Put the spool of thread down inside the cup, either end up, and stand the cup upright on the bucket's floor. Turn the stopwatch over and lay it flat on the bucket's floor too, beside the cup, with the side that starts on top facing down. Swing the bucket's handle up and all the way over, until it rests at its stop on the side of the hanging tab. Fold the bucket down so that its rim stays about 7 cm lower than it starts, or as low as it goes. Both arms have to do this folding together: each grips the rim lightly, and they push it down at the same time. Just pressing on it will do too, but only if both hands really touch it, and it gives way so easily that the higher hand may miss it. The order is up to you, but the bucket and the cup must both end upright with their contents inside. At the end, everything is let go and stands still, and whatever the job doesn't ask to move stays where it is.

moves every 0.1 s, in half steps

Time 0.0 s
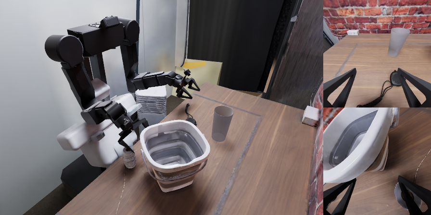C534 R482656408565562456426539445099e400668474 L549651504580533450446501416099e457666577

R489488505496492488500
R476478508491484474500 L500494500
R453478502489484473500e396502479 L501494498
R442484493491486477500e387496468 L500496500
R452478492490480479500
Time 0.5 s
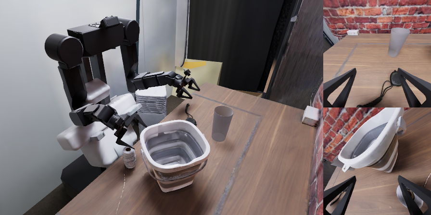C534 R479649412585540467449553432100e385668471 L549651504580533450446501416099e457666577

R457476496492478476500 L502496501
R451482487494480479500
R451490484498478482500
R457492478501476481495
R457504471506476487495
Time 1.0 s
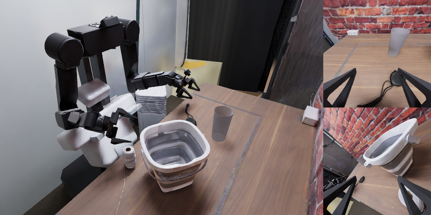C534 R472640414598515491484561423096e369664464 L549651504580533450446501416099e457666577

R458510462510476492490
R462508460512474493490
R466510453518476498490
R472510448523478501490
R480502443524480504490
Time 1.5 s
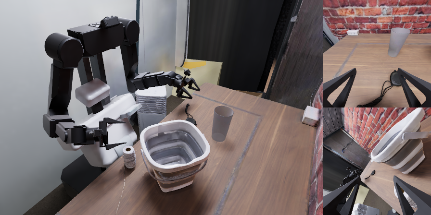C534 R465640408598506519508574434075e362659450 L549651504580533450446501416099e457666577

R484502441527482506490
R490504443531486508490
R495506446532490509490
R501506455534490510490
R504506457534492513490
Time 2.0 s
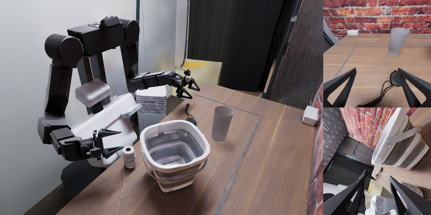C534 R463639397595503532511591460055e364654437 L549651504580533450446501416099e457666577

R506504458534496513490e498470448
R505500460533496512490e494468451
R506506466533496515490
R510502466536500512490
R512502472533502512491
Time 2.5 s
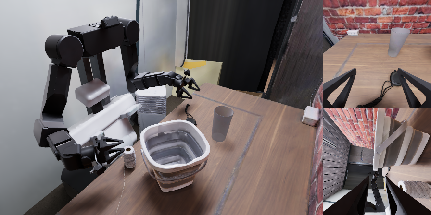C534 R466640390594500535502600493034e366650429 L549651504580533450446501416099e457666577

R510502471533504512495
R512498472534504510500
R514498476534504510500
R514498478534506510500e539514502
R514496478534508510500e547522512
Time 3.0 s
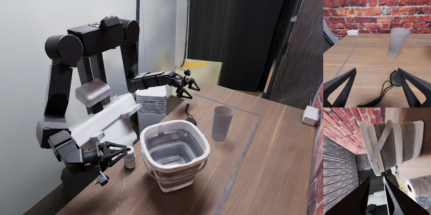C534 R470640385595500532491596526031e371650426 L549651504580533450446501416099e457666577

R519488479533514505500
R520492484533512508500
R515492488530510506500e552522520
R516488491525510502500e562528527
R516484494521512497500
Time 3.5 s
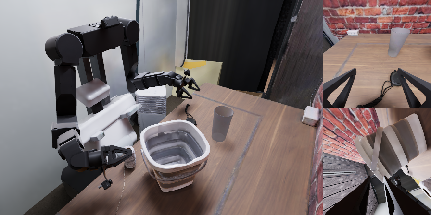C534 R475641383597500523487583554031e383655430 L549651504580533450446501416099e457666577

R511486498519510501500
R509488494519510503500
R514484497519510501500
R508484498511506498500e544512517
R503484499e527508513
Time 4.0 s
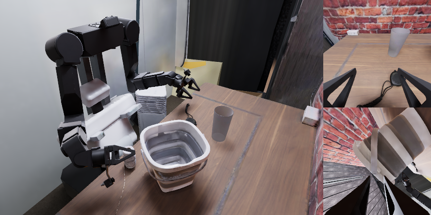C534 R477641383598501518487574566031e390657434 L549651504580533450446501416099e457666577

R501488496
R495490497
R495492497
R495494497
R497494498
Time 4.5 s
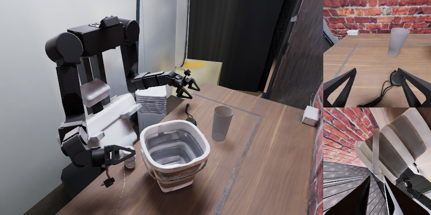C534 R477640382599500517489574566031e392658434 L549651504580533450446501416099e457666577

R497496498
hold
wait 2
R513498502
R528498504
R537498505498500499500
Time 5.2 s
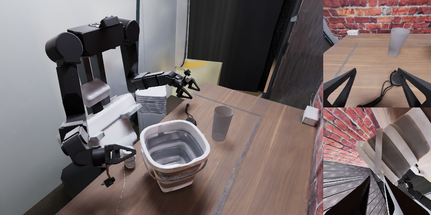C534 R478639382599500515490574566031e393658434 L549651504580533450446501416099e457666577

R538502511
R532508514
R525512509
R517514507502500504495
R513514506502500504495
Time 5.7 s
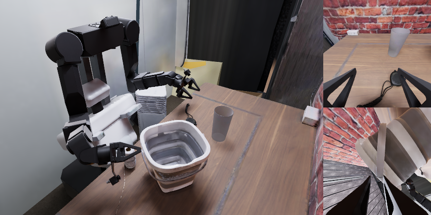C534 R483637383599498515492575565027e397658434 L549651504580533450446501416099e457666577

R512510508502498504492
R509510504501498503492
R508508503501500503492
R508510503501500503492
R508506506500498500494
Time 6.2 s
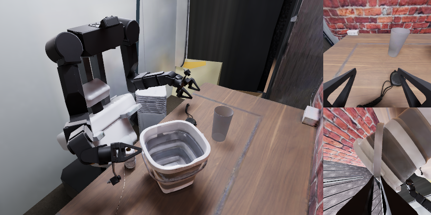C534 R483638383599499515491575565014e397658435 L549651504580533450446501416099e457666577

R507506504
R505506503
R502506504
R502506504469500496507
R501506503438500492500
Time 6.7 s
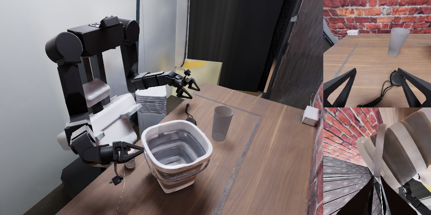C534 R486637383599497515495585552014e397658435 L549651504580533450446501416099e457666577

R493510507430498494500
R486512500427500495500
R487506498428500493500e470500502
R489506495428500493500e478500500
R491508496431500492500
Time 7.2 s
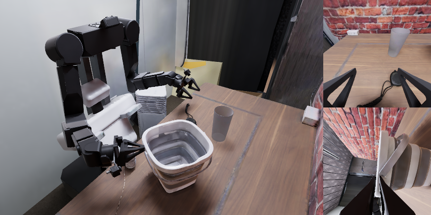C534 R486636384599496516506599486010e391659436 L549651504580533450446501416099e457666577

R491514496430500494500
R500500500500500500500
R500500500500500500500
R496488502476500493500
R494502498493500500500
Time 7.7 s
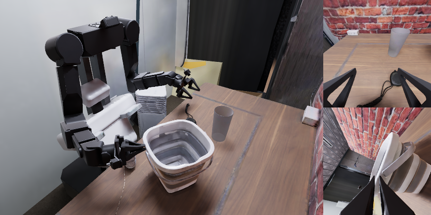C534 R486636385599496516510593465010e390658435 L549651504580533450446501416099e457666577

R495500497
R495500497
R495500497
R494500498
R479500496500500500513
R466502494500500500513
R462500489503500502506
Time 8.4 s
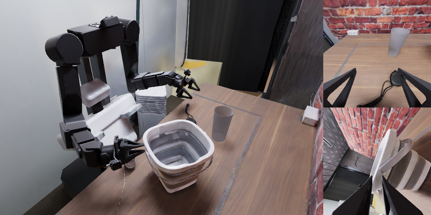C534 R485637386598497518509594467022e389658436 L549651504580533450446501416099e457666577

R466496482508500503500
R476488479518496505500
R481490475528494509500
R487488472529494510500
R495482468531492508500
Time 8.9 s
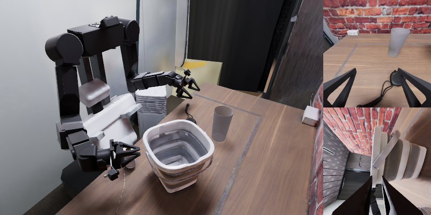C534 R481640383597501525501600492022e386656432 L549651504580533450446501416099e457666577

R498486470531492508505e493468450
R498492470532492509505e488466449
R498502477532488514506
R503496478534490510500
R504494479532490509500
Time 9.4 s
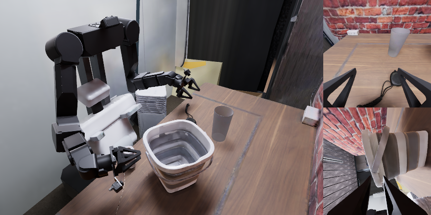C534 R482641380594501535489597524028e387650422 L549651504580533450446501416099e457666577

R501494477531492511500e499464454
R500494478517496507500e493470464
R496500478516494508500
R499498480529492510500
R501494481520496506500
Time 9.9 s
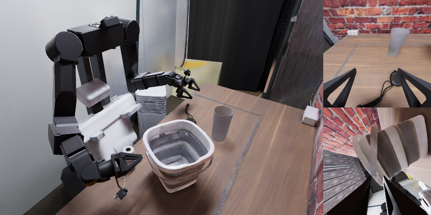C534 R483642377590500543479587544028e389644415 L549651504580533450446501416099e457666577

R498488482
R495492489
R496490492
R496488492
R496488492
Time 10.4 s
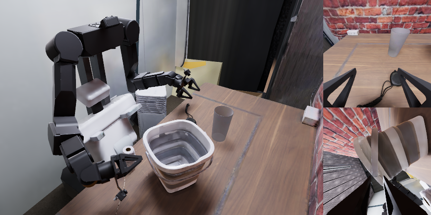C534 R483642377591500543478586546028e389643414 L549651504580533450446501416099e457666577

R497490493
R498492496
R498496499
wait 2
R509498504
R521498509
R524498511
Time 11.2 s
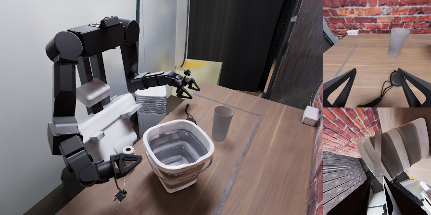C534 R483641375591500542479587545028e389643414 L549651504580533450446501416099e457666577

R524500514
R526506519
R526508522
R521506519
R521504516
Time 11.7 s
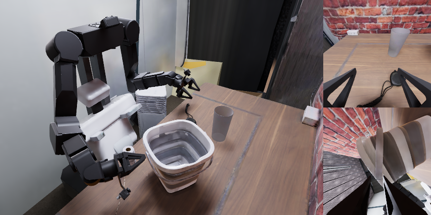C534 R486640376591500541480587545028e391643414 L549651504580533450446501416099e457666577

R521504516
R522504517
R519508518
R514508514500498500495
R513506513500498500495
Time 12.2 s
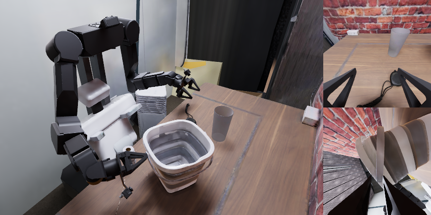C534 R488640377591499542480587545025e393643414 L549651504580533450446501416099e457666577

R511506512500498500492
R511508512500498500492
R511508512500498500492
R509506511502498501494
R507504507
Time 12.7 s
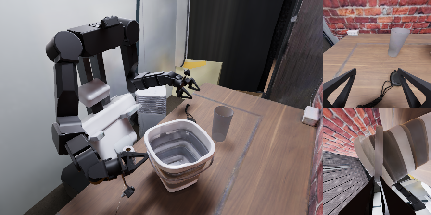C534 R489640378591499542480587545011e393644415 L549651504580533450446501416099e457666577

R503502502
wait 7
R497500498
R494500498
R492502502500502500533
R489504505500502500533
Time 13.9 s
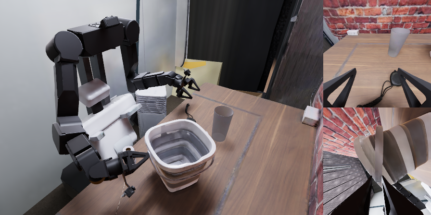C534 R490640379591499542480587545031e394644415 L549651504580533450446501416099e457666577

R491502503500500500520
R492504502
R496502499
R501502503
R503502502
R506502506
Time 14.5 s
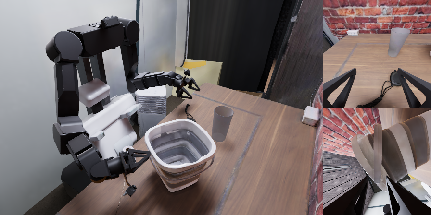C534 R490641380591499542480587545042e394644415 L549651504580533450446501416099e457666577

R502502504
R501502503
hold
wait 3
R498500499498502499495
R498500499498502499495
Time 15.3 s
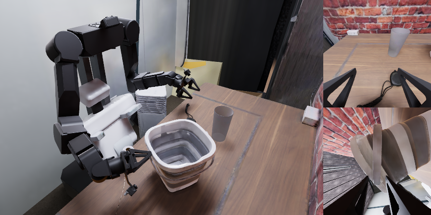C534 R491641380591499542480587546040e394645416 L549651504580533450446501416099e457666577

R497500501500500500492
R498500499500500500492
R499500497500500500492
R498500499500500500492
R498502499500500500492
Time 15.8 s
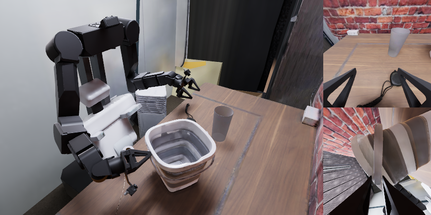C534 R491640380591499542480587545022e394645416 L549651504580533450446501416099e457666577

R498500499500500500495
hold
hold
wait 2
R498500499500500500495
R498500499500502500495
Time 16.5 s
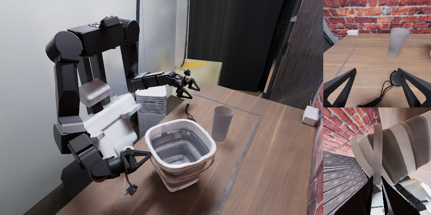C534 R491640380591499542480587545016e394645416 L549651504580533450446501416099e457666577

R498502499500502500495
hold
hold
hold
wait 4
R500500500506500502500
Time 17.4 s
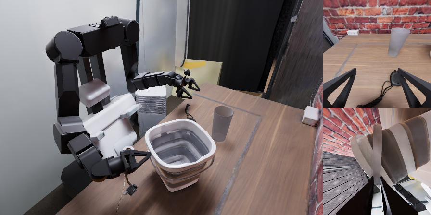C534 R491641380591500542479587545015e394645416 L549651504580533450446501416099e457666577

R500500500511500505500
R501502498518500509500
R503500499522498510500
R503500499527500510500
R502504497530500513500
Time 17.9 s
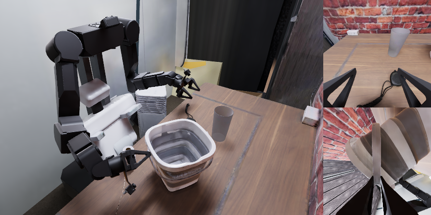C534 R490641382590501543471576559015e395644415 L549651504580533450446501416099e457666577

R502504497531500511500
R503506495533502512500e527502503
R502504497534502513500e530502506
R506506499534502513506
R503506499533500515500
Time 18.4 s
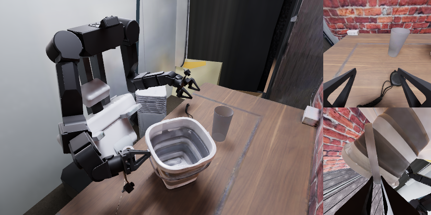C534 R490640381591500542465555576017e400644415 L549651504580533450446501416099e457666577

R503512499535500516500
R505516503538500515500
R506518506538500515500
R504520508539498517500
R503522509539498517506
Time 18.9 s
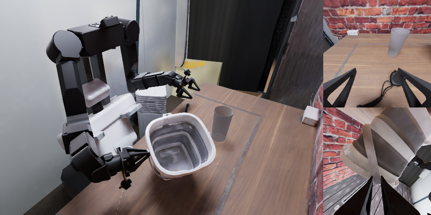C534 R489639381591500541461531587017e404643415 L549651504580533450446501416099e457666577

R506522506525498509500
R492532497509498511500
R491520492502500508500
R495516497501500506500
R496516499501500506500
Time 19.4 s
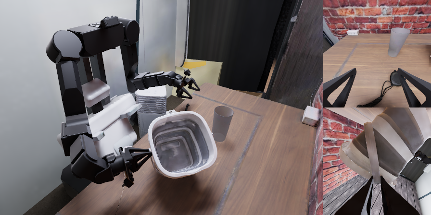C534 R491640382591496542459521589016e404642414 L549651504580533450446501416099e457666577

R496514499501500506500
R496514499
R496514499
R496512499
R499510502
R501510503
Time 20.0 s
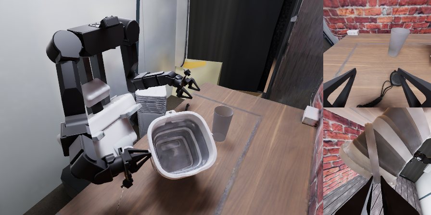C534 R491640382591497542459521589016e403642414 L549651504580533450446501416099e457666577

R501510503
R501508503
R501508503
R501508503
R501508503
R501508503
R501508503
R501508503
R500508507499500502500
R501506510494500501500
R498504513489502498500
R495504518488502497500
R498500525484502494500e509532537
R500498529481504492500e516536544
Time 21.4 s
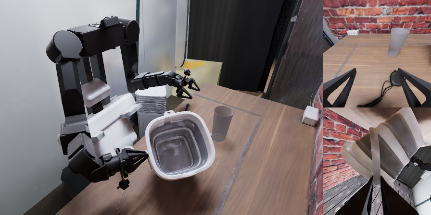C534 R488642381592502540461529588015e402644416 L549651504580533450446501416099e457666577

R508490539484502487500
R504490537484502487506
R499492526482504491500
R498492528481506489500
R500492529482506488500e509530544
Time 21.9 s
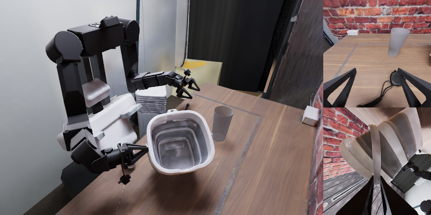C534 R488641388593502536467546582015e400651424 L549651504580533450446501416099e457666577

R500492529482504488500e512528544
R504492529484504487500
R500494529483504489500
R498494528483504489500
R497492527482504488500
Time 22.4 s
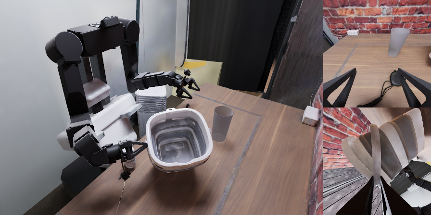C534 R487641393594500533474561575015e399656432 L549651504580533450446501416099e457666577

R499494526483504489500
R500494529485502490500
R500492529484500492500
R500492529486498493500
R501492527486498493500
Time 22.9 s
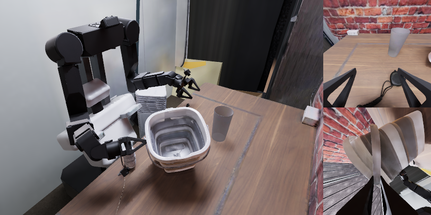C534 R486642398595500532478571567015e396659437 L549651504580533450446501416099e457666577

R499492526486500493500
R499492526486500493500
R501492524487500494500
R502490516492500494500
R503490514493500496500
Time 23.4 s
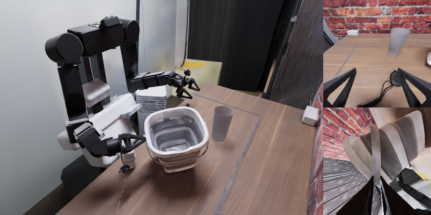C534 R485642402595501532479578560015e393661440 L549651504580533450446501416099e457666577

R501490513492500494500
R500490514492500494500
R501490513493500493500
R502488511493500493500
R502490511496500495500
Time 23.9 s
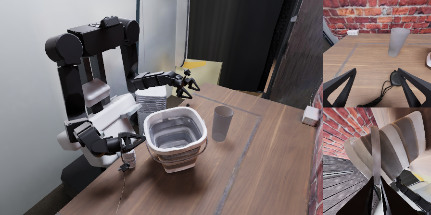C534 R485643404595501532481581556015e391661441 L549651504580533450446501416099e457666577

R503486507
R502486504
R503486502
R503486502
R503486502
R502486501
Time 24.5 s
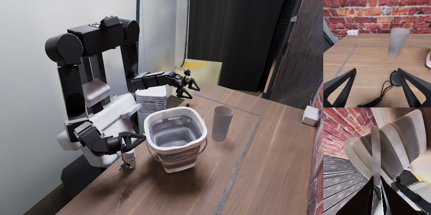C534 R485643405595501532481581555015e391661442 L549651504580533450446501416099e457666577

R500486500
R501490498
R501492498
R501492498
R501492498
R500494500
R498496499
R498496499
R499496497
R498496499
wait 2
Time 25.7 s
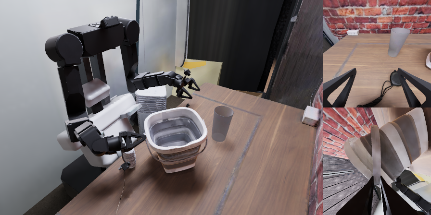C534 R485643405595501532481581556015e392662442 L549651504580533450446501416099e457666577

hold
hold
hold
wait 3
R504500501497502498500
R506500502495504497500
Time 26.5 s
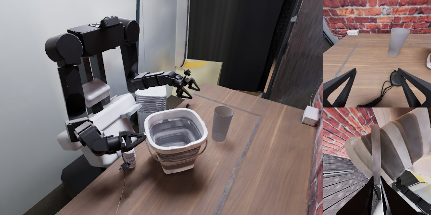C534 R485642404595500531483582554015e392662443 L549651504580533450446501416099e457666577

R511498505492504497500
R511496505488506497500
R511496505481506497500
R511498509479504496500
R511498509474502495500
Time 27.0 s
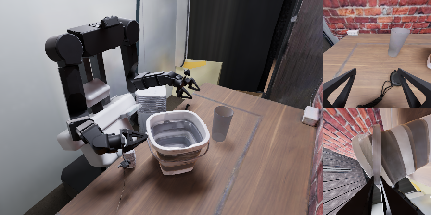C534 R487640403597499524490590542014e392663445 L549651504580533450446501416099e457666577

R511500512470502494500
R511500512468500493500
R507504512467496495500
R505504511467496495500
R504508508467496495500
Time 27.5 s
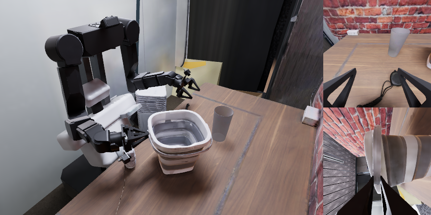C534 R488638404597497522500599514014e390663446 L549651504580533450446501416099e457666577

R502510504466496497500
R502510501467498499500
R502510501466498497500
R501512503466498497500
R502512501468498498500
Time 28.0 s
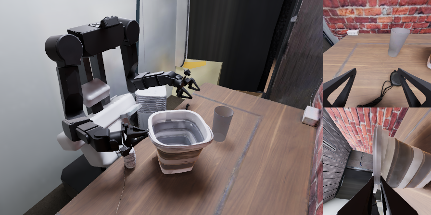C534 R488636405597496523508598482014e387662445 L549651504580533450446501416099e457666577

R502512501467498499500
R500512500466500497500
R500512500466500497500e493498496
R500514500468500498500
R501512498468502498500
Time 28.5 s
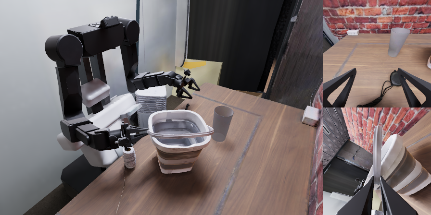C534 R488635405597497523514586451014e386662444 L549651504580533450446501416099e457666577

R502514497468502498500
R501514498468502498500
R501514498468502498500
R500514500468502498500
R500514500467502499500
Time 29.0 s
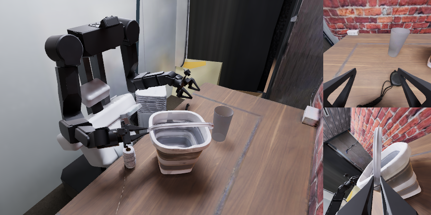C534 R488634406598496520517565426014e385662443 L549651504580533450446501416099e457666577

R500514500467500499500
R498514499467500499500
R501512498468500498500
R501512498474500499500
R501514496478502500500
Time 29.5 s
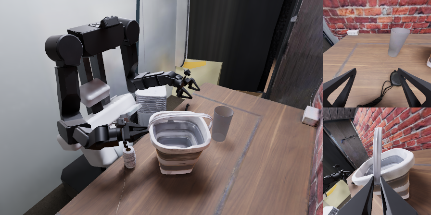C534 R488634407598497520519543412014e384661442 L549651504580533450446501416099e457666577

R499514494482502502500
R500512493486500503500
R498512492491500503500
R499512490
R501512488
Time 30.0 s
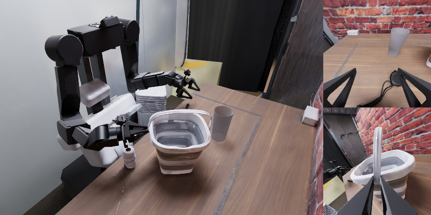C534 R488634408598497520520533408014e383661441 L549651504580533450446501416099e457666577

R501512491
R502510489
R501510491
R500510493
R502508497
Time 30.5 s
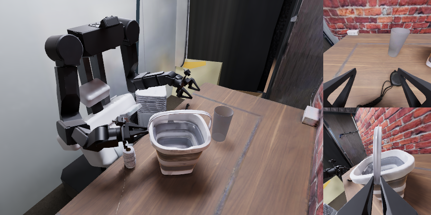C534 R488635407598498520519532407014e383660441 L549651504580533450446501416099e457666577

R501506498
hold
hold
hold
R500500500496502499500
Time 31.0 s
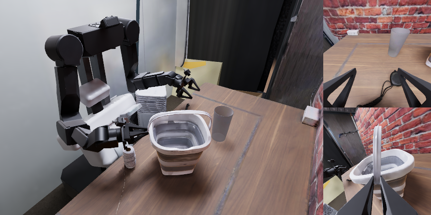C534 R488635407598499519518532407014e383660441 L549651504580533450446501416099e457666577

R500500500491502496500
R498498503482502495500
R496498502477504494500
R496494502471506493500
R495492504465508491500
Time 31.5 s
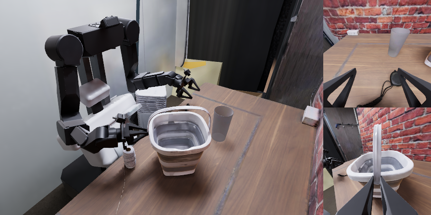C534 R487637407599501517516510402014e383661441 L549651504580533450446501416099e457666577

R497492505468506491500
R496492507468506491500
R496492507465504491500
R497492508467504492500
R498492506467502492500
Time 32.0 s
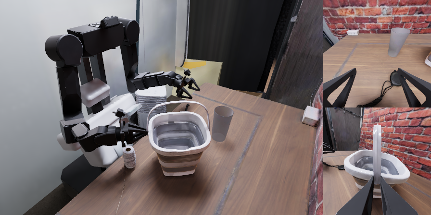C534 R487637408599500513513477404014e385662444 L549651504580533450446501416099e457666577

R499492509465500491500
R498492506467500492500
R499492509466500494500
R499494512463500495500
R496494514462498496500
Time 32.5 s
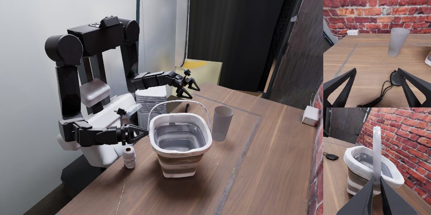C534 R488637407599499511509448415014e383661442 L549651504580533450446501416099e457666577

R492496519462496496500
R494498520462496496500
R496498521462496496500
R497498522462496496500
R498498521462496496500
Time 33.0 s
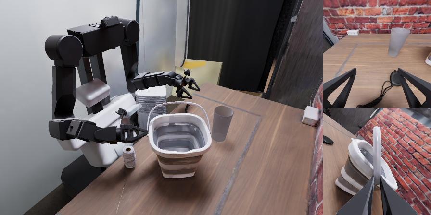C534 R487637408599499511506424435014e376658438 L549651504580533450446501416099e457666577

R497498519463496497500
R497500519464496496500
R497500519463496495500
R498500521464494496500
R498500521463494497500
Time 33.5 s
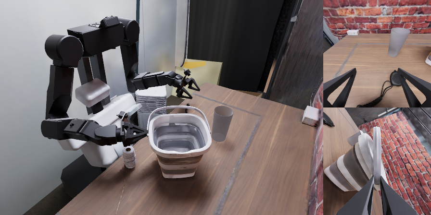C534 R487638408599499510503406467014e371655434 L549651504580533450446501416099e457666577

R497500519463496497500
R497502519466496497500
R497502519469496496500
R498502518471494497500
R500502514476496496500
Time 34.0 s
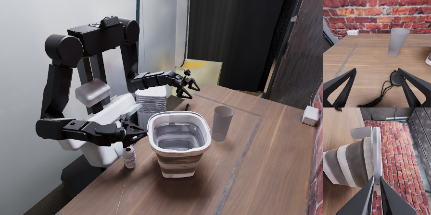C534 R487639409599499511500400496014e368652431 L549651504580533450446501416099e457666577

R499502512479496498500
R498502513491496499500
R499500512
R498500511
R498500511
R498500511
R498500511
R499502509
R499502509
R500502507
R500500507
R500500507
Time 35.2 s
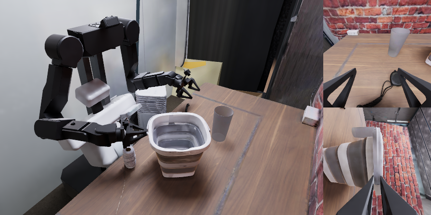C534 R487639410599499512499400502014e367652431 L549651504580533450446501416099e457666577

R501500506
hold
hold
hold
R500500500500500500514
R500500500500500500514
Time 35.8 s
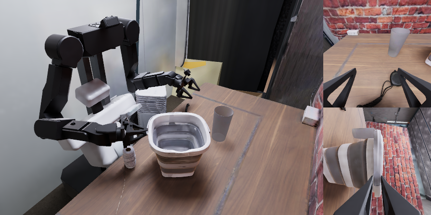C534 R487639411599499513499400502018e367652431 L549651504580533450446501416099e457666577

R501498498500502500510
R499498494
R499496497
R499498497
hold
R474498495
R450500493
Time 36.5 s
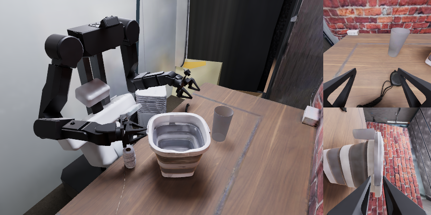C534 R484640412599499513499400502028e365650430 L549651504580533450446501416099e458666577

R446500488496498517500 L500488493494510501500
R461496483491494532500 L499478487492520502500
R478474486486492532500 L504470486494522498500
R492468487487492530500 L509466482492522497500
R503468488489490531505 L506468466493522500500
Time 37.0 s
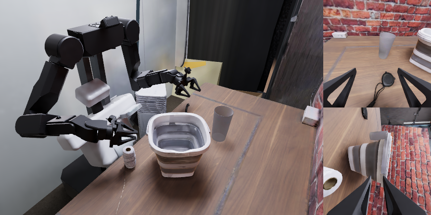C534 R476642409595526516525404506028e356640421 L546647499569530434432494427099e463665580

R509470489488488533505 L505474460497520501500
R517468485488490533507 L502476443499522502495
R522468486488490533500 L497480433501524503495
R527466484489490531506 L495480427501522506490
R526468479490492529500 L497480428504518505490
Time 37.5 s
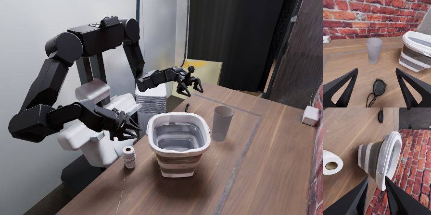C534 R479636406578559520556419519038e369623402 L546640484554531422420492441088e476663574

R520476480492496519500 L497484443502514504490
R519486474493498522500 L495484439504514505490
R518492473493498529500 L490488431507514507491
R525476466490500522500 L489480426503514507495
R523472465491500521508 L489478426504512508491
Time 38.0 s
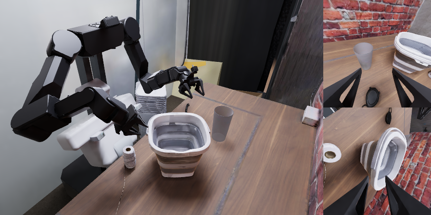C534 R484632404564574520570433526040e383610392 L545635470544538418414491450071e486660563

R521484468492500526508 L491484427511512509495
R522484467491500525505 L492478422512512508500
R525478469492500523505 L492476422513508509491
R525484473492500526505 L490480421516506513490
R529484478492498523500 L489482423516508513494
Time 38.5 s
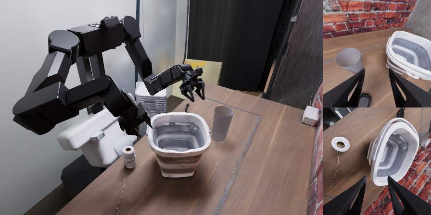C534 R487628398544588517582453532050e395593387 L543630453534551421412488455056e496653546

R527484477491498525500 L490482424520506513496
R524488475491500528500 L495486427527502518500
R522490478493500522500 L492486437520502513500e548446446
R519492479492500519500 L493488442520500513500e550440454
R513498480491500521500 L495504456528500516500
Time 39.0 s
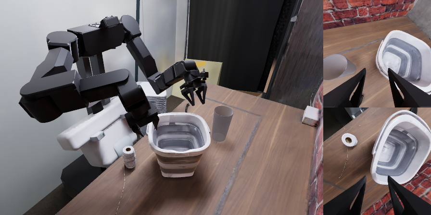C534 R490627395526596513589471536050e407579387 L540626440525567431413485454053e504643531

R516496484492502516500 L503504466521498512500
R516494487493500514500 L494500465520496513500e534446467
R512502486494500516500 L489508469524494518500e539440471
R511500483492502512500 L498502474521498512500
R511500488493502510500e531464511 L506508484520494513500
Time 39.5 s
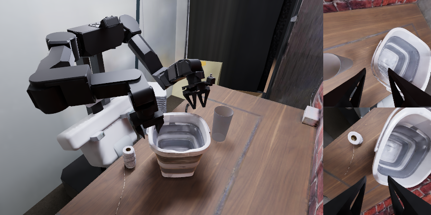C534 R491629393511599509592486537050e416571389 L539626432515582445418480447053e514628523

R508504491494500513500e533462512 L504520491524494514500
R508500491495500511500 L517516499526492505500
R510504492494500508500 L513514502522492510500e540422498
R507506490493502510500 L506520502523492513500e533424493
R508506491493500510500 L517518507523490508500
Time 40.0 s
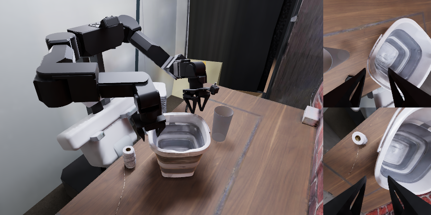C534 R490632393501600507592496538050e421566391 L538630430507592462423480439053e524610521

R512498493494500506500 L517514507516492506500
R510494492e512480508 L511510505506496502500
R508490491e507482504 L505506503e508484503
R509488494 L503504502e507486504
R509492497 L510500507
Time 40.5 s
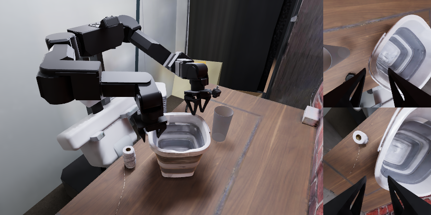C534 R491632392499600506592499538050e423565392 L539631430505594466425481437053e525605520

R509492497 L509498504
R508492496 L508498503
R503494495 L505500503
R502498497 L503498502
hold
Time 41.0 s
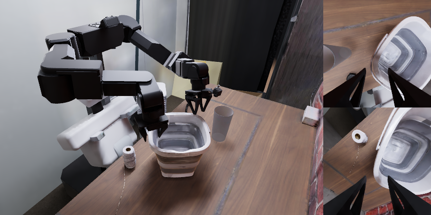C534 R492631392499600505593499538050e424564392 L540631431506594466425481436053e526605521

hold
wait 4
R499516497 L500518500502498501500
R499532494501498498500 L502532501
R498540496 L499540502502496501500
R492544497 L496542502e506494506
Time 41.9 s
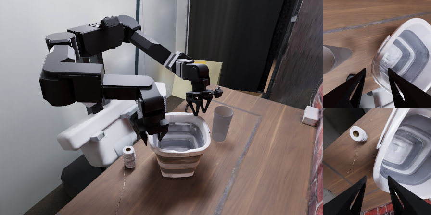C534 R492636391499600504592499540050e424567392 L540634430506593465426481435052e526605521

R495528497 L493538503e509486508
R498516496 L508526510505498496500
R498510499501500498495 L511498502499496497495
R497506498501500498495 L503496499500498500495
R497504501503502499492 L501496498499500502492
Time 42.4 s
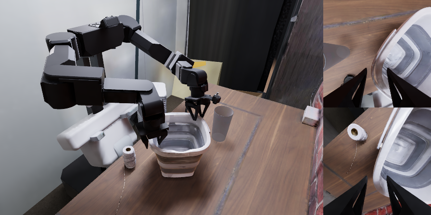C534 R492639390500600504592499540045e424569392 L540639431507594467427482434048e526604522

R496504499503502499492 L501498498497500501492
R497504501501502498492 L501498498498500499492
R496504499501502498492 L500498500500500500492e503492502
R496504502503500499492 L498498499499500502492
R497502501502500501492e500494500 L503498499500500500492
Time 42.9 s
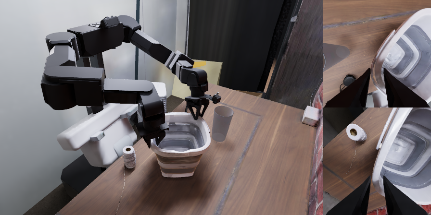C534 R492639390500600504592498540027e424570392 L540639431506594467427482434030e527603522

R497500498500500500492 L502500501500500500492
R496500499500500500492 L502502501500500500492
R497500498500500500492 L502502501500500500492
R498500499500500500492 L500502500500500500495
R497500498500500500495 L500500500500500500495
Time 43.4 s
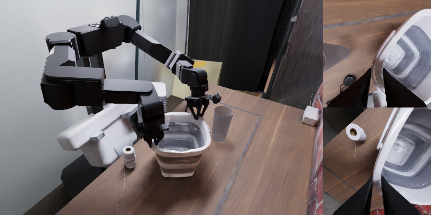C534 R492640390501600504592498540019e424570392 L540639431507594467427482434028e527603522

R498500499500500500495 L499502502500500500506
R498522496500502500506 L499524502
R499544497 L499548502
R499560502 L499562504
R492580504 L494582508504500505500e493524503
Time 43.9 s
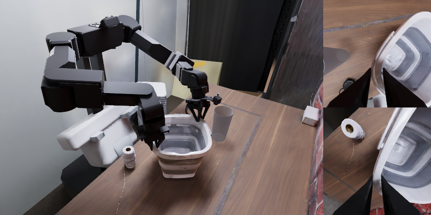C534 R493643390503600503592496540019e424572392 L542642430509593463427481435028e526605522

R491588506504500505500 L492592509506498506500e492526502
R491586506503502507500 L491590511508500503500
R491584503503502507500 L491588511508498503500
R492582504503502507500 L491588511507498504500
R497572498 L491578503505498503500
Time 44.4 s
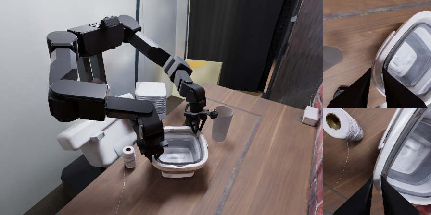C534 R492659390501600505591497541019e425583392 L541659430508593465427482435028e524611522

R502564489502500501500 L494564498503496502500
R497574479501496503500 L483576501505490503500
R491578470498492506500 L474582499507486504500
R490566457497490508500e526518512 L464572493506484506500
R491552448498490506500 L459556485504484505500
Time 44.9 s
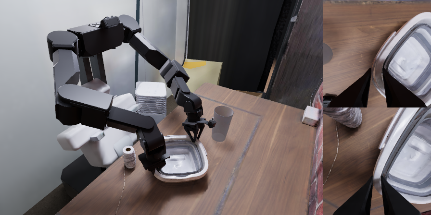C534 R493672385502600507586495551019e428587394 L538672429511594467434482427027e519616519

R494526458497496505500 L473530487503492502500
R503512459496496502500 L479510484500492500500
R512502457496490499500 L478506483500488500500
R508502455494492501500 L476506482500488500500
R503500466494498501500 L483504486500492500500
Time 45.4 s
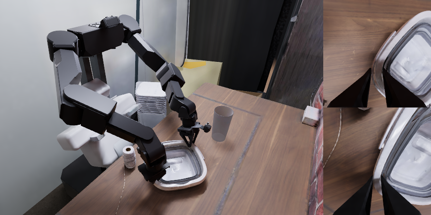C534 R493676378500600508582495557019e431588395 L534675426514594469441483421027e515619514

R501500469494500501500 L484502487499494502500
R504500472494496501500 L483504489499494502500
R504500469494496501500 L483504489499492502500
R503500471494496501500 L483504489499494502500
R502500472494498501500 L483504489499494502500
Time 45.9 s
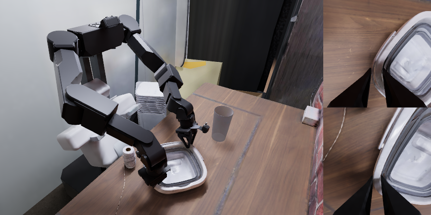C534 R494676374500600508579495561019e433588396 L532675424516594469445483419027e513619512

R503500471494498501500 L483504489502494501500
R502500472 L483504489
R502500479494500501524 L488504492499498502516
R500500486494500501524 L492502494499498502516
R502500494497500501516 L491502496499498502510
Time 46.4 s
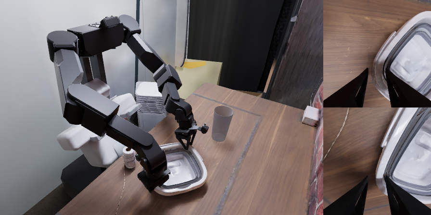C534 R494676370500600506578497562041e434589396 L531675423517594470447483417041e512619510

R506500502 L491502496
R506500502 L489502495e498498496
R504500501 L489502495
R505500503 L492498494
R505500503 L493498496
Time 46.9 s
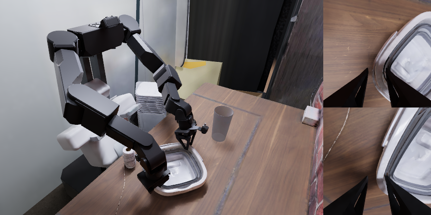C534 R494676370499600505578497562042e434589396 L531675424517594470449482416041e512620510

R507500504 L493498496
R505500503 L493498496
L498498496
hold
L496500499
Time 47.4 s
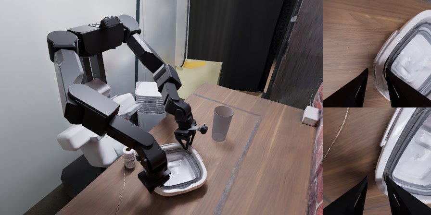C534 R494676370500600505578497562042e434589397 L531676424516594470448482416041e511620510

L496500499
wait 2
R501482503 L499478497
R501462503 L499458497
R503446499 L503440495
R501442496 L512430496
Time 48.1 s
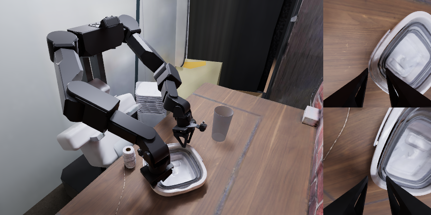C534 R496670372500600506577496563042e434585396 L528671423514595471448482416041e512617509

R491446499510494492500 L516438508502516494500
R493446510523488487500 L521450523507530493500
R503448528529488481507 L536468550508530491507
R519450544529488478507 L537482563507528493507
R514468536519492486500 L527494547503514495504
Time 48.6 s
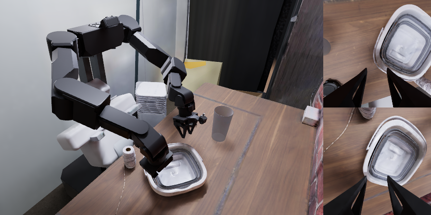C534 R498658378509597524569477569048e427581393 L530661429510596473429487431047e521611517

R513476538518494488511 L522498546503512495512
R518474553522492486511 L515500553505520496511
R515474553521492487506e489492495 L517502557505520496507e534480554
R516478556521490487511e492494497 L532508572508514496512e537478563
R514482555518490488511 L535504574508516491511
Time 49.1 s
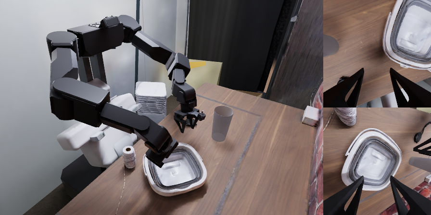C534 R504653390516591539560460569062e427580392 L531663439507597475419491442062e527609527

R518480563521490487507 L527500568506516494506
R521480569523490487511 L525504572507516497511
R521486574523490487511 L525506574507516497511
R520490578524488489506 L525506579507514497507
R512492554516492494500 L518504553504506498500e518474541
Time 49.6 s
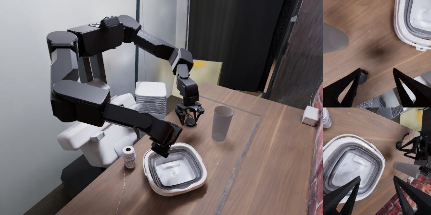C534 R510649406522580555549442565078e427583393 L534665456504598480411494456077e533606542

R516488556516492491511 L516504552506508499511e518468538
R517484564522490488511 L525500560509516494511
R519488573523488487506e513512506 L525496564507514497507
R522488579526486486505e518516509 L532506579509510497505
R515490572524486489500 L526506573509514497505
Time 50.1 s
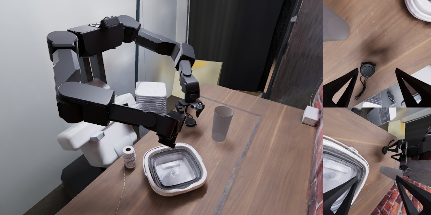C534 R515644420525567570535426558091e430586394 L536667469502599486405497469090e535601551

R510494557520490492500 L520504557507512497500
R508496546521490490500 L521504548507510497500e509468530
R508488542524490489500 L520506542507510497500e509466523
R511492534521494490500 L524504540508510496500
R508496520514498493500 L519504532506504499500
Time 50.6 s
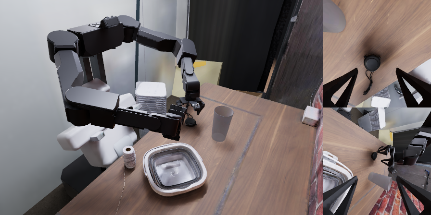C534 R517642432522553582522415548092e433591396 L537669477500600491402499480091e537597556

R504498508513498494500 L519508525506502499500
R502496504513498494500 L518510519504502498500
R505500503514500497500e508506506 L523514520504500498500
R502500504515498496500e508504506 L524514518504502498500e504482498
R500506500509496497500 L523516520507502497500e503480495
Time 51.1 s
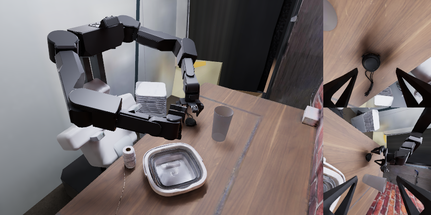C534 R518641434521542588515410540092e434594398 L537673480498600494401497486091e537596556

R502504501509498497500 L526510519508502496500
R500504500507500500500 L524504511
R497508501 L519502511
L517498507
L516498508
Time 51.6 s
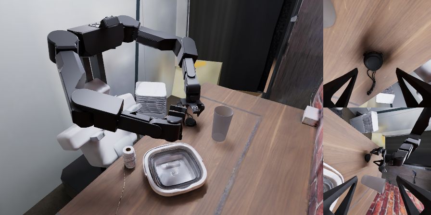C534 R518641434520540589514409538092e435595398 L538674481499600496401498488091e537595555

L516498508
L517498507
L514498504
L509498504
L506498502
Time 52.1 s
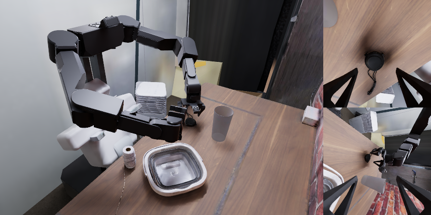C534 R518641434520540590514408537092e435595398 L539674481499600496401498487091e537595555

L503498502
L503498502
L503500502
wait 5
L503520502
L505538503
L503546507
L493538507
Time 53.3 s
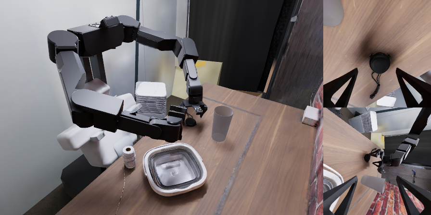C534 R518641434521539590514408537092e435595398 L543678482501600495401501485091e537596556

L489532505
L491526499
L491530499
L487530498
L486524496
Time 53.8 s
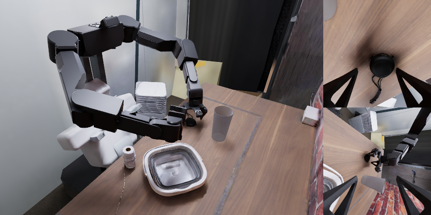C534 R518641434521539590514408537092e435595398 L544682483501600496401501485091e537598555

L488522497
L488524497
L488526497
L486520496501502503495
L486512496501502503495
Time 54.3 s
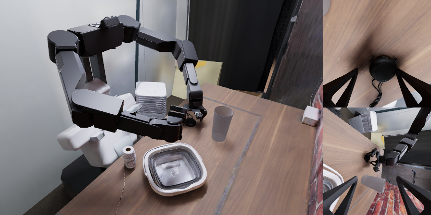C534 R518641434521539590514408537092e435595398 L544685484501600495401501485088e536599555

L486510496501502503490
L486510496501502503490
L486508496501502503490
L486508496502502501490
L489508495502502501490
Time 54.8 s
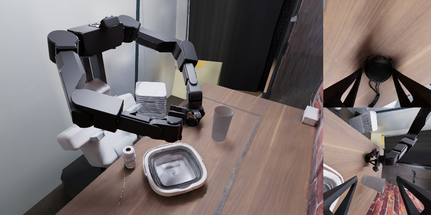C534 R518641434521539590514408537092e435595398 L543685483501600495401500486069e536600554

L492504497502502501490
L497502501502500501490
L501502503500500500490
L499502502500500500490
L501502503500500500495
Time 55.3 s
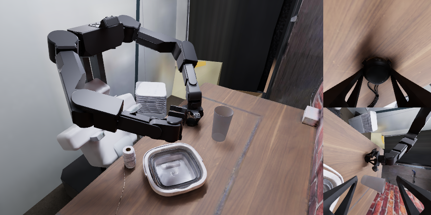C534 R518641434521539590514408537092e435595398 L542686483500600496401500486062e536600554

L501502503500500500495
L501502503502500501495
L501502503500500500505
hold
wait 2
L497472501
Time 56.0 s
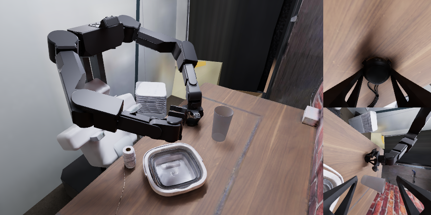C534 R518641434521539590514408537092e435595398 L542686483500600496401500486062e536600554

L496442499
L495430489482504502500
L500428478462506503500
L502436479456502505500
L496442478456502505500
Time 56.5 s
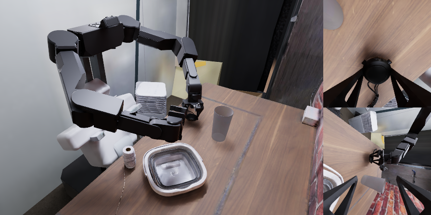C534 R518641434521539590514408537092e435595398 L542677482499598480401497489062e537597563

L488446468456506505500
L481454468460506507500
L482456466461504505500
L484454463459504504500e490522534
L483456460457506503500e488526528
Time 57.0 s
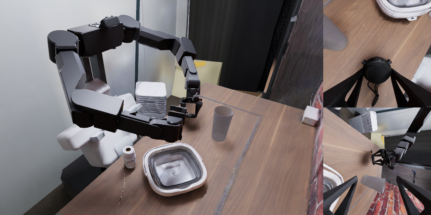C534 R518641434521539590514408537092e435595398 L538669475493585448401490496062e536599572

L484458458457504503500
L488458461460504502500
L486454460459504504500
L486460460460504502500
L487464458460504502500
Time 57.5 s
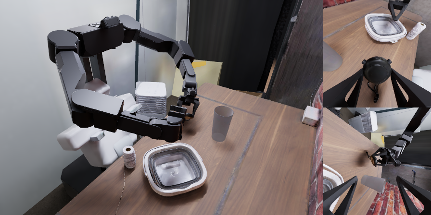C534 R518641434521539590514408537092e435595398 L532662465487561422401486505062e533606575

L490464457459502504500
L490464453460502502500
L486464452460504502500
L488464453459504504500e484542480
L490466457459502504500e484544477
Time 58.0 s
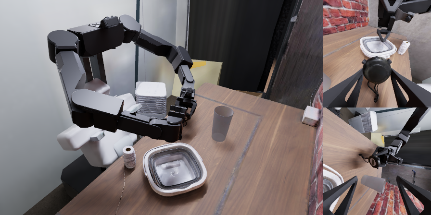C534 R518641434521539590514408537092e435595398 L527657456481530406402486516062e531614572

L493468457461500505500
L493468460462502503500
L497464462459502504500
L497468465461502505500
L501474467465500503500
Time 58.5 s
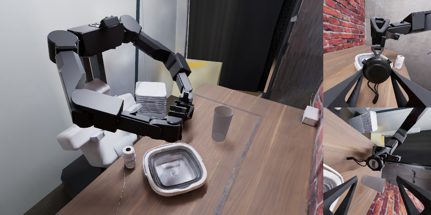C534 R518641434521539590514408537092e435595398 L522651447477492403404489524062e527623564

L507480476477498502500
L506478480479500503500
L507474483474500502500
L507478478477498502500
L502482482483500501500
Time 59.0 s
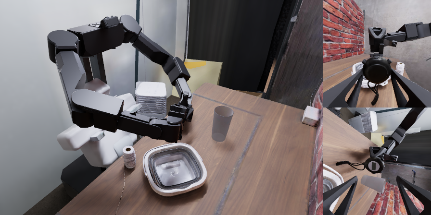C534 R518641434521539590514408537092e435595398 L521649444476475406404492527062e525626558

L506480484480500501500
L508476484474500502500
L506478477473500504500
L505482482483500501500
L511486488493498500500
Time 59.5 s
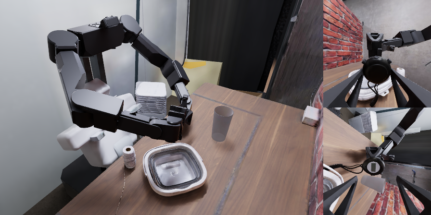C534 R518641434521539590514408537092e435595398 L519648441474459412405495531062e522629550

L514482497e497504501
L514482497e498504503
L514482497
L508484496
L506484494
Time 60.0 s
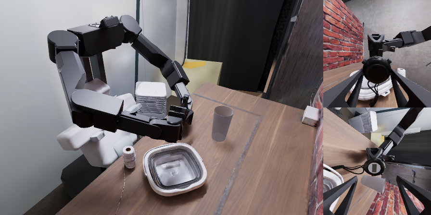C534 R518641434521539590514408537092e435595398 L520647442475458413405495530062e522630551

L503488495
L502492497
L501496498
hold
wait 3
R507510519500502500500
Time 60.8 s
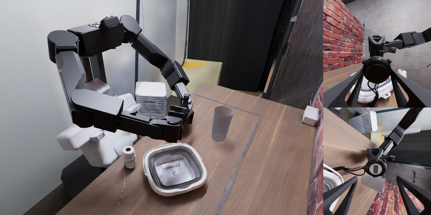C534 R519641434522539589514408537092e435595398 L521646441475457413405495530062e522630550

R511518534500504500500
R504518537
R502514544501496503500
R507512543
R504512541
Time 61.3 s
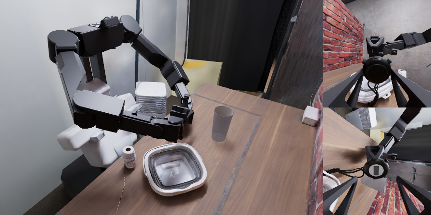C534 R521644438526538589516408535092e436597399 L521646441475457413405495530062e522630550

R501512532
R498512528499496502500
R499512526
R499514531499496502500
R498516532e513496506
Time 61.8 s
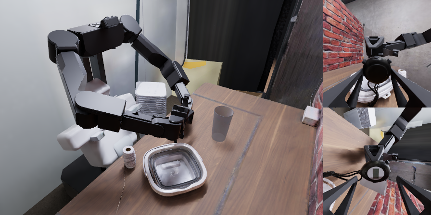C534 R523646441527538588517408535092e437598400 L521646441475457413405495530062e522630550

R498516532498496503500e513494506
R497510529
R502498523498496499495
R501496520498494499495
R499498516500494500490
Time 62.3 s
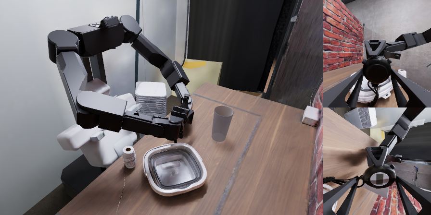C534 R522648443527539588518408535085e438598401 L521646441475457413405495530062e522630550

R499498516500496500490
R499500512497496501490
R499498512498496499490
R499498512500496500490
R498502511499498502490
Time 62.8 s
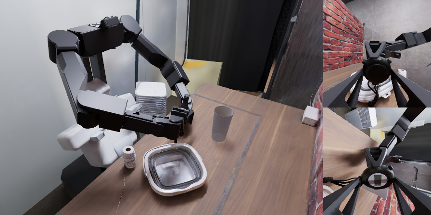C534 R522648444526539588518408536072e438598401 L521646441475458413405495529062e522630550

R498502511499498502495
R498502511500496500495
R498500511500498500495
R499500509500498500505
R499498509
R500498507
R500498507
R500498507
R500498507
R500498507
R500498507
R500498507
R500498507
R500498507
R500498507
R500498507500498500514
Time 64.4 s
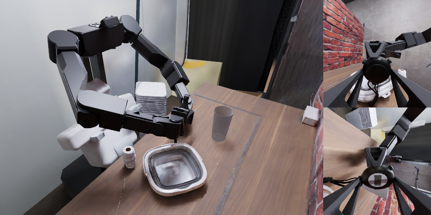C534 R522648445526540588518409536073e438597401 L521646441475457413405495530062e522630550

R500498507500498500509
R502498501501500498505
R502502479
R502500475500506500500
R501500477
R500502486
R497504493
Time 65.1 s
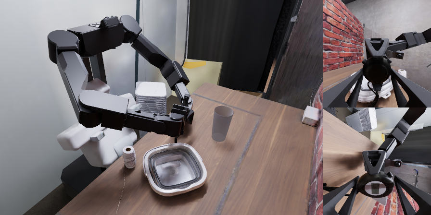C534 R522648448523539589517408536081e439598401 L521646441476457413405495529062e522630550

R497502493
R497502493
R497502493500502500495
R497500493500502500495
R497500493500502500490
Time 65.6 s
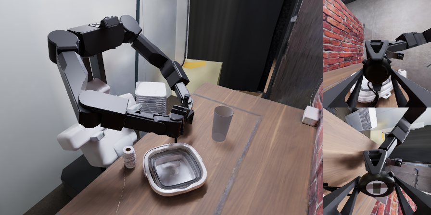C534 R522648448524540589518408536076e439598401 L521646441476457413405495529062e522630550

R496500495500502500490
R497498498500500500490
R499498497500500500490
R499498497500500500495
R499500497500500500495
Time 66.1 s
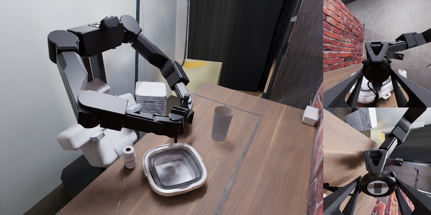C534 R522648447525540588518408536071e439598401 L521646441475457413405495530062e522630550

R499500497500500500495
R499500497500500500505
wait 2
L500500500500500500529
L500500500500500500529
L500500500500500500519
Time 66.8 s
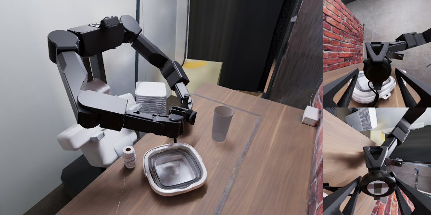C534 R521648447524539589518408536072e438598401 L521646441475457413405495530088e522630550

hold
hold
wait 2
R499490480 L506508523
R494480458 L513518545
R492480440484496499500 L522522553508488498500
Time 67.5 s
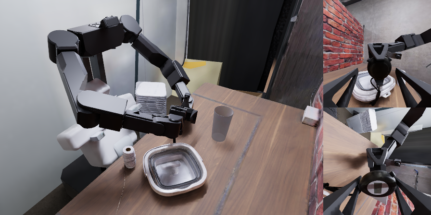C534 R520647444521540589517409537072e438597401 L523647444476458412404496528089e522630553

R493480431471494497500 L523528552517478499500
R493486435464488496500 L512512547512478503500
R486502445464484500500 L513498535509478501500
R483518443465488503500 L518488531508476503500
R485516440466488501500 L523492534511476502500
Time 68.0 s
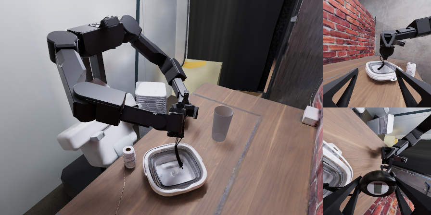C534 R517645431513563577508422563072e438587399 L530652453498472404400494504089e520632569

R483516436466486501500 L524494535511476502505
R483518431463486502500e512458503 L531492533511476502505e482510548
R482520433463488502500e514460504 L529492532511476502505
R482522430462486503500 L533492534511474502500
R481522435466484501500 L533494537511476502500
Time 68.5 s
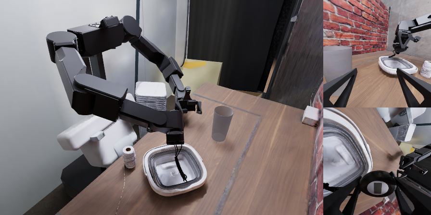C534 R513650417504583556496445583072e440580399 L539653461521485404402494479095e517634579

R482528433465486503500 L535494538511476502500
R484524434465486503500 L535500538512476503500
R485522432466486501500 L533500537512476503500
R484522437466484501500e518476512 L536500533511476505505
R484526441466484504500e518480512 L533500529509476504505
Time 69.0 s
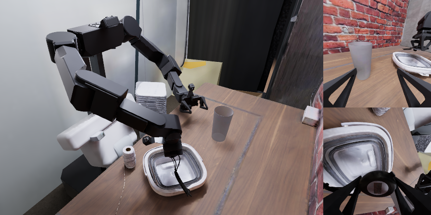C534 R509656402500594533485467593072e441577400 L549655469542497409409496458096e515634585

R489514462475488505500 L518498519506486502500
R498516477483490501500 L514500512506488502500
R496522478477486502500 L522502510509484501500e489512498
R494524477478488504500 L520500506506484502500
R498510492488492504500 L507496500501492503500
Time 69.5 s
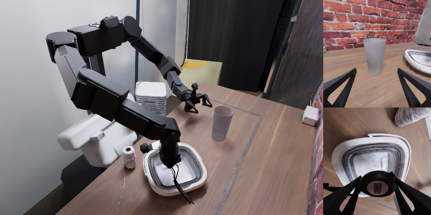C534 R506662393496599513476486596072e443576401 L557657474557506418418499443099e514635586

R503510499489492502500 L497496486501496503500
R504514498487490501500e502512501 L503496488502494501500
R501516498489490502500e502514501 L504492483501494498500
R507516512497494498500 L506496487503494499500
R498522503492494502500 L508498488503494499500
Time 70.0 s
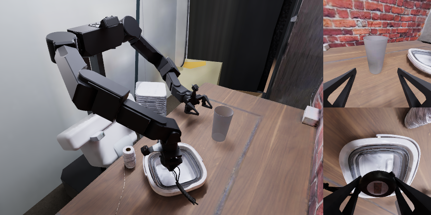C534 R506663390496600504472495596072e443577401 L557658472561510421421499439099e513637583

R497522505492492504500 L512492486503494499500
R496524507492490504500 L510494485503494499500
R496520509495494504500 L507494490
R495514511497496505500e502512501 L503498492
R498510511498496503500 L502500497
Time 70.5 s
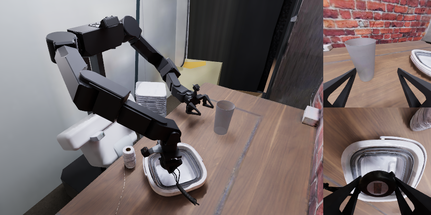C534 R506666389495600499469500595072e443578401 L559657471564511424423500436099e513637581

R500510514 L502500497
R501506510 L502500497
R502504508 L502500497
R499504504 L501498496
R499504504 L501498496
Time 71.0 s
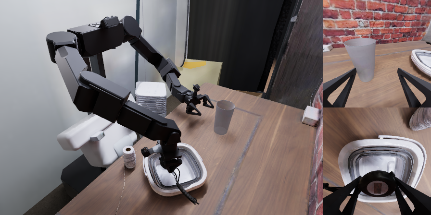C534 R506666390495600499469499595072e443579401 L560657471564510424423500436099e513637580

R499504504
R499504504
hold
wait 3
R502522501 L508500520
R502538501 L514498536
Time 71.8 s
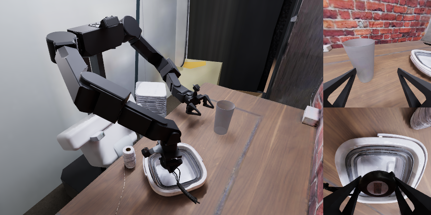C534 R506669392495600499467499594072e444580402 L559657471563510423423501437099e514637581

R497546501 L519498547
R495526489 L519498539
R498516482497506501500 L513496530
R499516483497506498500 L505498525
R497520486 L507498529
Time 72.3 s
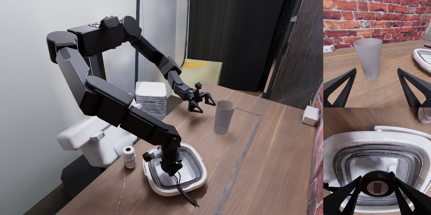C534 R507676393496600500468499595072e446584403 L563657476563510423423502436099e514634585

R494520491 L511496531
R496518488 L508494527
R497514486 L504494522
R496516485 L504496522
R494516487 L506496523
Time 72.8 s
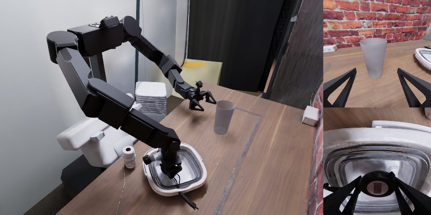C534 R507679393497600500468499595072e447587404 L565656480564511424423502436099e514633588

R494510487 L504496519
R496504488 L503496514
R496500485 L499496509
R496500485 L499496509
R496500488 L499496509
R496500488 L499496509
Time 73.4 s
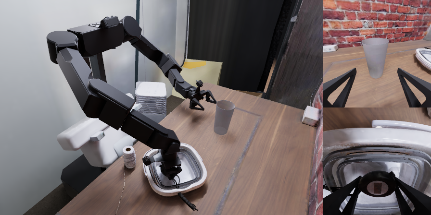C534 R506680393496600500469499595072e447588405 L565656481564511424423501436099e514633589

R498498489 L500498507
R498498492 L501498506
R499498494
hold
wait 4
R498502499 L516502484499502502500
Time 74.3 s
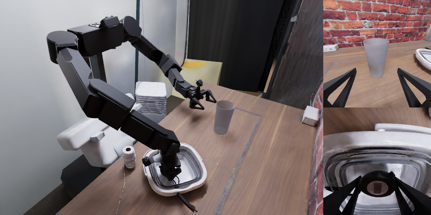C534 R506681391496600499469499595072e447588405 L565656482564510424423501436099e514632590

R498502499 L529502467
R498504496501502503500 L547504459
R498504496 L547498447
R501506498 L540504447
R500508507 L539510459
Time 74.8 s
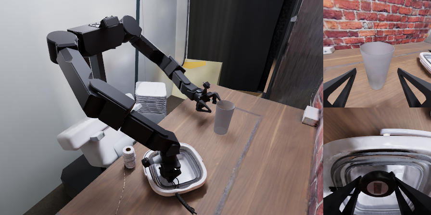C534 R506680389495600498470500595072e447588405 L573655474563509423423499437099e517632582

R501508510 L527512470
R499512509 L520510473
R499516509 L516508472
R497518508 L515506469
R499512509 L508504477
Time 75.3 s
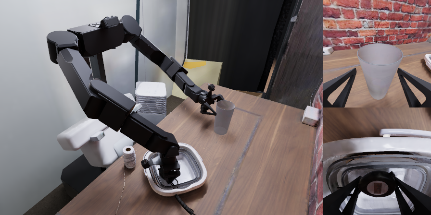C534 R505682389495600499470499595072e448589405 L579656469564510424423500436099e519632575

R500510507 L506506480
R502508508 L508506481
R500512507 L508504477
R500514507 L509502475
R498514506 L507506476
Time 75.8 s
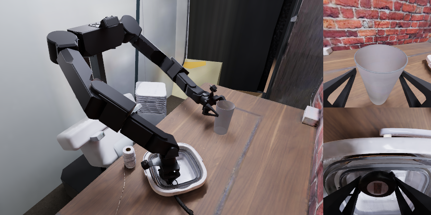C534 R505684389495600499470499596072e448590406 L581656467564510424423500436099e520632572

R500510507 L505504482e499506480
R500506507 L500504486
R500504507502500501514 L502502489500500500495
R500504507502500501508 L503500492501500498495
R502504508502500501505 L504502493501498498490
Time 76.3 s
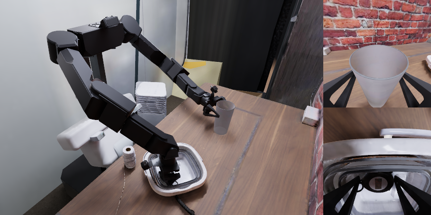C534 R505684389495600499470499596081e448590406 L581656465563510423423499437094e520632570

R502504508 L500502493501500498490
R501504506 L497502493500500500490
L500502500500500500490
L500500500500500500495
L502500501500500500495
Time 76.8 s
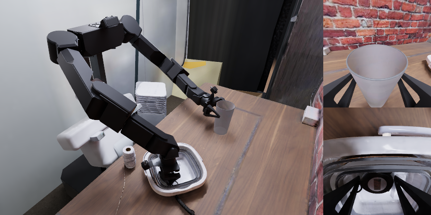C534 R505685390494600499470499595080e448590406 L581657464563511423423499437085e520632570

L502500501500500500495
L502502501502500501505
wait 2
R503472502 L502486501
R507444504 L502470501
R512422508 L497456501
R514410497502498494500 L497444498
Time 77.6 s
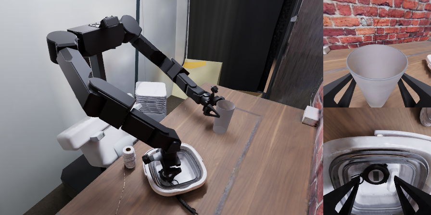C534 R505677391492600498469499595080e447586404 L580655464563514424423499436085e521631570

R501424496501502496500 L493428496502502482500
R489440502 L489418491509500468500
R474452514504502498500 L463426473513504463500
R467454517504504498500 L438444459514508464500
R461458519 L422460451513508470500
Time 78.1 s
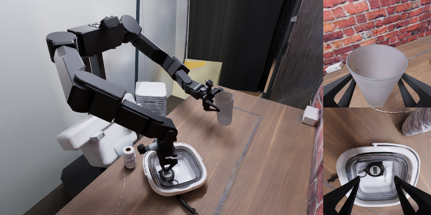C534 R500666392492600498473500596080e439577399 L577642462568506427429528436085e523628569

R459460526502502497500 L423464449510508473500
R466468523 L431468452508510481500
R463472523 L429468451507508483500e496508471
R460472521503502499500 L428468452508506477500e495510468
R455470518 L422476451505506482500
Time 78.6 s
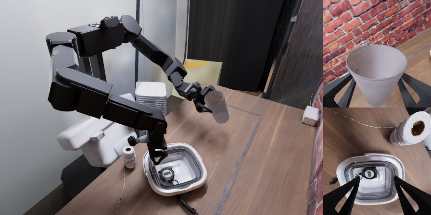C534 R492661397491600498476499597080e429572394 L564637453568500427436549441085e523629563

R453470519501502498500 L416484449508508481500
R452470521 L419478451509508479500
R448472523502500501500 L421472450509508479500
R448474521 L419468449507508478500
R450476522500502500500 L418472450508508477500
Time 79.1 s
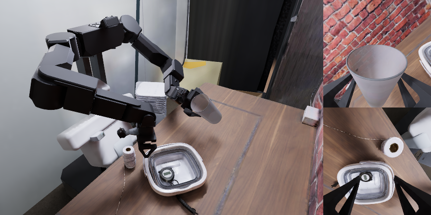C534 R482656401491600499479499598080e419568390 L548634443567495426447567448085e522629553

R451476520 L423476454507506478500
R448478521500502500500 L423476456508506477500e494500458
R452480518 L428476457510506478500
R456482516500502500500 L438480463508506484500
R462488513 L448478470508506481500
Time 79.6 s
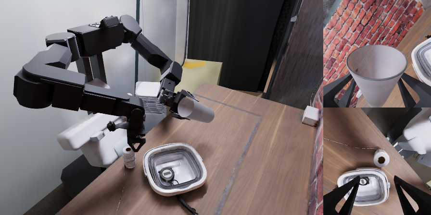C534 R473653405490600499482499598080e411566388 L535631435565491425460580455085e521629544

R469490511500502500500 L457480478508506481500
R471494507 L460484481506506484500
R477492506 L465484484503506488500
R480492501500502500500 L469486485504506491500
R484498499 L474486488503504488500
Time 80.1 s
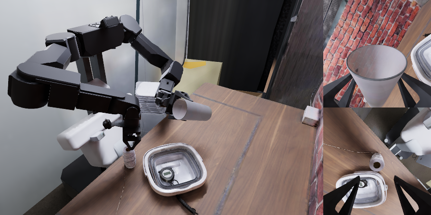C534 R468652408490599500483499599080e408566388 L529629432563487423471588462085e522627540

R484504499498504499500 L478484490504504486500
R483508501 L478490490507504486500
R480510501499502502500 L479486491507504483500
R481510499 L481490492503504488500
R484508499 L486492496502504494500e499500497
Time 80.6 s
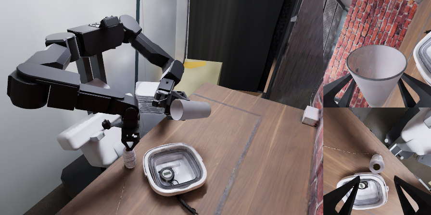C534 R467653408490599499486500599080e408566388 L527628430561484422481592467085e523625539

R487504498 L489494495
R488502499 L489494498
R488502499 L491490499
R488502499 L491490499
R491502499 L491492499
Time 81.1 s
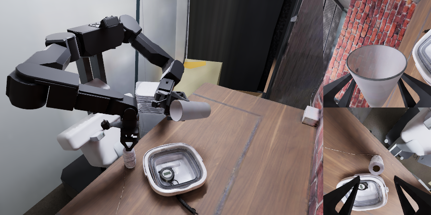C534 R466654408489599499486500599080e407566388 L526628430560485422482593469085e523625539

R496500499 L492494497
L496496499
L497496501
hold
hold
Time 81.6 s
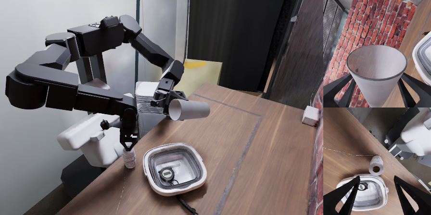C534 R465654408489599499486500599080e407567387 L525627430560485421481593468085e523625539

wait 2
R497524498
R495550497
R488562497
R492556494
R503534492e501534498
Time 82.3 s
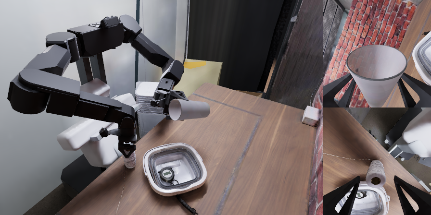C534 R463663408490599499486499599080e407571387 L525627430560485421481593468085e523625539

R505526496e501532498
R511512502502504497495
R516498494499504497495
R518494495499502497490
R515494496499500497490
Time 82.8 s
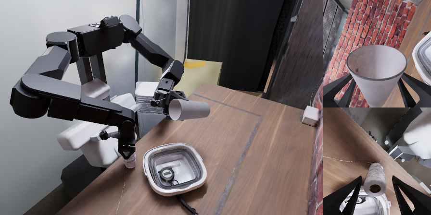C534 R462667408488599499486499599069e407575387 L525627430560485421481593468085e523625539

R514494497499500497490
R515494496499502497490
R511496495499502497490
R508498498501500498490
R503500502500500500490
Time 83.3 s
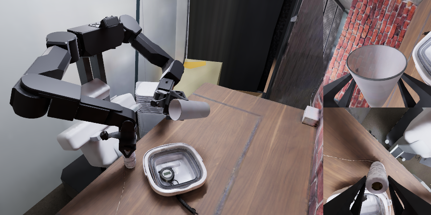C534 R463667407489599499487500599050e407575387 L525627430560485421481593468085e523625539

R503500502500500500490
R504500505500498500490
R502500504500500500495
R501500503500500500495
R499470502500500500495
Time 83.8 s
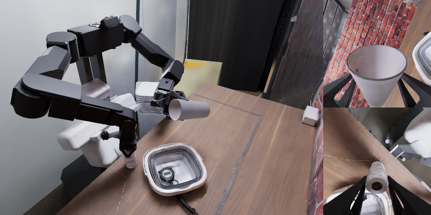C534 R463667407489599499487500599049e407575387 L525627430560485421481593468085e523625539

R499440502500500500505
R511420502508500481500
R513416502515500467500
R503428499518504466500
R509432504519504467500
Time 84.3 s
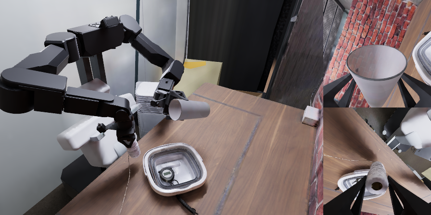C534 R466652407504600506486494599049e397569386 L525627430560485421481593468085e523625539

R522426510518502466500
R527424506516502465500
R526428508518502466500
R526430505518502466500
R528432504516502465500
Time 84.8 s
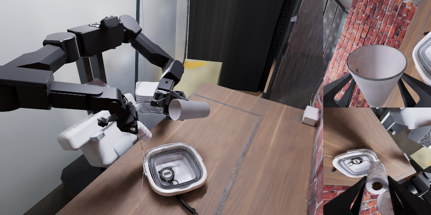C534 R475635411536590525482481596049e385567386 L525627430560485421481593468085e523625539

R531432501516504465500
R531436501518504466500
R529440500518504466500
R527450496517504468500
R524460492517506468500
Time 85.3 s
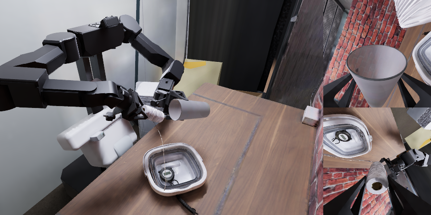C534 R484620415559571537474474593049e381567387 L525627430560485421481593468085e523625539

R523472494518506469500
R522478496520504470500
R516490494514504478500
R510500492509506487500
R509500497508504488500
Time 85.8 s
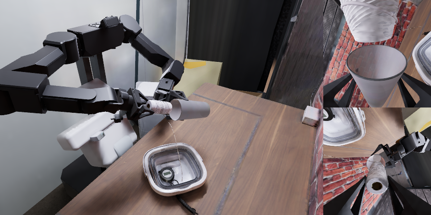C534 R491615417575548544468467589049e381571387 L525627430560485421481593468085e523625539

R510500499509502487500
R509502497506502487500e501522498
R505506496
R503502499
hold
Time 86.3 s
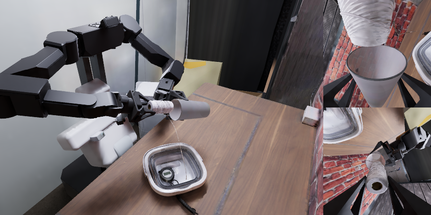C534 R492615417579542546467465588049e382574386 L525627430560485421481593468085e523625539

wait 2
R527506510
R549516520
R563522532
R559526530
R558530522
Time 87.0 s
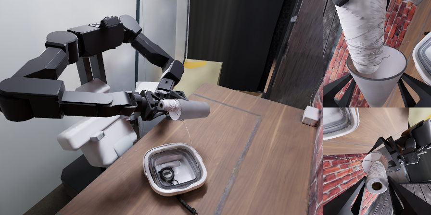C534 R504618422579541546466467588049e394577386 L525627430560484421481593468085e523625539

R558530522
R558532524
R557532526
R534522513501500503514
R511512502499500502510
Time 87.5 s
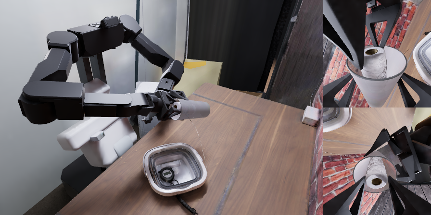C534 R517622428579541546466466588056e408581387 L525627430560484421481593467085e523625539

R497510491499502502506
R493508496
R493508496
R493508496
R469498485
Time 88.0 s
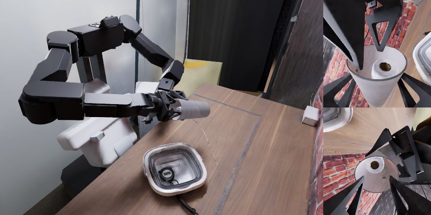C534 R517622427579540546466466588059e407580387 L525627430560484421481593468085e523625539

R444488472
R451488470
R469490485 L504502501494510513500
R482488502497500501500 L508504503491518525500
R481486499 L518502509492518531500
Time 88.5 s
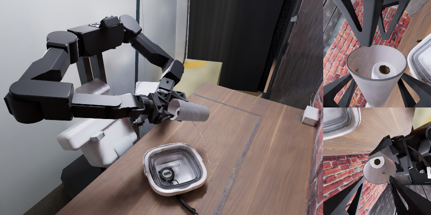C534 R509621422579542544468467589059e399579386 L524628428552488416467589467085e523625540

R475486491498502499500e469498499 L520498513492518531500
R478490483496504499500e469500499 L516494508490516529500
R479488488496504499500 L511494502492518531500
R479492488 L504494498493520532500
R477490487497504501500 L508490498492518531500
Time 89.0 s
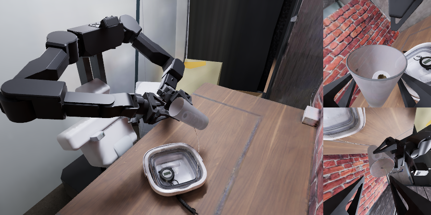C534 R505620419580543541470469591059e394578386 L525629428539496408440575471085e525625546

R480490480496506499500 L508486491492516531500
R479486481494504498500 L508490484493516532500
R478488478496506499500 L505490474495516533500
R478486476496506499500 L508492467495514533500
R477486473496506499500 L507492450497512534500
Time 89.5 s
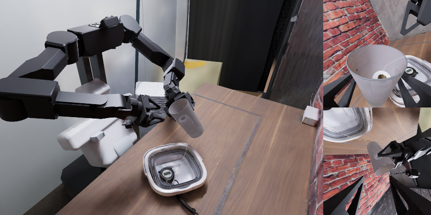C534 R501620414582546535476472593059e388577386 L524629424523501403417552481085e525625547

R479484470494506498500 L500484435497512534500
R478486468494508498500 L499480425496512531500
R475486469493508500500 L506484422497508529500
R479486477496506499500 L512492438498502521500e482500445
R482486481496506499500 L509498439499500519500e477502441
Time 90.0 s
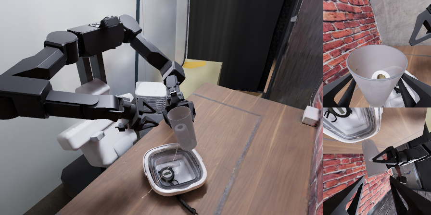C534 R496620406583548528482476595059e382575386 L520628407510505401404527492085e521624532

R482490481496506502500 L508506433501500524500
R478488478494506501500 L505512431502500526500
R485488483496506499500 L505500448502498516500
R488490489497506501500 L514504464501496513500
R491492496 L516514472500494514500
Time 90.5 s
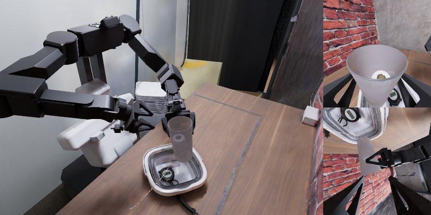C534 R493620402584550522488478597059e378574387 L519632395508508401401512493085e516623521

R489490498497504501500 L512520474501494513500
R492492494 L503514478501496513500
R493490500497502501500 L503512481501498513500
R494492498 L504510483501498510500
R493492500 L504508486499496509500
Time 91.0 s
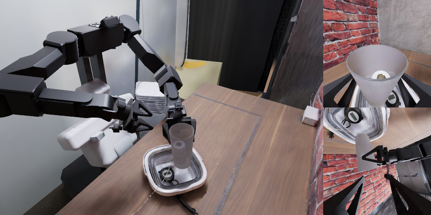C534 R492620401584552519491479597059e377574387 L519636391509510401401505491085e513624516

R492492497497502501500 L503504485499496509500
R491494496 L500506486501498510500
R493492500 L502508487501498510500
R496492499 L503504492498498506500
R496492499 L503498495
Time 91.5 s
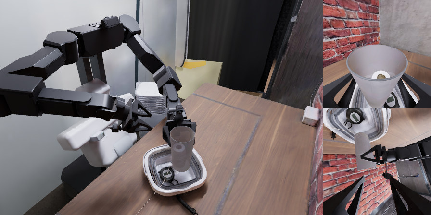C534 R491620400584552518492479598059e377574387 L519638389510511401400502490085e512624514

R496494499 L502498497e503492495
R496494499 L502498497e503492495
R497494501 L502498497
R499496502 L507496497
L504494498
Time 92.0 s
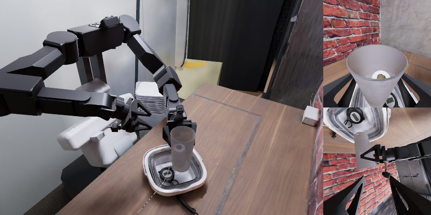C534 R491619400584552518492480598059e376573387 L519638389510510401401500490085e512623514

L501496498
hold
hold
hold
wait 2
L498516499
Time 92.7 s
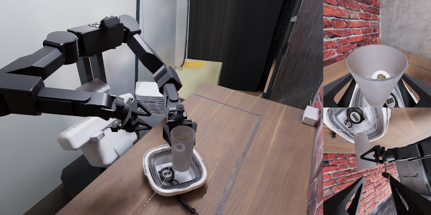C534 R491619400584552518492480598059e376573387 L520638389510510401401500490085e512623513

L501534498502500501500
L502550497
L499556497
L498558499505500503500
L497560501505500503500
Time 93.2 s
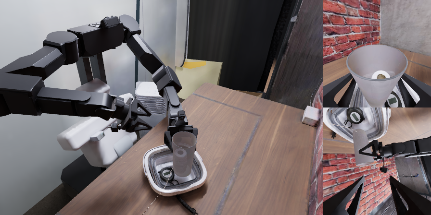C534 R491619400584552518492480598059e376573387 L521644388510509401401500490085e510623511

L504546501
L506536502
L509524501
L507520500
L503526499
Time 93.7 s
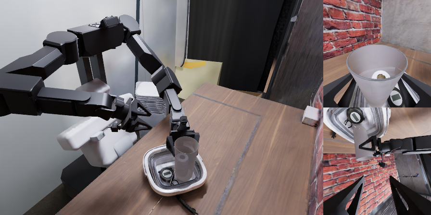C534 R491619400584552518492480598059e376573387 L523651388510511401401498490085e509623510

L499524497
L497524498
L496516499
L496516499
L496518499e498492492
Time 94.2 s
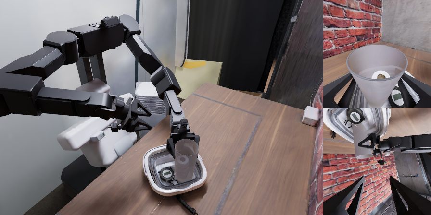C534 R491619400584552518492480598059e376573387 L524654388510511401401497489085e508622508

L496524499e496492488
L496522499
L498514499
L499512502
L499512502
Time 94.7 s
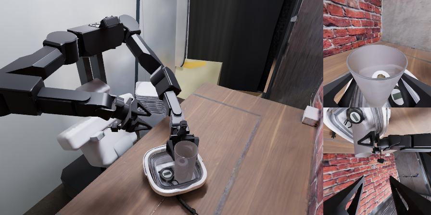C534 R491619400584552518492480598059e376573387 L523656388510510401401498490085e507621506

L499512502
L499512502
L499512502
L498512503
L498512503
L496508502
L499506502
L500504500
hold
L502504501
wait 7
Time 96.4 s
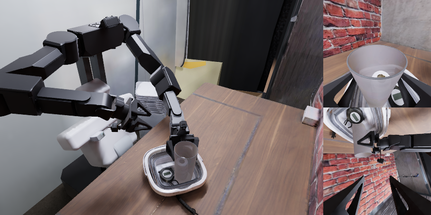C534 R491619400584552518492480598059e376573387 L523656388510510401401499490085e507621506

L503502502500500500515
L503502502500500500515
L502498501500500500511
L495492497
L493490496
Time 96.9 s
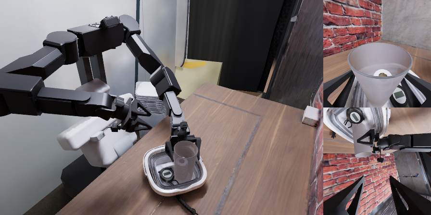C534 R491619400584552518492480598059e376573387 L524657388510512401401499489099e508621507

L497494498
L498496499
L497496512
L497496527
L495498540
L503506545
L495496552
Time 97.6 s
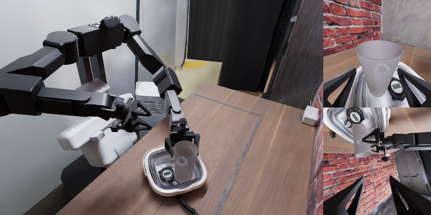C534 R491619400584552518492480598059e376573387 L524657394510512401401499489099e511625514

L486484551
L482480548
L490486529
L493484522
L496486524
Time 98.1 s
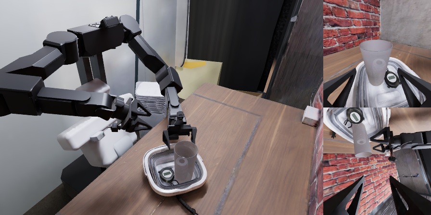C534 R491619400584552518492480598059e376573387 L521655403509512401400499491099e515629525

L498490528
L506496528
L503494521
L501490517
L501492517
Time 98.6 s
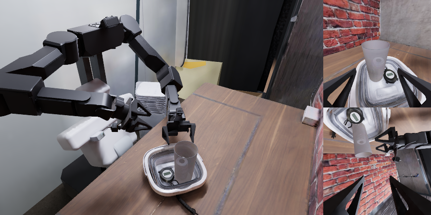C534 R491619400584552518492480598059e376573387 L520653408509512401400499491099e516631531

L502494518
L505496518
L505496511
L506498506
L505498503
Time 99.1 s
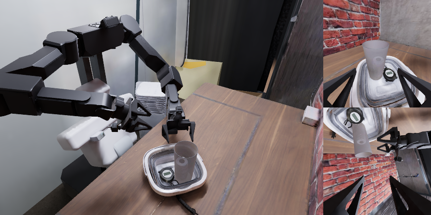C534 R491619400584552518492480598059e376573387 L520653409509511401400499491099e516631533

L505498503
L505498503
L505498503
L502500504
L502500504
hold
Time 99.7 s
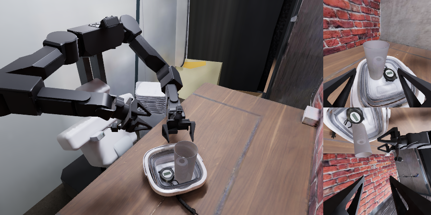C534 R491619400584552518492480598059e376573387 L520653410509511401400499491099e516631533

hold
hold
hold
hold
hold
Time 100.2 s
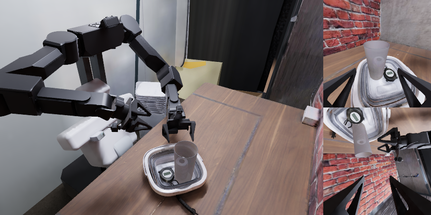C534 R491619400584552518492480598059e376573387 L521653410509511401400499491099e516631533

hold
hold
hold
hold
hold
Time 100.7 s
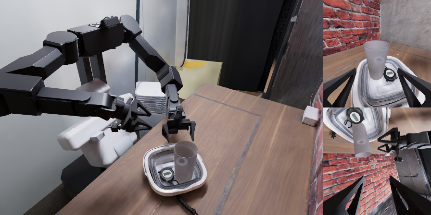C534 R491619400584552518492480598059e376573387 L521653410509511401400499491099e516631533

hold
hold
hold
hold
hold
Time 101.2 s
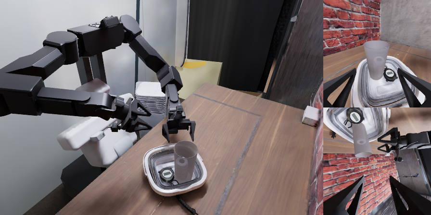C534 R491619400584552518492480598059e376573387 L521653410509511401400499491099e516631533

done
